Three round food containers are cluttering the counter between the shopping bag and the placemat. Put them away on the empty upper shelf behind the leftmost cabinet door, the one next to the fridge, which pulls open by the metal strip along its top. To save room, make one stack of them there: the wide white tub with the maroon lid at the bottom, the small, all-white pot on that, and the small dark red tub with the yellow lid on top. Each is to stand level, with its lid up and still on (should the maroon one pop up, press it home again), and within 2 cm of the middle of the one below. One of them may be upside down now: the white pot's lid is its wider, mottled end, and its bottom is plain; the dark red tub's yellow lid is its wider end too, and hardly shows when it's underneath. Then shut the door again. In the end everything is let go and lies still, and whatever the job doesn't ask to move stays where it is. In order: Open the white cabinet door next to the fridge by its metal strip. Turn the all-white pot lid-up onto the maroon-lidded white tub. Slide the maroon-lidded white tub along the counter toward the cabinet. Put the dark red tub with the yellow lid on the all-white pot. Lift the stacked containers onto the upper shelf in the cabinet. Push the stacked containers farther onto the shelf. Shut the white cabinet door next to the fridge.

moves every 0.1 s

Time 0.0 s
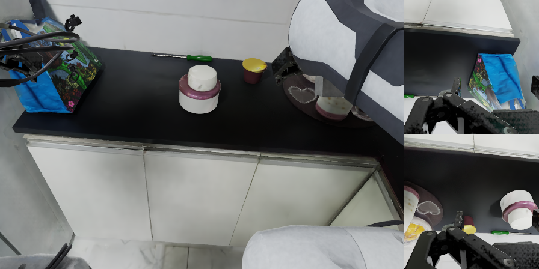C546 R556584371494588548401499489087e554539220 L420580356492586550401497490088e449539208

L501510506498492496500
L502520512497485493500
L502527518496483492500
L501525518497482492500
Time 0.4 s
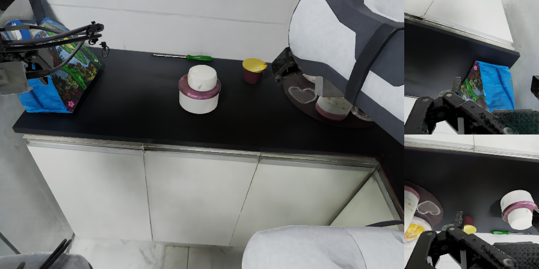C546 R556584371494588548401499489087e554539220 L421588361491589544405506469088e451532215

L501527518496480491500
L503531521496477491500
L503538525496474490500
L503540526496473489500
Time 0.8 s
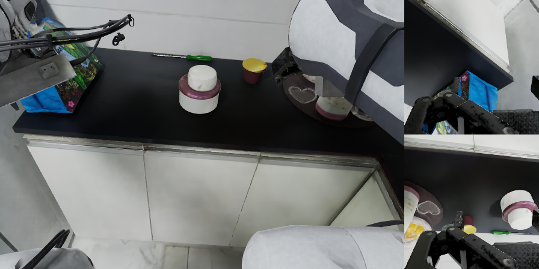C546 R556584371494588548401499489087e554539220 L422603369491593535424516437088e454522232

L502543527495473489500
L503545528495473490500
L503551529496474490500
L502554529497475490500
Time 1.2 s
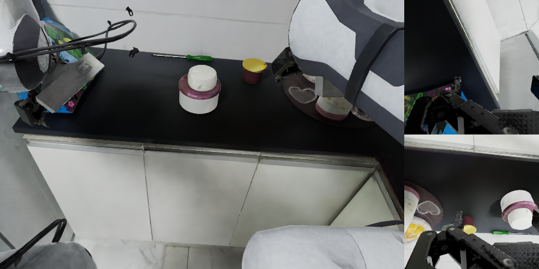C546 R556584371494588548401499489087e554539220 L424623380494597525458521412088e451513258

L500556527498483492500
L500556525500491493500
L499547514504506494500
L496538505507518495500
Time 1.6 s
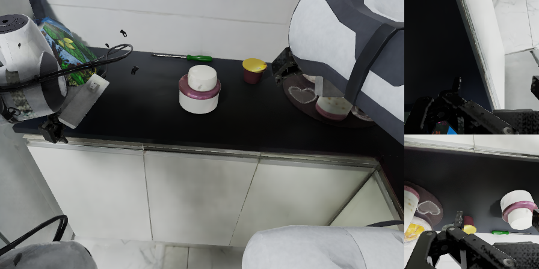C546 R556584371494588548401499489087e554539220 L423645388502597526463525411088e444513281

L496523497509525495500
L498516495508526496500
L498511496507522497500
L497510493508523496500
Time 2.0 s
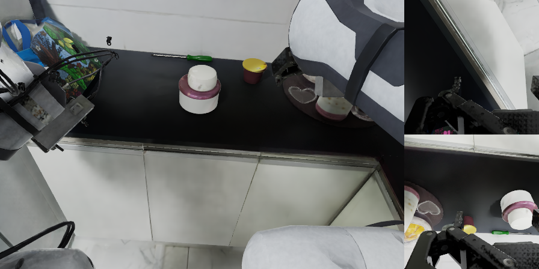C546 R556584371494588548401499489087e554539220 L422650386515594532440534428088e442514285

L499506496506517497500
L499505494507521496500
L502509492510526494500
L501512489512528490500
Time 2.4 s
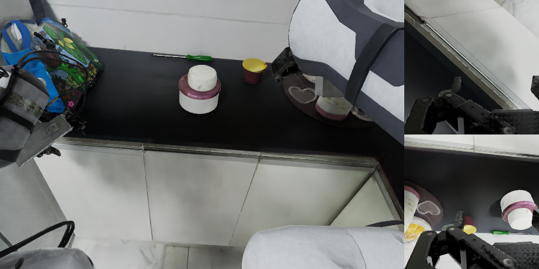C546 R556584371494588548401499489087e554539220 L423653382533588534423546456088e439515288

L509517490514522484500
L518521491514516479500
L528526495513501478500
L534526500510487477500
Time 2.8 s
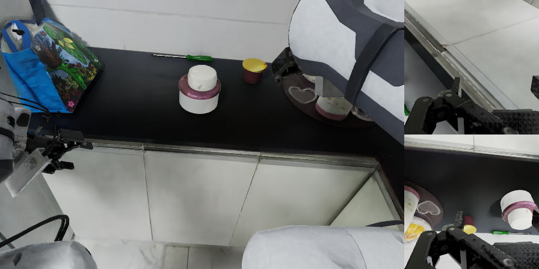C546 R556584371494588548401499489087e554539220 L431662378561566543437574476088e431519299

L537523504509479480500
L534520504507476482500
L530518506507474485500
L531517506507473486500
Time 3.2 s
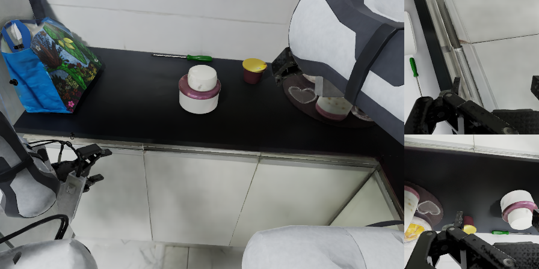C546 R556584371494588548401499489087e554539220 L446670380555544570470590467088e428526310

L525514505506477489500
L519511504505482492500
L514508505504484493500
L516509504504484494500
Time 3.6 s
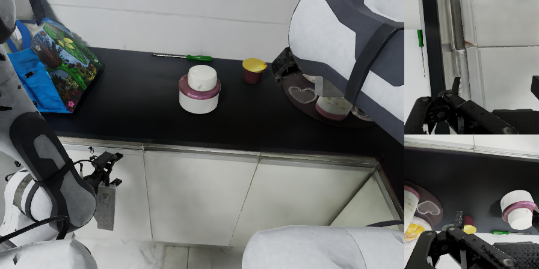C546 R556584371494588548401499489087e554539220 L453674382539533586492594468088e427532319

L511506502502490497500
L504502501501497500500
L497498501
L498500499
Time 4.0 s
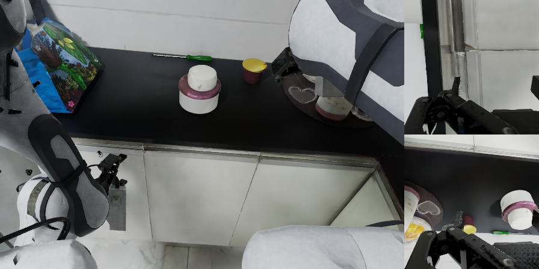C546 R556584371494588548401499489087e554539220 L455675382534531589495595469088e427535322

L500501498
hold
hold
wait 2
L503505511
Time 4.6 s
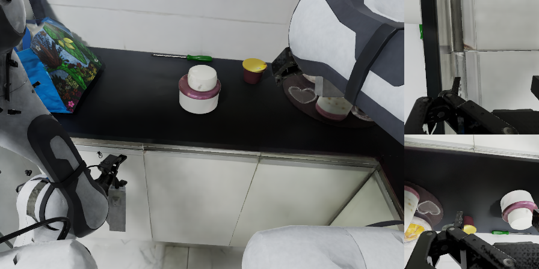C546 R556584371494588548401499489087e554539220 L455675382535531589495595469088e427535323

L506509521
L508511525
L508509520
L506506515
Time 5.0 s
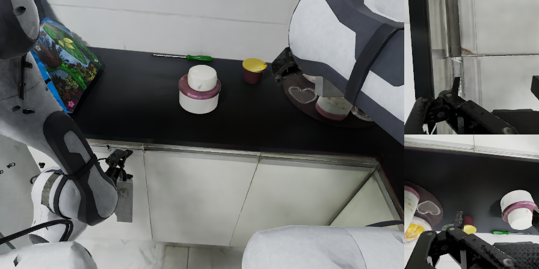C546 R556584371494588548401499489087e554539220 L458678391535531589495595469088e428539327

L506506515
L504507510e495507505
L503507506e492507504
L499504501
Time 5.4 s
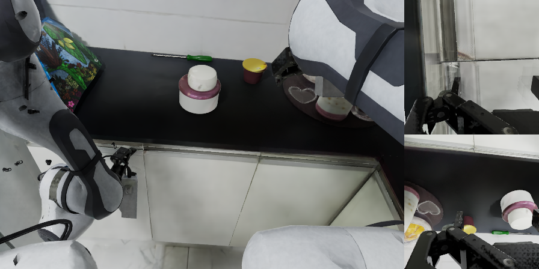C546 R556584371494588548401499489087e554539220 L460680394535530589495595469088e427541329

L499502501
L499502500
L499502500
L499502500
L499502500
L499502500
L499502500
L498502492499502500500
L498503483499505500500
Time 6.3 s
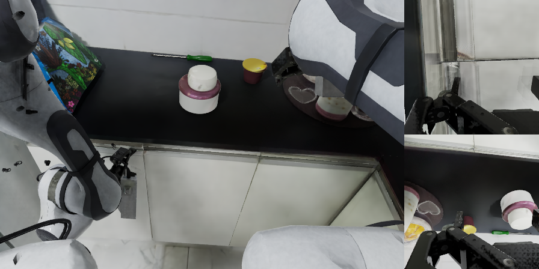C546 R556584371494588548401499489087e554539220 L460680393537530588494595470088e426541328

L496504471499508500500
L494504465499509500500
L492505463499510500500
L490505463499511501500
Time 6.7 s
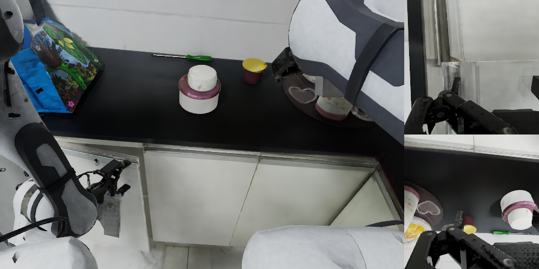C546 R556584371494588548401499489087e554539220 L458680380549529582491595471088e421541327

L490505468499509501500
L488504468498509501500
L486504467498509501500
L484504464499510501500
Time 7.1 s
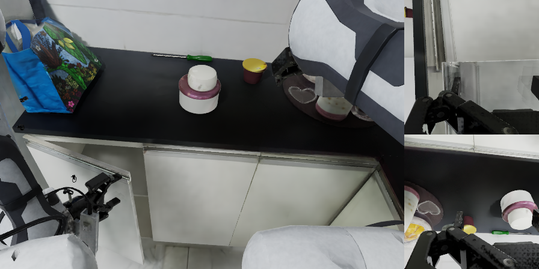C546 R556584371494588548401499489087e554539220 L453680366560530574487595472088e417541324

L482504465499509501500
L481505468499509501500
L481505469499509501500
L478505470499509501500
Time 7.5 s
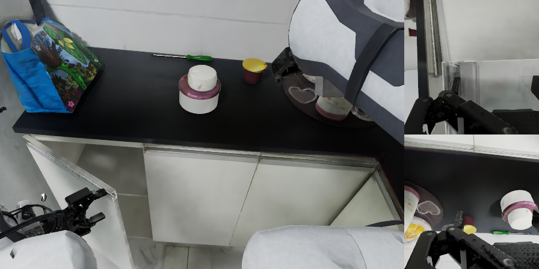C546 R556584371494588548401499489087e554539220 L446680353569530566483595475088e411542321

L476505470500509501500
L475505472500509501500
L474506474500508502500
L472506476501507503500
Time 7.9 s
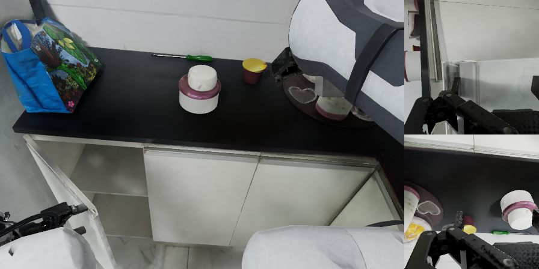C546 R556584371494588548401499489087e554539220 L436680342577530557479595479088e405544319

L471505476501507503500
L469506478501507502500
L468507479501507503500
L469507481502507503500
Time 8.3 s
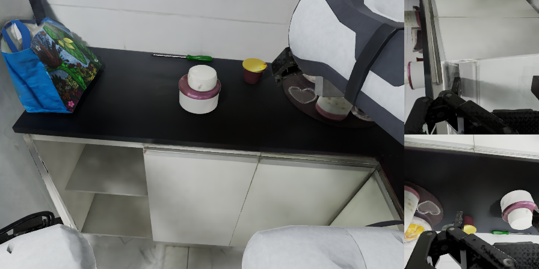C546 R556584371494588548401499489087e554539220 L424680332582529550475596484088e400546317

L467507483502506503500
L466506484501506503500
L465505485501505503500e485508491
L464505488501505503500e485508491
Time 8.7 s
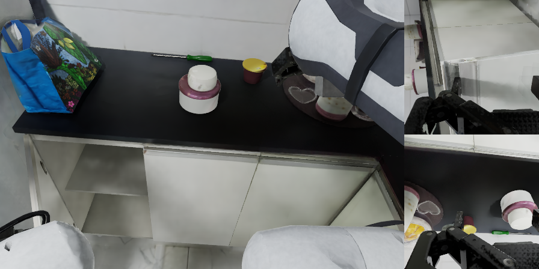C546 R556584371494588548401499489087e554539220 L411680325585530543472595490088e394549315

L464505489502504502500
L464506491502504502500
L465507493501504502500
L464507494500504502500
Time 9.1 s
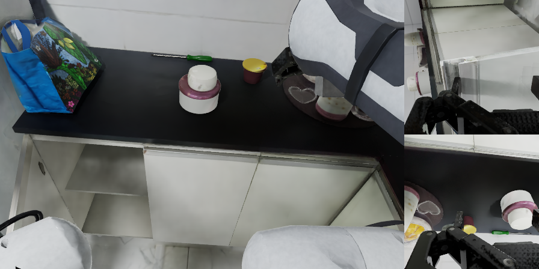C546 R556584371494588548401499489087e554539220 L397680321587530539470595494088e388553312

L464506495500503501500
L463507497500502501500
L466507499500502502500
L473507501
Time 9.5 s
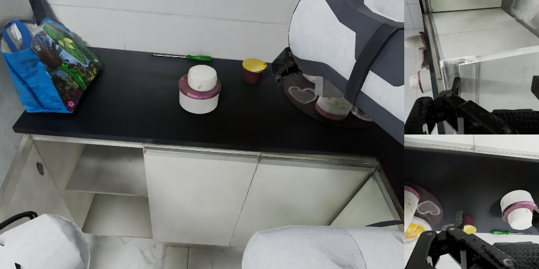C546 R556584371494588548401499489087e554539220 L383679318588530536470595496088e383559309

L479507502499501502500
L483507503e492508494
L484507503499501501500e492508494
L488507504
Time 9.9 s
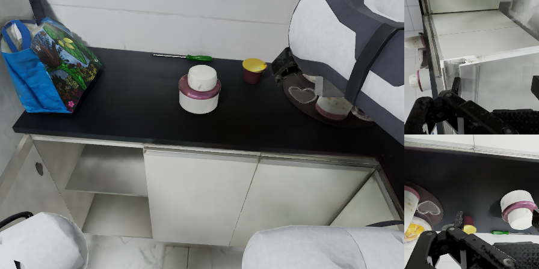C546 R556584371494588548401499489087e554539220 L377679318589530535470595495088e381561307

L491508504
L492507504
L491506504
L490506504
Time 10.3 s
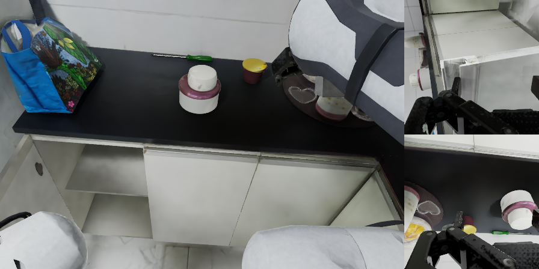C546 R556584371494588548401499489087e554539220 L374679318589530534470595495088e380562307

L492507504500501501500
L492507504
L494507504
L496507504
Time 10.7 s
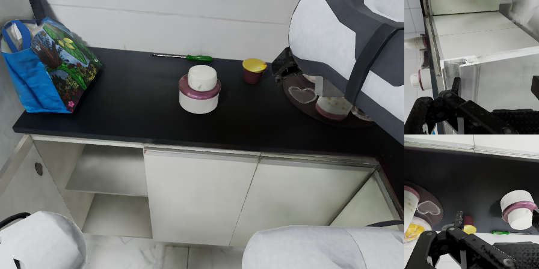C546 R556584371494588548401499489087e554539220 L372679318590529533470595496088e379564306

L499507504
L499508504
L500500500500500500500
hold
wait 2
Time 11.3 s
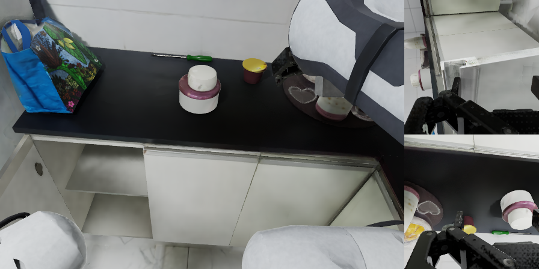C546 R556584371494588548401499489087e554539220 L372679318590529533471596496088e378564306

L500500502
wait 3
L488496497
L477492492
L481476496504497502500
L495464503507495504500
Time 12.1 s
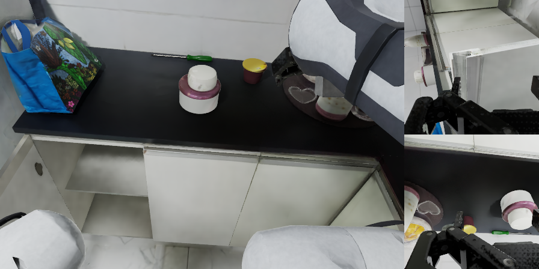C546 R556584371494588548401499489087e554539220 L365673317588530537469595499088e379561303

L512453514509493507500
L519449519509493509500
L525449522508491509500
L526448523508490509500
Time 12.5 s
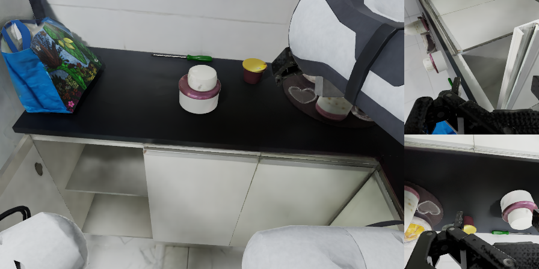C546 R556584371494588548401499489087e554539220 L372652325579534550457590508088e393538297

L529448526506490508500e557441466
L531451527504490508500e562447458
L535456530501490506500
L539459532499489503500
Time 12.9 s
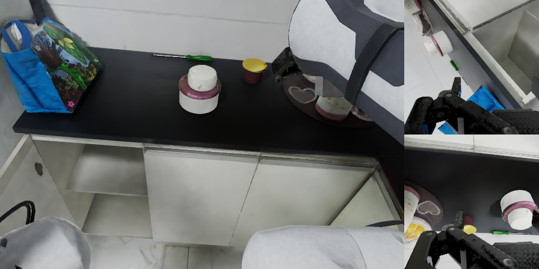C546 R556584371494588548401499489087e554539220 L385631337568538563447585505088e418518280

L542468536496489499500
L545474537494488495500
L549488539490488489500
L550498540486488485500
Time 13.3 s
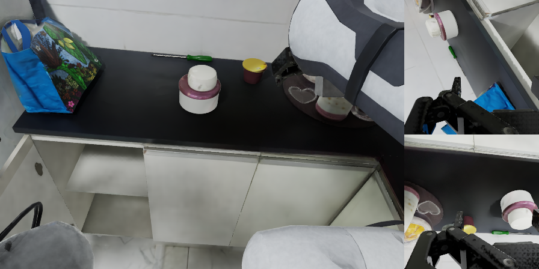C546 R556584371494588548401499489087e554539220 L405622352561539569458590486088e437512263

L549511539484489482500
L548517538483490480500
L547521537483491478500
L546522537483491477500
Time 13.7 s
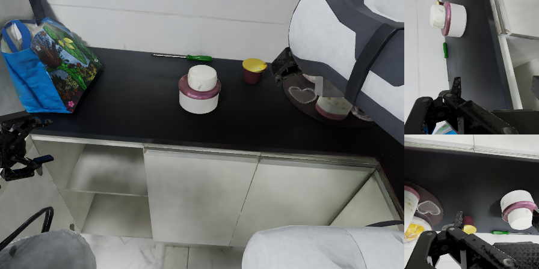C546 R556584371494588548401499489087e554539220 L423628365563539568486591461088e439512266

L547518539483491477500
L548514540483492477500
L548508542484492477500
L547507542484492478500
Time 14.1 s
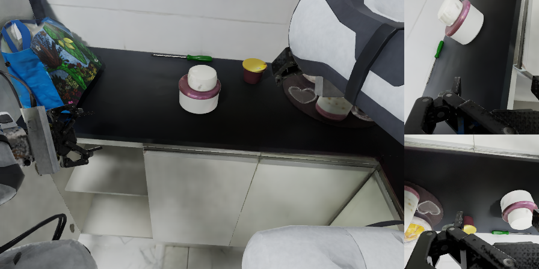C546 R556584371494588548401499489087e554539220 L447634383567533566526573437088e437513282

L548503542484493479500
L549499543485493479500
L547495543486494479500
L547495542486494479500
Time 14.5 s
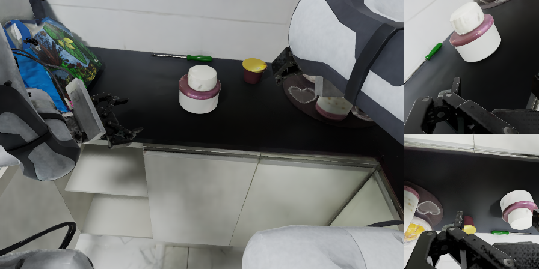C546 R556584371494588548401499489087e554539220 L468633399571526566552544427088e440516294

L546491544487495480500
L547489543487495480500
L541489539489496482500
L535489535491497485500
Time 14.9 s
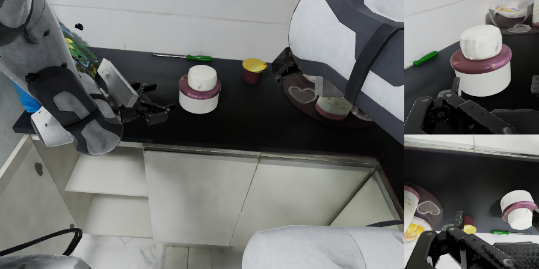C546 R556584371494588548401499489087e554539220 L487628415573518566564514425088e443520303

L529490529492498488500
L527490526493498489500
L514495514496499494500
L503500505
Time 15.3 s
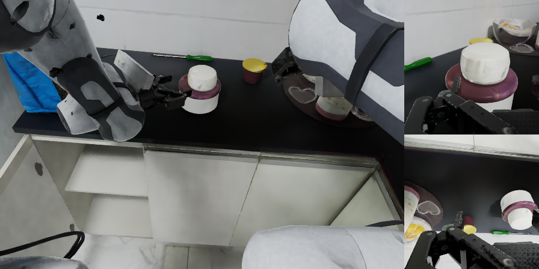C546 R556584371494588548401499489087e554539220 L496625423574515566567500425088e445522308

L496501500
L499499500
hold
hold
L508501508
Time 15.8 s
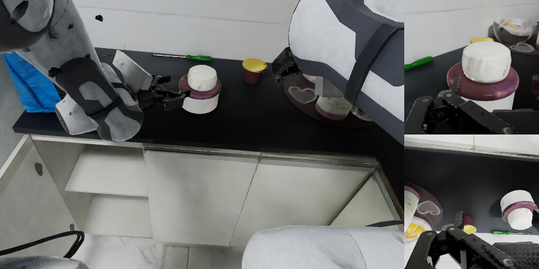C546 R556584371494588548401499489087e554539220 L496625424574514566566500425088e445522309

L516503516
L523505523
L523506524
L520505522
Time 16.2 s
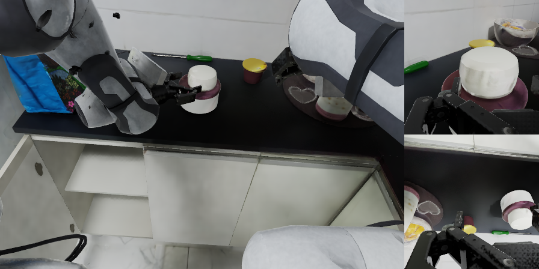C546 R556584371494588548401499489087e554539220 L505626431574514565566500425088e447526314

L519505521
L516505518
L513504515
L510503512
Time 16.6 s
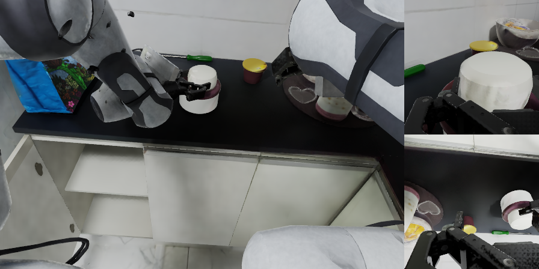C546 R556584371494588548401499489087e554539220 L511628438574514565566500425088e449530319

L510503511
L506502507500499500460
L502501503500499500460
L499500500500499500460
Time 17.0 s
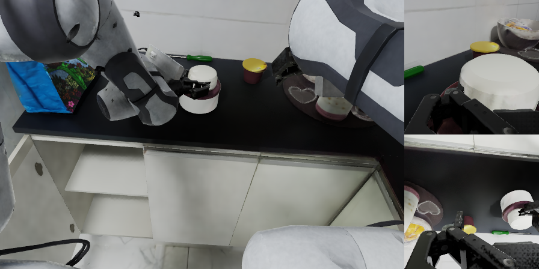C546 R556584371494588548401499489087e554539220 L514628440574514566566499425078e450531321

L499500500500499500460
L499500500500500500460
L499500500500500501460
hold
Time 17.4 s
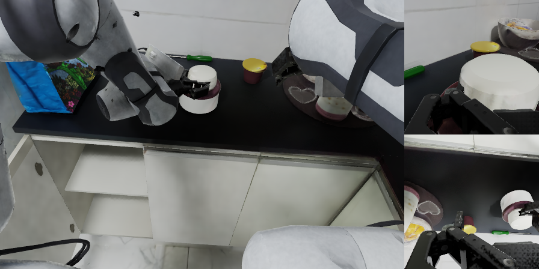C546 R556584371494588548401499489087e554539220 L513628440574515566567500426078e450531321

hold
hold
hold
R495505512499502500500 L500487500
R490510524498503499500 L500474500501500500490
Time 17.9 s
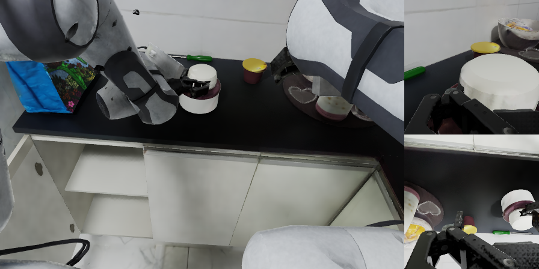C546 R555585373495588547400499491087e553536224 L513626440574514566567500426078e450530320

R483516538496504498500 L491470498509501507490
R482516541496506499500 L482479494517502513490
R481516544496507499500 L472493492523503518490
R481517545497507499500 L470496492527504521490
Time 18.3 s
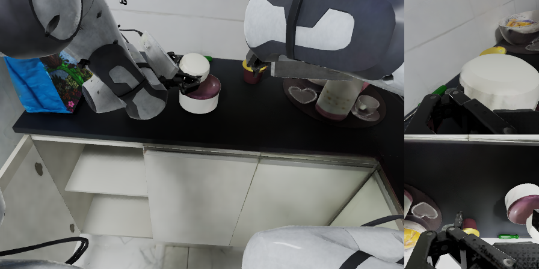C546 R548593390500591542400501499087e551521244 L505619438573512567560536428078e448526314

R480519547497508499500 L469496491529504522490
R480519548497508499500 L470495490529504523490
R480519547497508499500 L468496489529503523490
R481518547497509500500 L469495489529502524490
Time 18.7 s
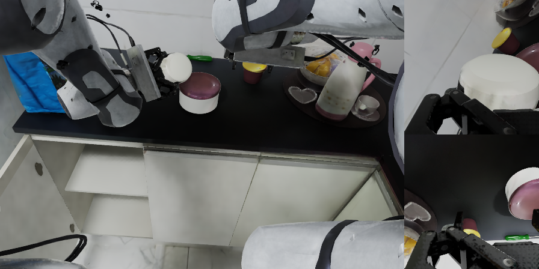C546 R539602410505593537401501511087e547513271 L492618435573508568535580452078e445524311

R481519547498509500500 L471495488529502524490
R480519547498509499500 L472497487529502524490
R480520547498510499500 L472496486529502524490
R480520547499511500500 L471496484529502525490
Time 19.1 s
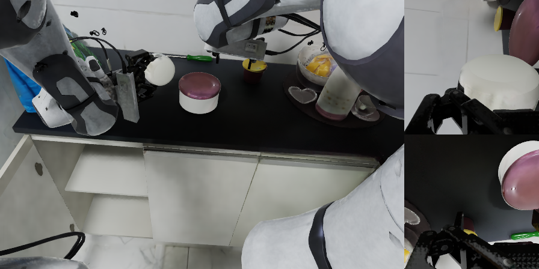C546 R531610429510594534403501525087e547514296 L479617430573505569500600493078e442523309

R481519548499511500500 L472496484529501525490
R480520547499511500500 L473496484528501524490
R481518543499510500500 L473498485529500524490
R483516538500509500500 L472498486529500524490
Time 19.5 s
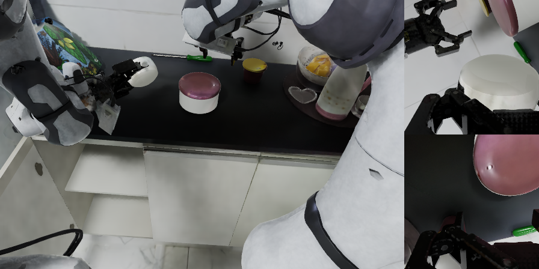C546 R523619447513594531408500540087e548521318 L467616424572501569464586536078e438521306

R487513531500508499500 L471498487529499523490
R488511528500507499500 L472499488529498524490
R493506516500504500500 L472499488530497524490
R499501506 L472500489529497523490
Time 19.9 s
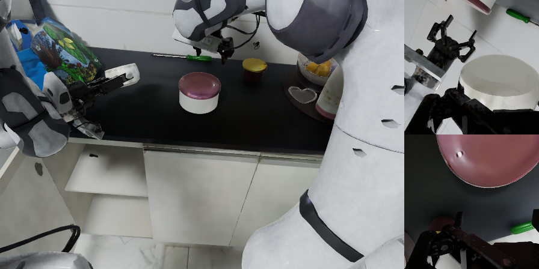C546 R519623456516594530412500547087e547528329 L455616419570496571437545564078e435522306

R503497499 L474500490526497520490
R500498499 L477501492523497518490
R500501499 L483500494518497515490
L485499495515498513490
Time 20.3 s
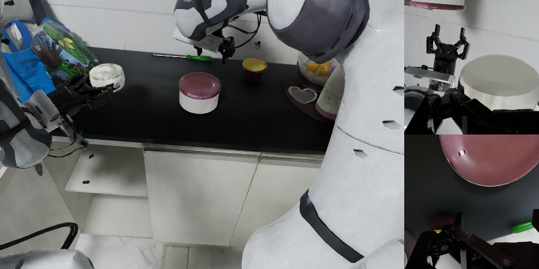C546 R520623456516594530412500547087e547528329 L446616416568490572428506569078e432523308

L492499497508499507490
L498499499
hold
L501498501
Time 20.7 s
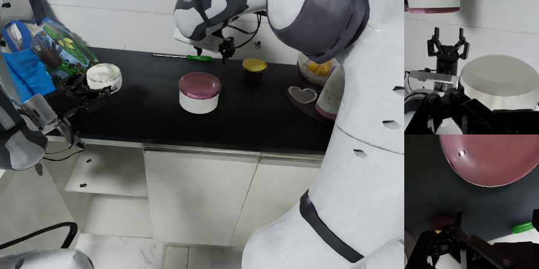C546 R520623456516594530412500547087e547528329 L445617415568490572427500569078e431524308

L499498501
L499498501
hold
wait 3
R502509505500500500493
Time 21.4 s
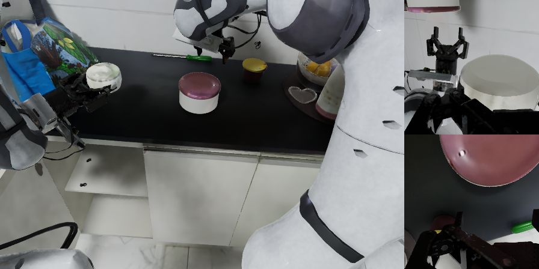C546 R520623456516594530412500547086e547528329 L445616415568490572427500569078e431524308

R504518510500500500493
R504531513500500500490
R503535512501499499495
R500533505
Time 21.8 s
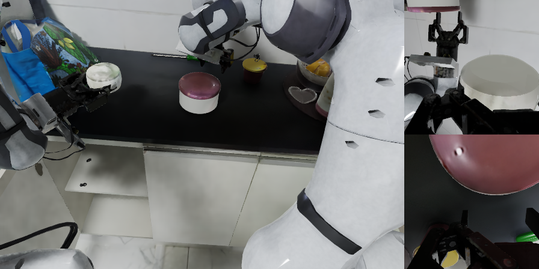C546 R521635460515594530411500546075e547532334 L445616415568490572427500569078e431524308

R498529500
R495517491
R492507486
R490499479
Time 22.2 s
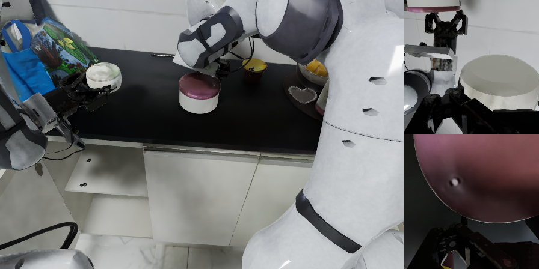C546 R519642456516594530411500546075e546533335 L445616415568490572427500569078e431524308

R489499476
R487501473
R486501471
R485501468
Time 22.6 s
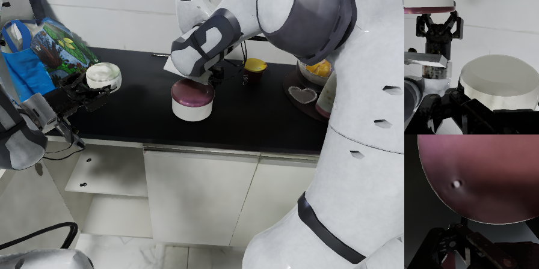C546 R513642445516594530411500546075e544528328 L445616415568490572427500569078e431524308

R484500466
R484500465
R484500465
R484501466
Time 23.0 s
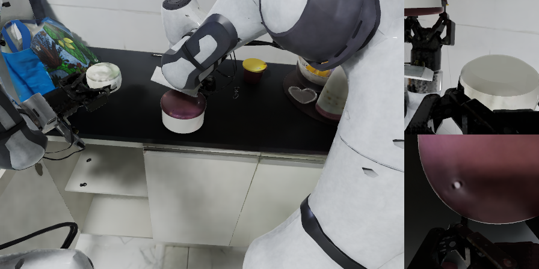C546 R507641432516594530411500546075e542523321 L445616415568490572427500569078e431524308

R483501466
R485501469
R487500472
R489500477
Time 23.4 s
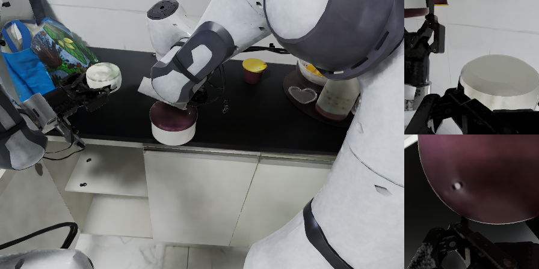C546 R499641419516594530411500546075e541519313 L445616415568490572427500569078e431524308

R489500478
R494500487
R499501496
R501501502
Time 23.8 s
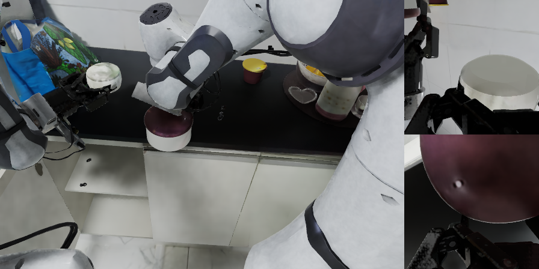C546 R497641414516594530411500546075e541518310 L445616415568490572427500569078e431524308

hold
hold
hold
hold
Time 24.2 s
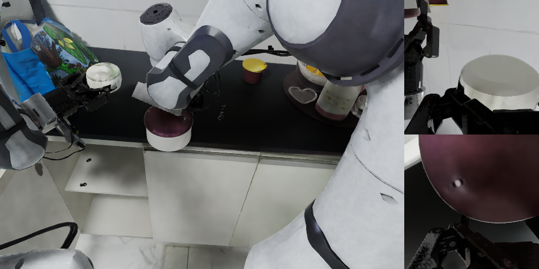C546 R497642414516594530411500546075e541518311 L445616415568490572427500569078e431524308

hold
hold
hold
R504492507
R507485513
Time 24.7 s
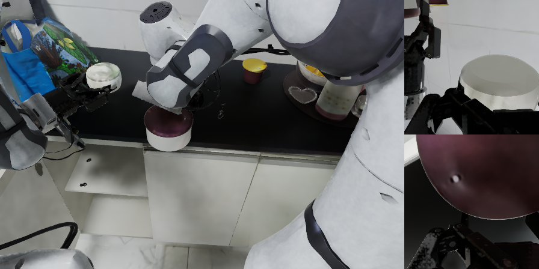C546 R498640416516594531411500546075e541518310 L445616415568490572427500569078e431524308

R507469509
R504459498
R511454485499497500506 L515502496498503499490
R521458479499495500506 L530504491496506499490
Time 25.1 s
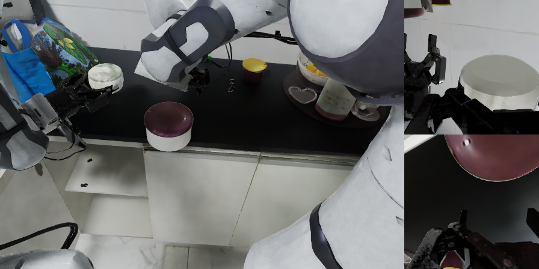C546 R501623415516594531410501544079e543515299 L449617414570490570429502571078e432523308

R536467472501493501506 L549505485495508499490
R543470467502491500500 L555505483494508500490
R546471464502489500500 L559504480497507500490
R545470465501489500500 L557504481500505501490
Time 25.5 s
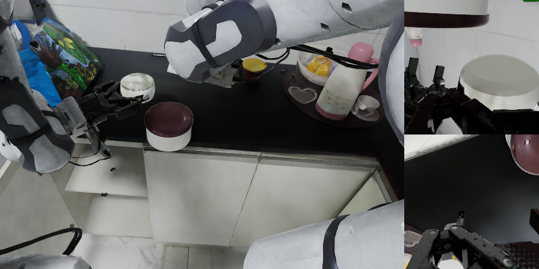C546 R519610403513593535405501531083e548513273 L472618407578493562438507578078e437521305

R543470466502489501505 L553504481504503501490
R544471464502489501505 L550503482506502501490
R544471463502489501500 L533508487505501500490
R543471464502489500500 L519514492503500500490
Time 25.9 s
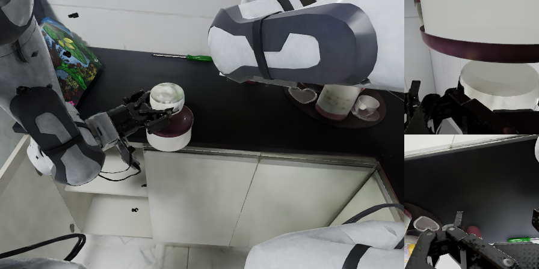C546 R538596389507591540401501516087e557520247 L490621399580490559440501580078e442521305

R542470465503488500500 L504520498
R542471465503488501500 L503522500
R540474467503489501500 L501514502e509509515
R536476470503490501500 L501504501
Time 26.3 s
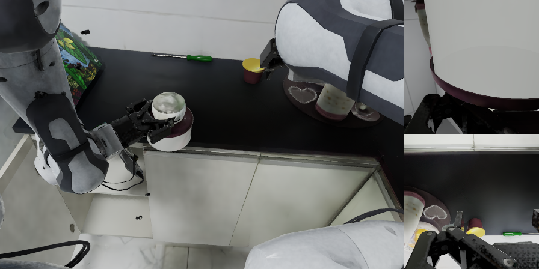C546 R555584375500589545400500500087e565534227 L491627399580489559440500580077e444524312

R528482476503492500500
R524485480502493500500 L498500500
R512493490501496500500
R503498497
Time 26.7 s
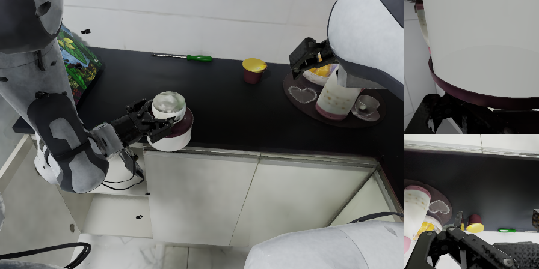C546 R563579368496588547400500492087e568543219 L491627399580489560440500580077e444524312

R498502501
R499501501
hold
hold
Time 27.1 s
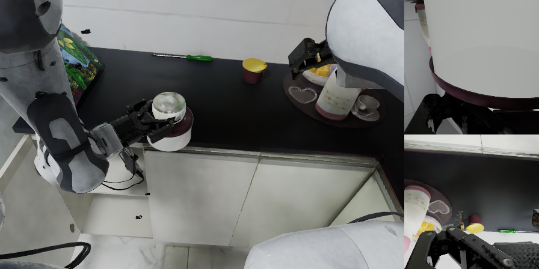C546 R563579368497588547400500492087e568543219 L491627399580489559440500580077e444524312

L500500500500500500514
L500500500500500500511
L500500500500500500511
L500500500500500500505
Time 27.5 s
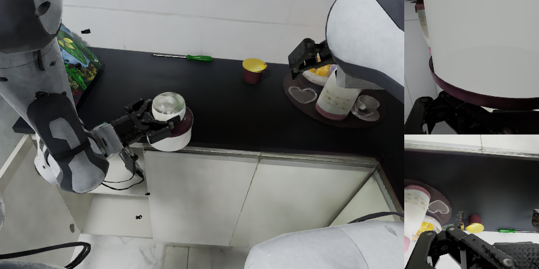C546 R563579368496588547400500492087e568543219 L491627399580489559440500580088e444524311

L488500491
L477499482
L469489479496500499500
L473481483492501499500
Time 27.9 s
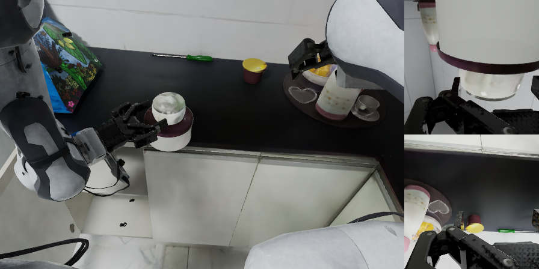C546 R563579368496588547400500492087e568543219 L481625393580491560440504580088e441522306

L495466509481502497500
L514457529472502495500
L528456541469500493500
L526464540467497491500
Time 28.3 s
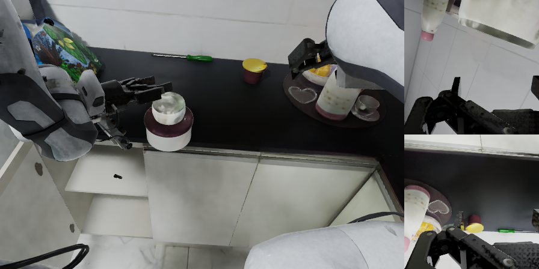C546 R563579368496588547400500492087e568543219 L487608404580508559444541572088e443514287

L522479535467496489500
L523481535468495488500
L525488531469494487500
L525496529469493486500
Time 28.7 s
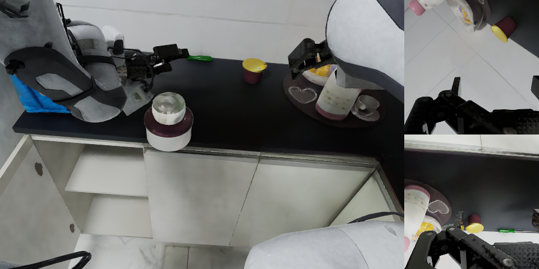C546 R563579368496588547400500492087e568543219 L497601417579521558451578538088e446514287

L524504528470492485500
L524507528471491485500
L525513525472490483500
L525516524472489482500
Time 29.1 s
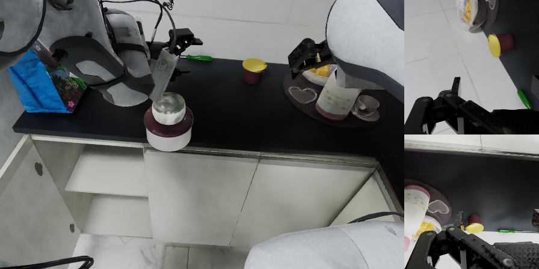C546 R563579368496588547400500492087e568543219 L507605428577528558470595493088e450517296

L525520523473489482500
L526519524473488483500
L527520525473487483500
L528522525473487483500
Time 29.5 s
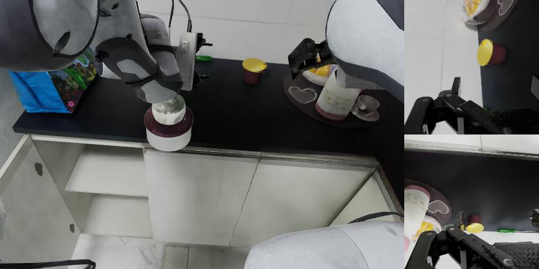C546 R563579368496588547400500492087e568543219 L518613437574533559500587451088e456523308

L528522526474486483500
L528523526474485483500
L531523527474484484500
L531524527475484484500
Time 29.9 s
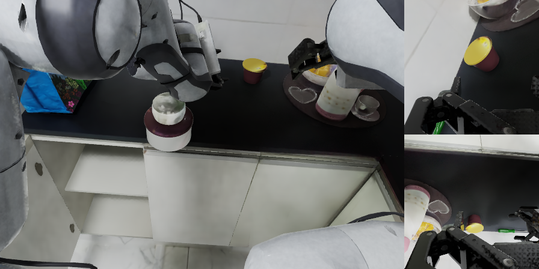C546 R563579368496588547400500492087e568543219 L530623447570538561533558425088e462532319

L531525529475483484500
L531526529475483484500
L531525528477483486500
L530524526479484487500e524540522
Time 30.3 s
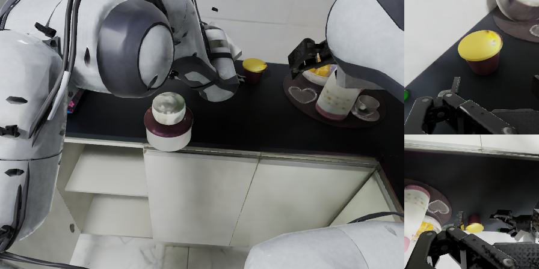C546 R563579368496588547400500492087e568543219 L543633458564545562562518424088e470546330

L525520521483486489500e522536516
L521517518486489491500
L510508511493493495500
L503502504
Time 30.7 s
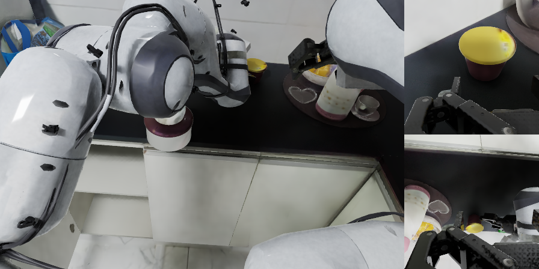C546 R563579368496588547400500492087e568543219 L549639464560549563572500431088e476557335

L500499498
L501499498
L501501498
L501501498
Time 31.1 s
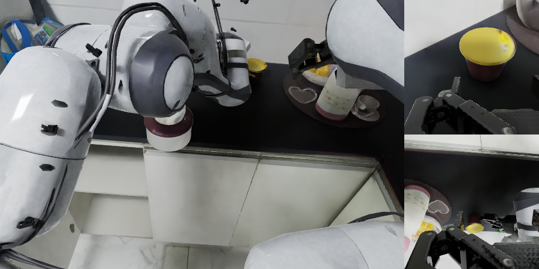C546 R563579368496588547400500492087e568543219 L549638464560549563573500431088e476557335

hold
hold
hold
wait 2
L506505509
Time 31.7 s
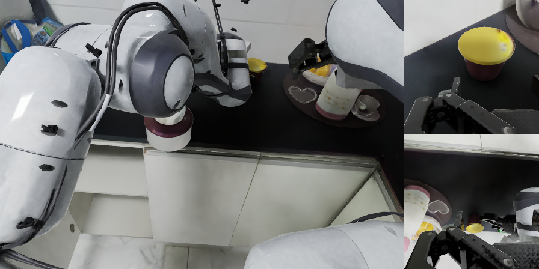C546 R563579368496588547400500492087e568543219 L550639463560549563573500431088e476558335

L511510517
L516516524
L517517525
L517512523
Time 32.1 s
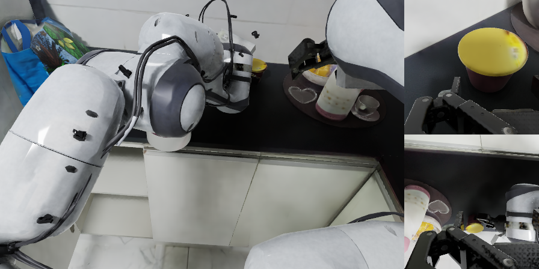C546 R563579368496588547400500492087e568543219 L556644471560549563572500431088e481571338

L517512521
L514511517
L512510515
L509507513
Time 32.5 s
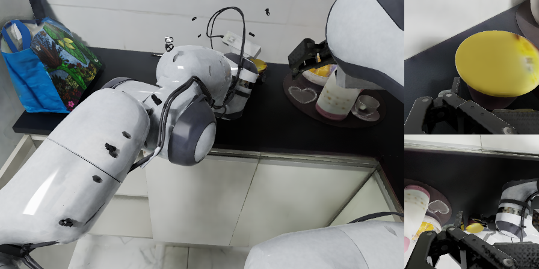C546 R563579368496588547400500492087e568543219 L561649477560549563573500431088e486585338

L508506511
L505504507500500500460
L501501503500501500460
L500499501500501500460
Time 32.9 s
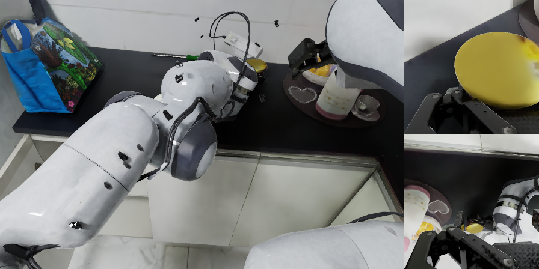C546 R563579368496588547400500492087e568543219 L563650480560549563572500431075e488592338

L499500500500500500460
L500501500500500500460
L500500500500500500460
hold
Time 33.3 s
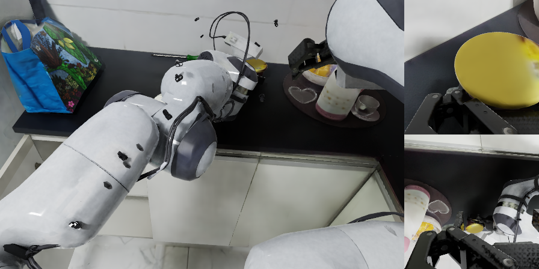C546 R563579368496588547400500492087e568543219 L563650479560549563572500431075e487591338

hold
L499486500
L498473499
L488467488499500501490
L478472477497499502490
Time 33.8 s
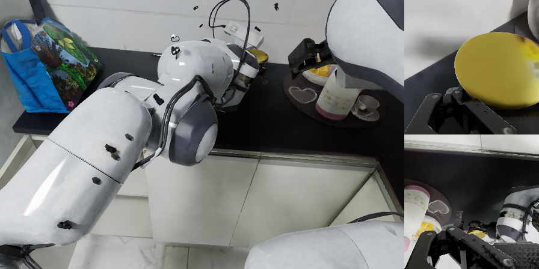C546 R563579368496588547400500492087e568543219 L560639478560549563573500431075e485578337

L466479464497499502490
L462479460497500502490
L458482456
L457481456498500501490
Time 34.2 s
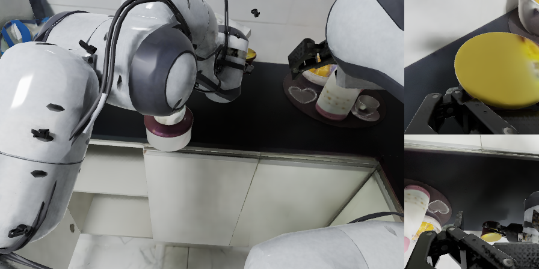C546 R563579368496588547400500492087e568543219 L544630462558553562573500432075e475550330

L459481454498499501490
L460482454
L461483453
L460484453
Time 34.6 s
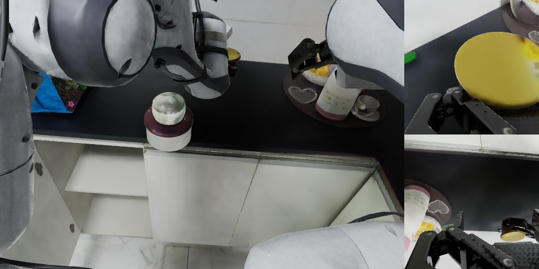C546 R563579368496588547400500492087e568543219 L527622444557554562574500433075e464530316

L459484453
L460484453
L461485452
L462486452501501498490
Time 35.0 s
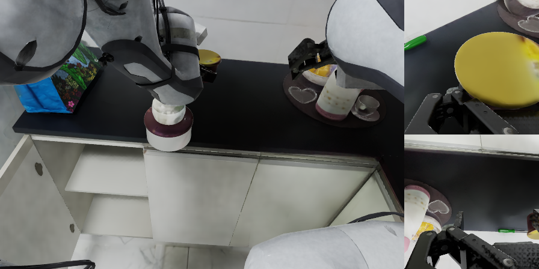C546 R563579368496588547400500492087e568543219 L511615425557554562574500432075e455518297

L462487451502501498490
L461488452502501498490
L465489455502501498490
L470490459502501498490
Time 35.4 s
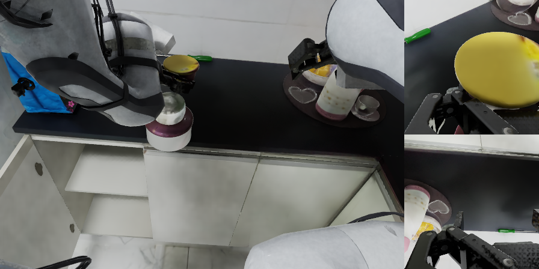C546 R563579368496588547400500492087e568543219 L495610407559551563573501431075e448512277

L478501471
L486510481501501499490
L495519493
L497521500
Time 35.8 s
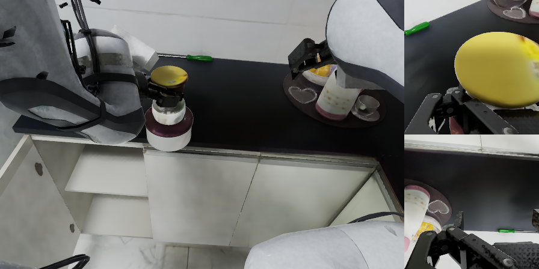C546 R563579368496588547400500492087e568543219 L490615399560549563572501430075e446512270

L500513502
L500503502
L498498501
hold
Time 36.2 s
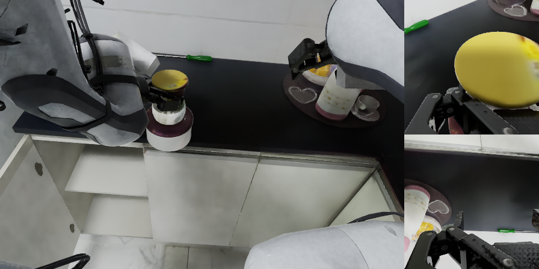C546 R563579368496588547400500492087e568543219 L491617400560549563572501430075e447512273

hold
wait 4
L500500500500499499514
L500500500500500499514
L500499500500500500514
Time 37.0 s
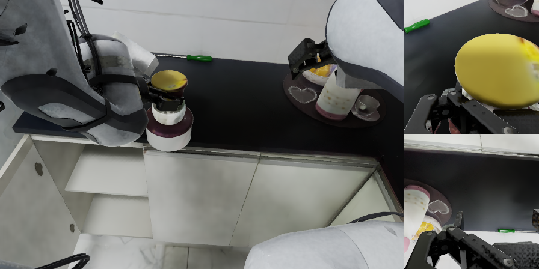C546 R563579368496588547400500492087e568543219 L490616400560549563572500431085e446512272

L500499500500500500506
L491500489
L482500479
L472500469503502501500
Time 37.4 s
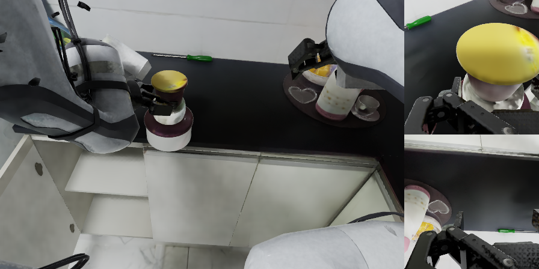C546 R563579368496588547400500492087e568543219 L485616395560549563572501431088e445512268

L470500467505504503500
L478510478514510508500
L488514490522515512500
L492520498525515513500
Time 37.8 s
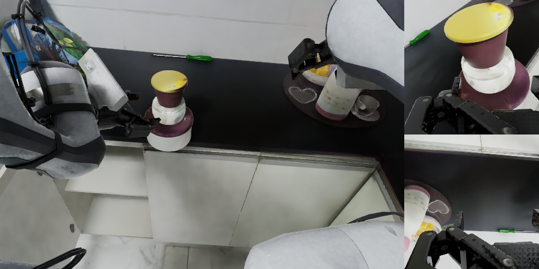C546 R563579368496588547400500492087e568543219 L477620386564542564558528423088e443512262

L490522497526514514500
L491520495528512513500
L490521494529511513500
L491522493530510514500
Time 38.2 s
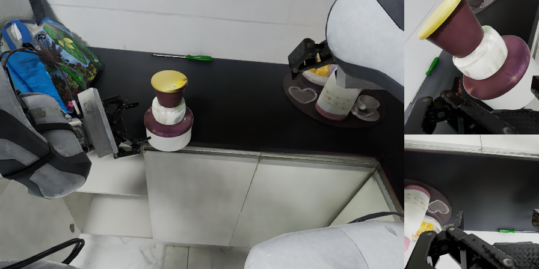C546 R563579368496588547400500492087e568543219 L474629384569528566534568435088e442513275

L491522493530508514500
L491523492530506513500
L491524491530505513500
L492522491528503513500
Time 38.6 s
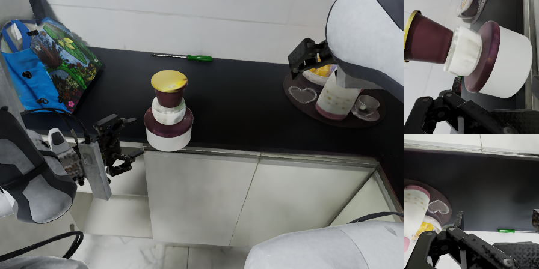C546 R563579368496588547400500492087e568543219 L470638380571512569512595471088e438517296

L492520492527502512500
L494516493522501509500
L495515494517500506500
L497507498508500504500
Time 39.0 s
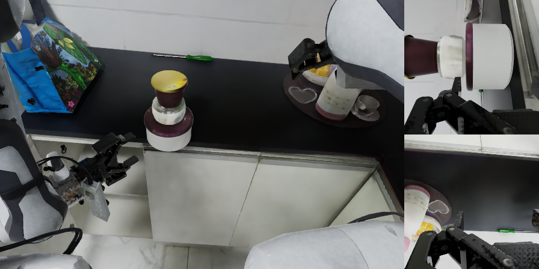C546 R563579368496588547400500492087e568543219 L468644377571500570500600499088e434526313

hold
L499498501
hold
L500502499
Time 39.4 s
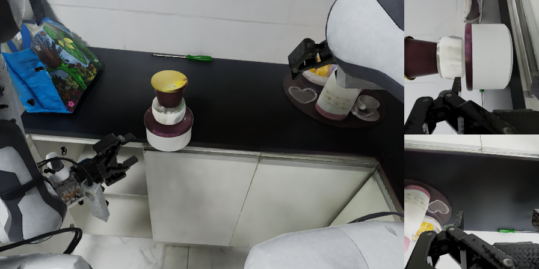C546 R563579368496588547400500492087e568543219 L468644377571501570500600499088e434526313

hold
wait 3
L508500508
L516499517
L522500523
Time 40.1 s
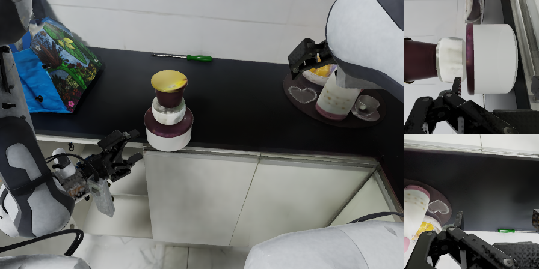C546 R563579368496588547400500492087e568543219 L472644381572500570500600500088e435526314

L520501522
L516501518
L514501517
L513501515
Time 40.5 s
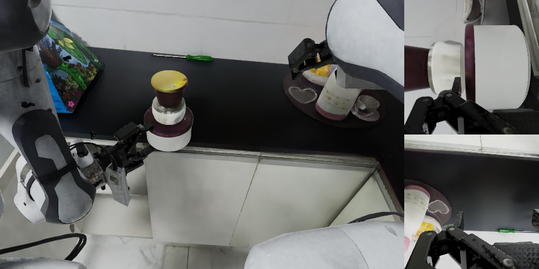C546 R563579368496588547400500492087e568543219 L479644388572500570500600500088e439527315

L511501513
L505501507500499500460
L501501502500499500460
L499501500500499500460
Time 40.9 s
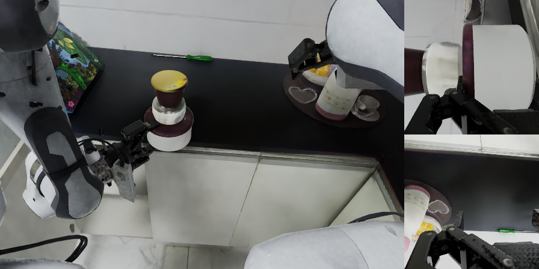C546 R563579368496588547400500492087e568543219 L482644391572500570499600500079e441527316

L500499500500499500460
L500499500500499500460
L500499500500499500460
L500499500
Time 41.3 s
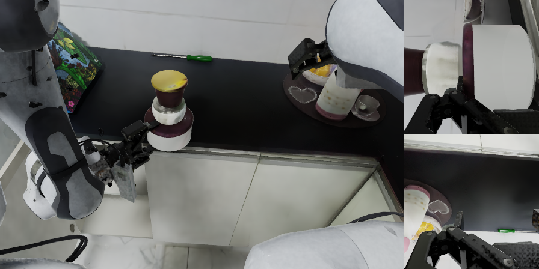C546 R563579368496588547400500492087e568543219 L482644391571500570499600500079e441527316

L499499500
L499499500
L500500501
L500500501
hold
L500494490
L500489480
L506485467500504499490
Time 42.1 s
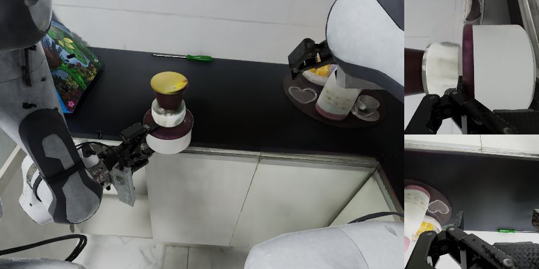C546 R563579368496588547400500492087e568543219 L482642385571501570499600499079e441525313

L511484463501507499490
L520491460501510499490
L525496458501512499490
L527514463501511499490
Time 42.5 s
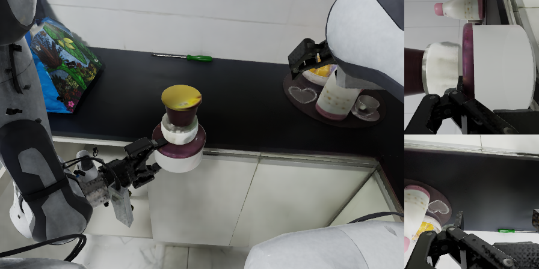C546 R563579368496588547400500492087e568543219 L490641368581501559499600499079e441524310

L523529471501508499490
L517550485500504499490
L512558495
L508561504501499499490
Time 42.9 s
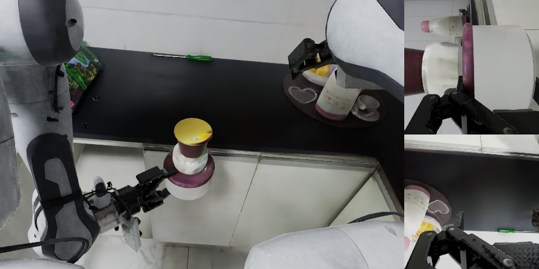C546 R563579368496588547400500492087e568543219 L496662362584502555498600499079e441541330

L508561503
L507561503501498498490e492571540
L504561504501497498490e490572531
L498561503502496499490
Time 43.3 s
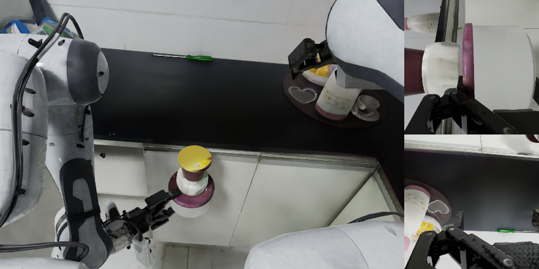C546 R563579368496588547400500492087e568543219 L498689363582501558499600499079e439570346

L494561501501496499490
L486559502501495499490
L478558502501493499490
L464550500501491499490
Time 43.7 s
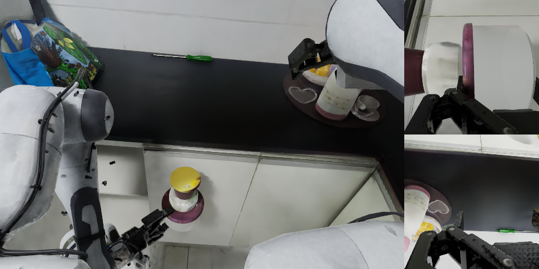C546 R563579368496588547400500492087e568543219 L491714364576502565499600499079e435597349

L456544499501489499490
L447532499501488499490e464539486
L443525498501488499490e461531484
L438514498501488499490
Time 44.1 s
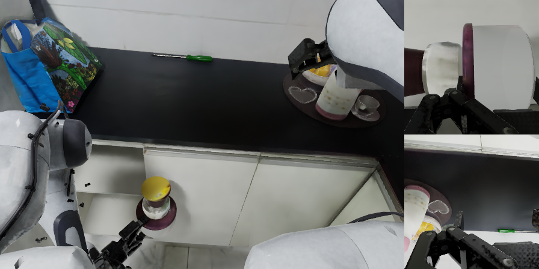C546 R563579368496588547400500492087e568543219 L468728364563502578499600499079e421612344

L437507497501489499490
L444504506501488499490
L450506516501486499490e469505483
L462507529501485499490e473504485
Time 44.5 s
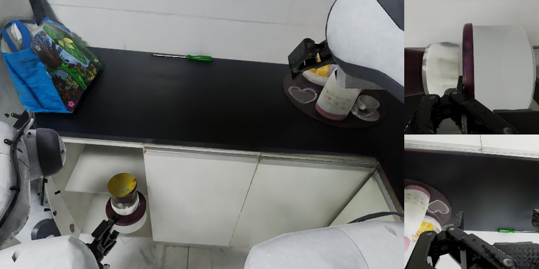C546 R563579368496588547400500492087e568543219 L444731370546501589499600499079e410615339

L471508534501486499490
L484507541501488499490
L494508544500489500490
L499508546500489500490
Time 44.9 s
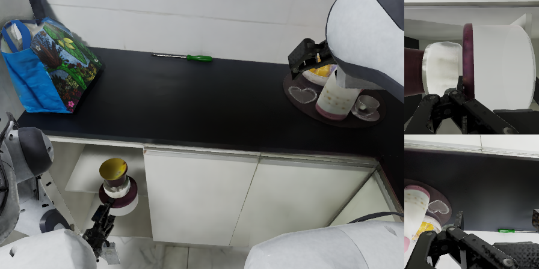C546 R563579368496588547400500492087e568543219 L437734388528500596500600500079e405616336

L499508545500489500490
L500507540500491500490
L501507535500492500490
L501508522501495500490
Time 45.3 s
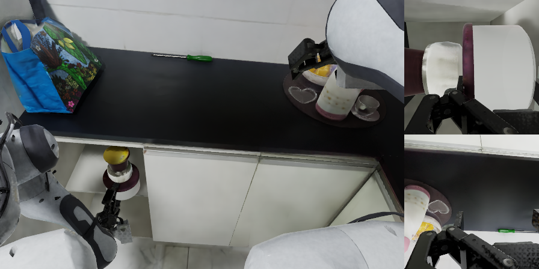C546 R563579368496588547400500492087e568543219 L437737405515501599500600499079e408618337

L500512513501496500490
L501516503
L502516501
L502508500
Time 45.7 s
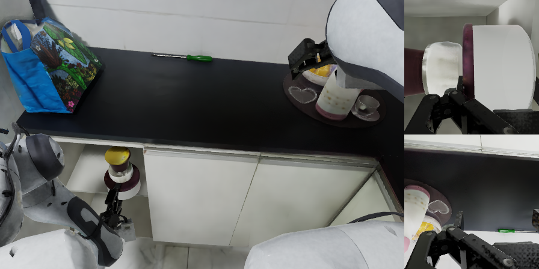C546 R563579368496588547400500492087e568543219 L437742407512501599500600499079e410623336

L502502499
L502500498
L502500498
L502500498
L502500498
hold
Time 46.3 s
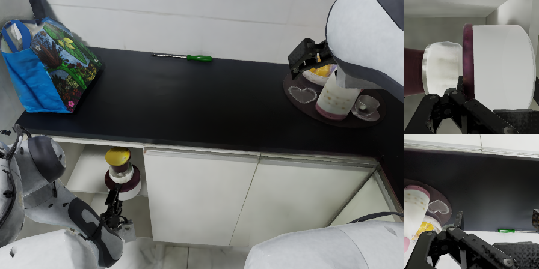C546 R563579368496588547400500492087e568543219 L437743407512500599500600500079e410624336

hold
hold
L500500500500500500514
L500499500500500500510
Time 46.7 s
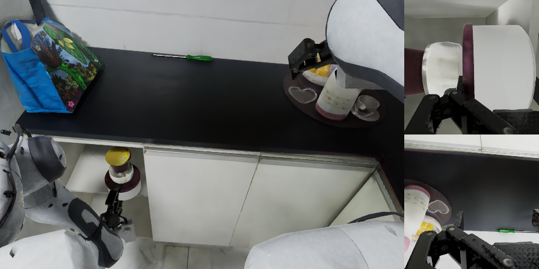C546 R563579368496588547400500492087e568543219 L437742407512500599500600500082e410624336

L500499500500500500510
hold
L500503500
hold
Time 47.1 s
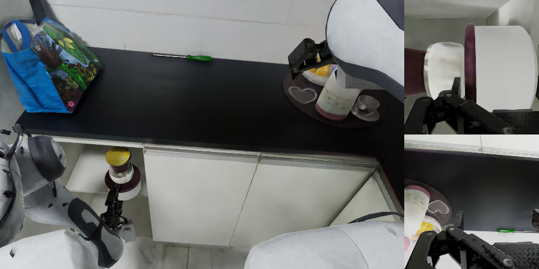C546 R563579368496588547400500492087e568543219 L437742407513500599500600500088e410624336

hold
hold
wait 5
L499500489
L498500479
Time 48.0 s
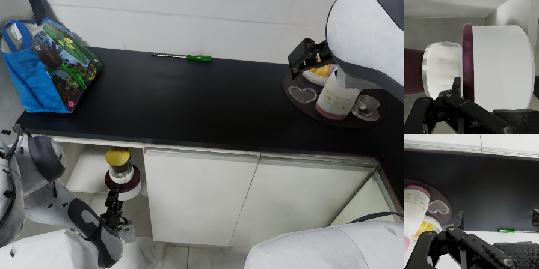C546 R563579368496588547400500492087e568543219 L437743405512501599500600499088e410623336

L496494472
L496488474e496492502
L498477488e497479507
L501468499
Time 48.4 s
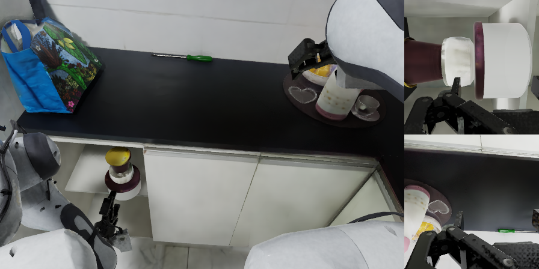C546 R563579368496588547400500492087e568543219 L436737397512500599500600500088e408620336

L503477512
L502490516
L503501519
L503501519
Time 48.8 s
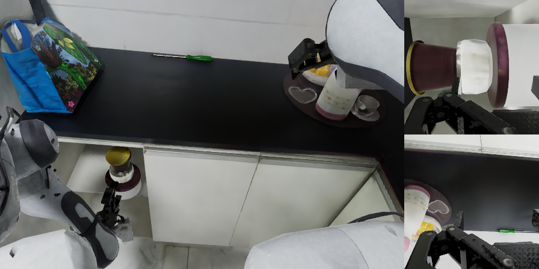C546 R563579368496588547400500492087e568543219 L437733404512500599499600500088e408614339

L502501519
L502500520
L502500520
L502500520
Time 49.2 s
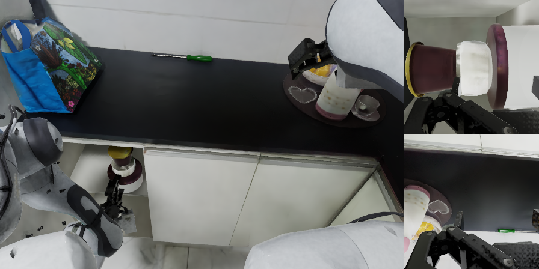C546 R563579368496588547400500492087e568543219 L438733412512500599499600500088e410614340

L502500517
L502500515
L501500508
L500500503
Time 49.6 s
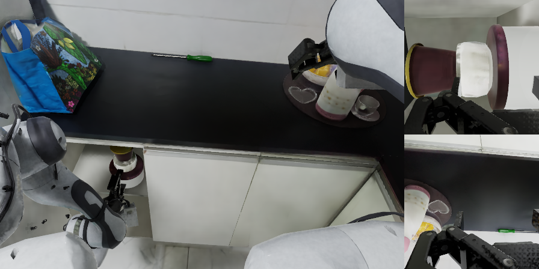C546 R563579368496588547400500492087e568543219 L439733417512501599499600500088e412614340

hold
hold
L498500484
L496500470
L494493454499501500500
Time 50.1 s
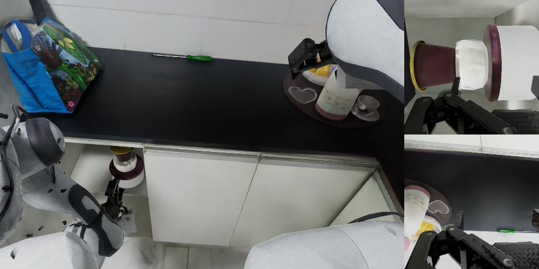C546 R563579368496588547400500492087e568543219 L438733408513501599500600499088e410612340

L493486452498502500500
L491465458492505500466
L489448465487508500466
L487437470484510501460
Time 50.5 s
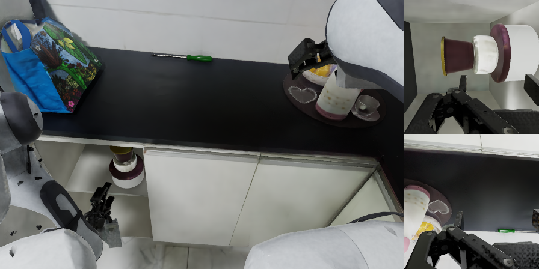C546 R563579368496588547400500492087e568543219 L433719392520514597499599486069e405592339

L486439469484510502460
L485446466486509502460
L484446465488509502460
L480446465490509503460
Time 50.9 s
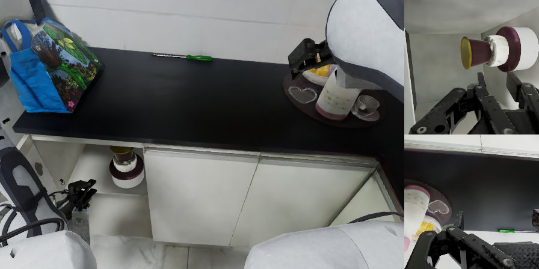C546 R563579368496588547400500492087e568543219 L425696378531533589492594468029e409555330

L478447463490509503466
L476450462491509503476
L475451462493509503486
L471454460495509503500
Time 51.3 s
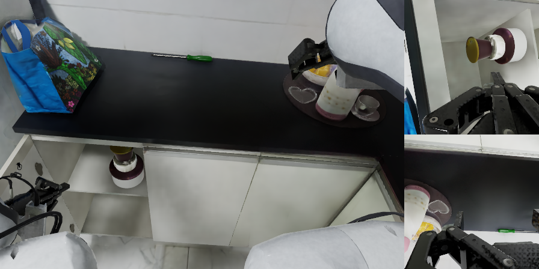C546 R563579368496588547400500492087e568543219 L414675364540545580482590459000e415530310

L469457458495510503500
L464462457496510502500
L462465457496511502500
L459472456497512502500
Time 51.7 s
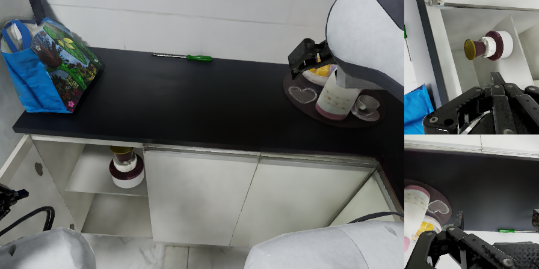C546 R563579368496588547400500492087e568543219 L398660346548551571471586458000e418520291

L457475457497512502500
L455481457498512501500
L453485457498512501500
L452492459499512500500
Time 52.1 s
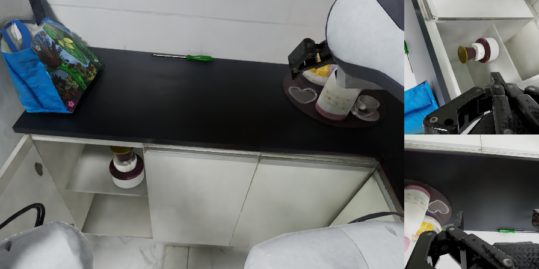C546 R563579368496588547400500492087e568543219 L378652329558554561462584461000e412521288

L452496461499512500500
L466513472500509499500
L478527481500506500500
L493539493500503500500e471526513
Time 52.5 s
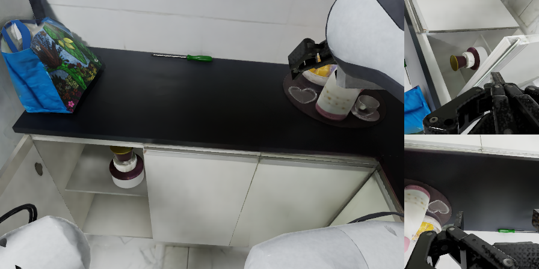C546 R563579368496588547400500492087e568543219 L365659318564555554458584465000e399531295

L496540499e475524509
L515527500501502500500
L534517498501505500500
L549505500501506500500
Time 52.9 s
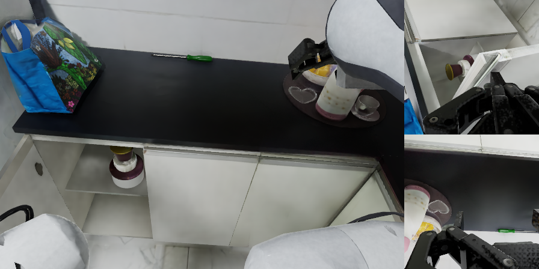C546 R563579368496588547400500492087e568543219 L373669318567553551457585468000e395536298

L555501501500507500500
L557500505501507499500
L554500508501506499500
L553500513501504499500
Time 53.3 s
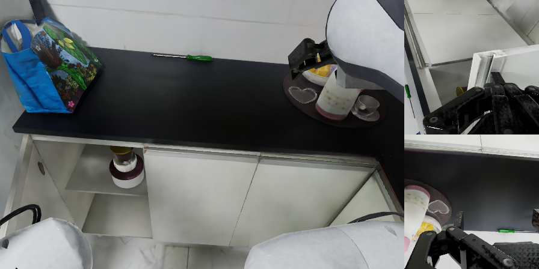C546 R563579368496588547400500492087e568543219 L396670320573551545457586473000e403530298

L552501517501502500500
L551501521
L550501524501500499500
L547501528501499499500
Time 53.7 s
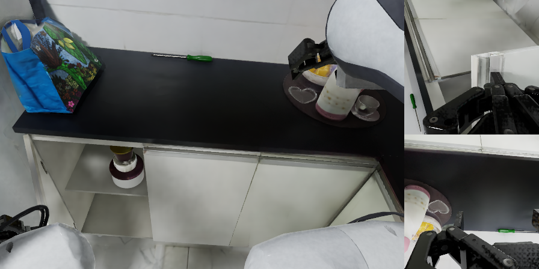C546 R563579368496588547400500492087e568543219 L418670329575549545458587474000e412525298

L545501530501497499500
L543501534500496500500
L542500536501495499500
L538501540501493500500
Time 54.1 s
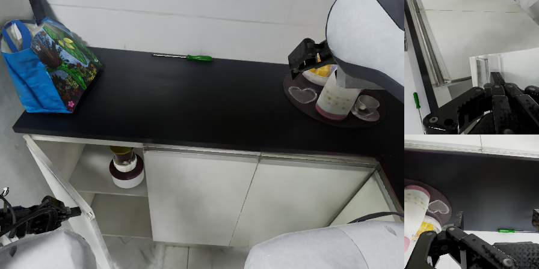C546 R563579368496588547400500492087e568543219 L435670343572547551462588473000e419523301

L535502542501492500500
L533501544501491500500
L530501546501490499500
L524502544500489499500
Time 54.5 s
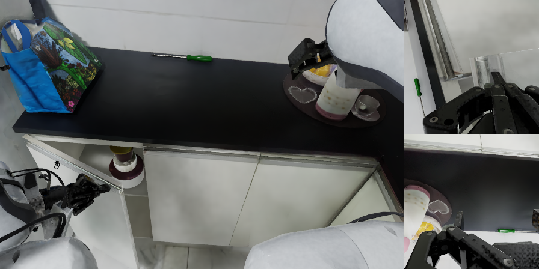C546 R563579368496588547400500492087e568543219 L449669362565545561467589469000e426524306

L520503543500489500500
L515502540501489500500
L513502537501489500500
L509502530500490500500
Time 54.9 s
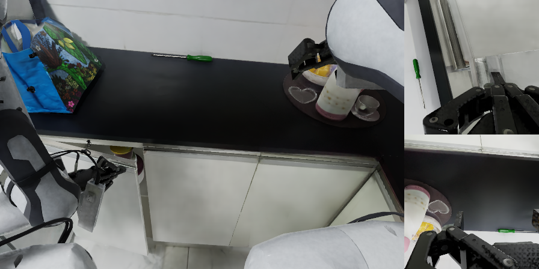C546 R563579368496588547400500492087e568543219 L455670378555543571474590466000e431525311

L507502528500491501500
L505501521500493500500
L504502517500495500500
L501502512500496500500
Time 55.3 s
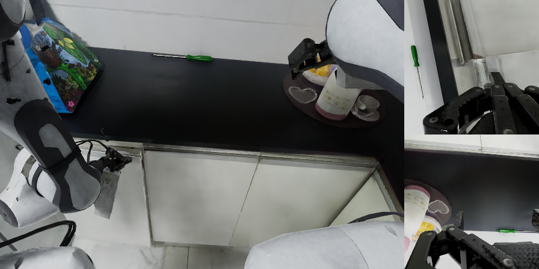C546 R563579368496588547400500492087e568543219 L457670386548543576478590464000e434526313

L501501512500496501500
L502501511500497501500
L503501510500497500500
L501501506
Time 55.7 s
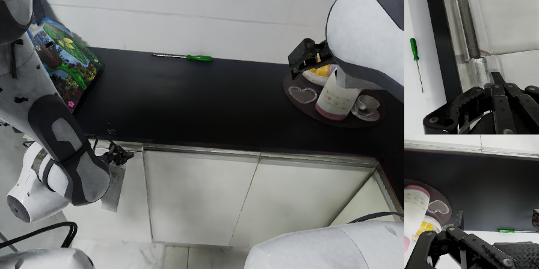C546 R563579368496588547400500492087e568543219 L458670391545542579479591463000e435526314

L501501501
L500501499
hold
L500501501
L500501502
L500501504
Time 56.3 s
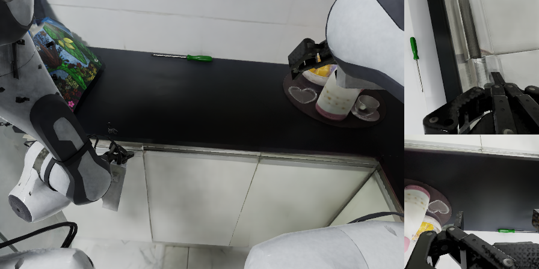C546 R563579368496588547400500492087e568543219 L458670391544542579480591463000e435527314

L500501504
L501501504
L501501503
L500500500
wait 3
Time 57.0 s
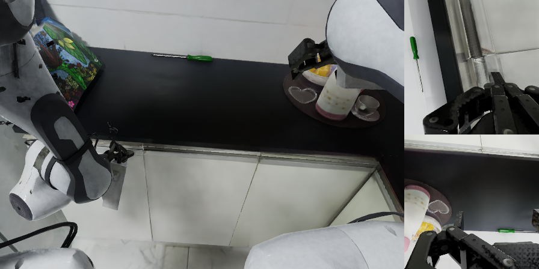C546 R563579368496588547400500492087e568543219 L458670392544542579479591463000e435527315

L500501489500500500535
L500501478500500500535
L501506469501500500540
L502509471501500500540
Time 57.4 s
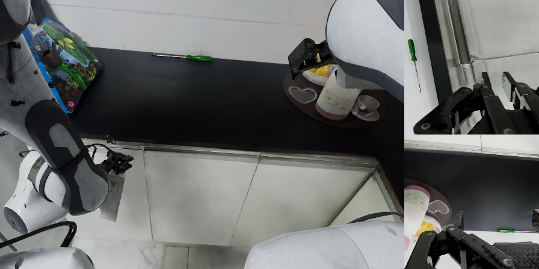C546 R563579368496588547400500492087e568543219 L458672383544543579479590462028e435527314

L504514475501500500540
L505514479501500500540
L502507489501500500540
L500501497500500500537
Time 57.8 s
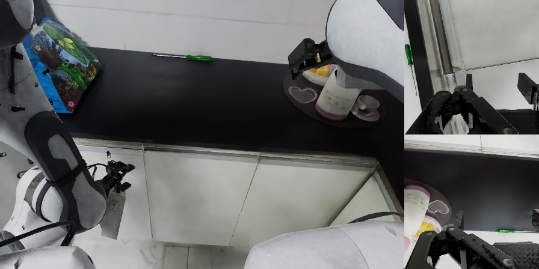C546 R563579368496588547400500492087e568543219 L459677376544542579479591463066e433530318

L499498502500500500527
L500499500500500500518
L501500499500500500508
hold
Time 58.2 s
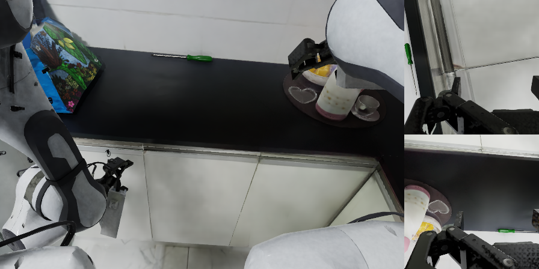C546 R563579368496588547400500492087e568543219 L459676377544543579479590463088e433529318

hold
hold
hold
hold
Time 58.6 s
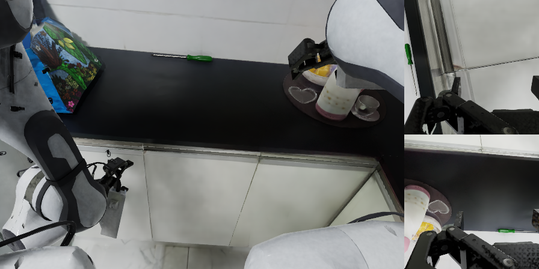C546 R563579368496588547400500492087e568543219 L459676377544543579479590463088e433529318

hold
hold
hold
hold
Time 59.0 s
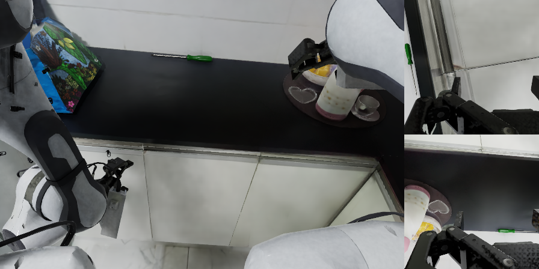C546 R563579368496588547400500492087e568543219 L459676377544543579479590463088e433529318

hold
hold
hold
hold
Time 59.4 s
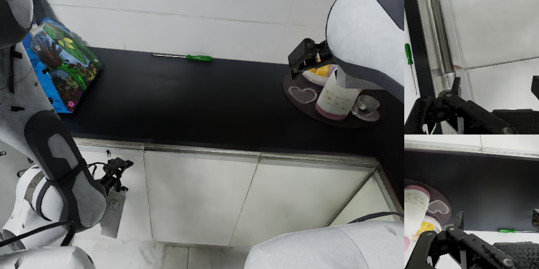C546 R563579368496588547400500492087e568543219 L459676377544543579479590463088e433529318

done
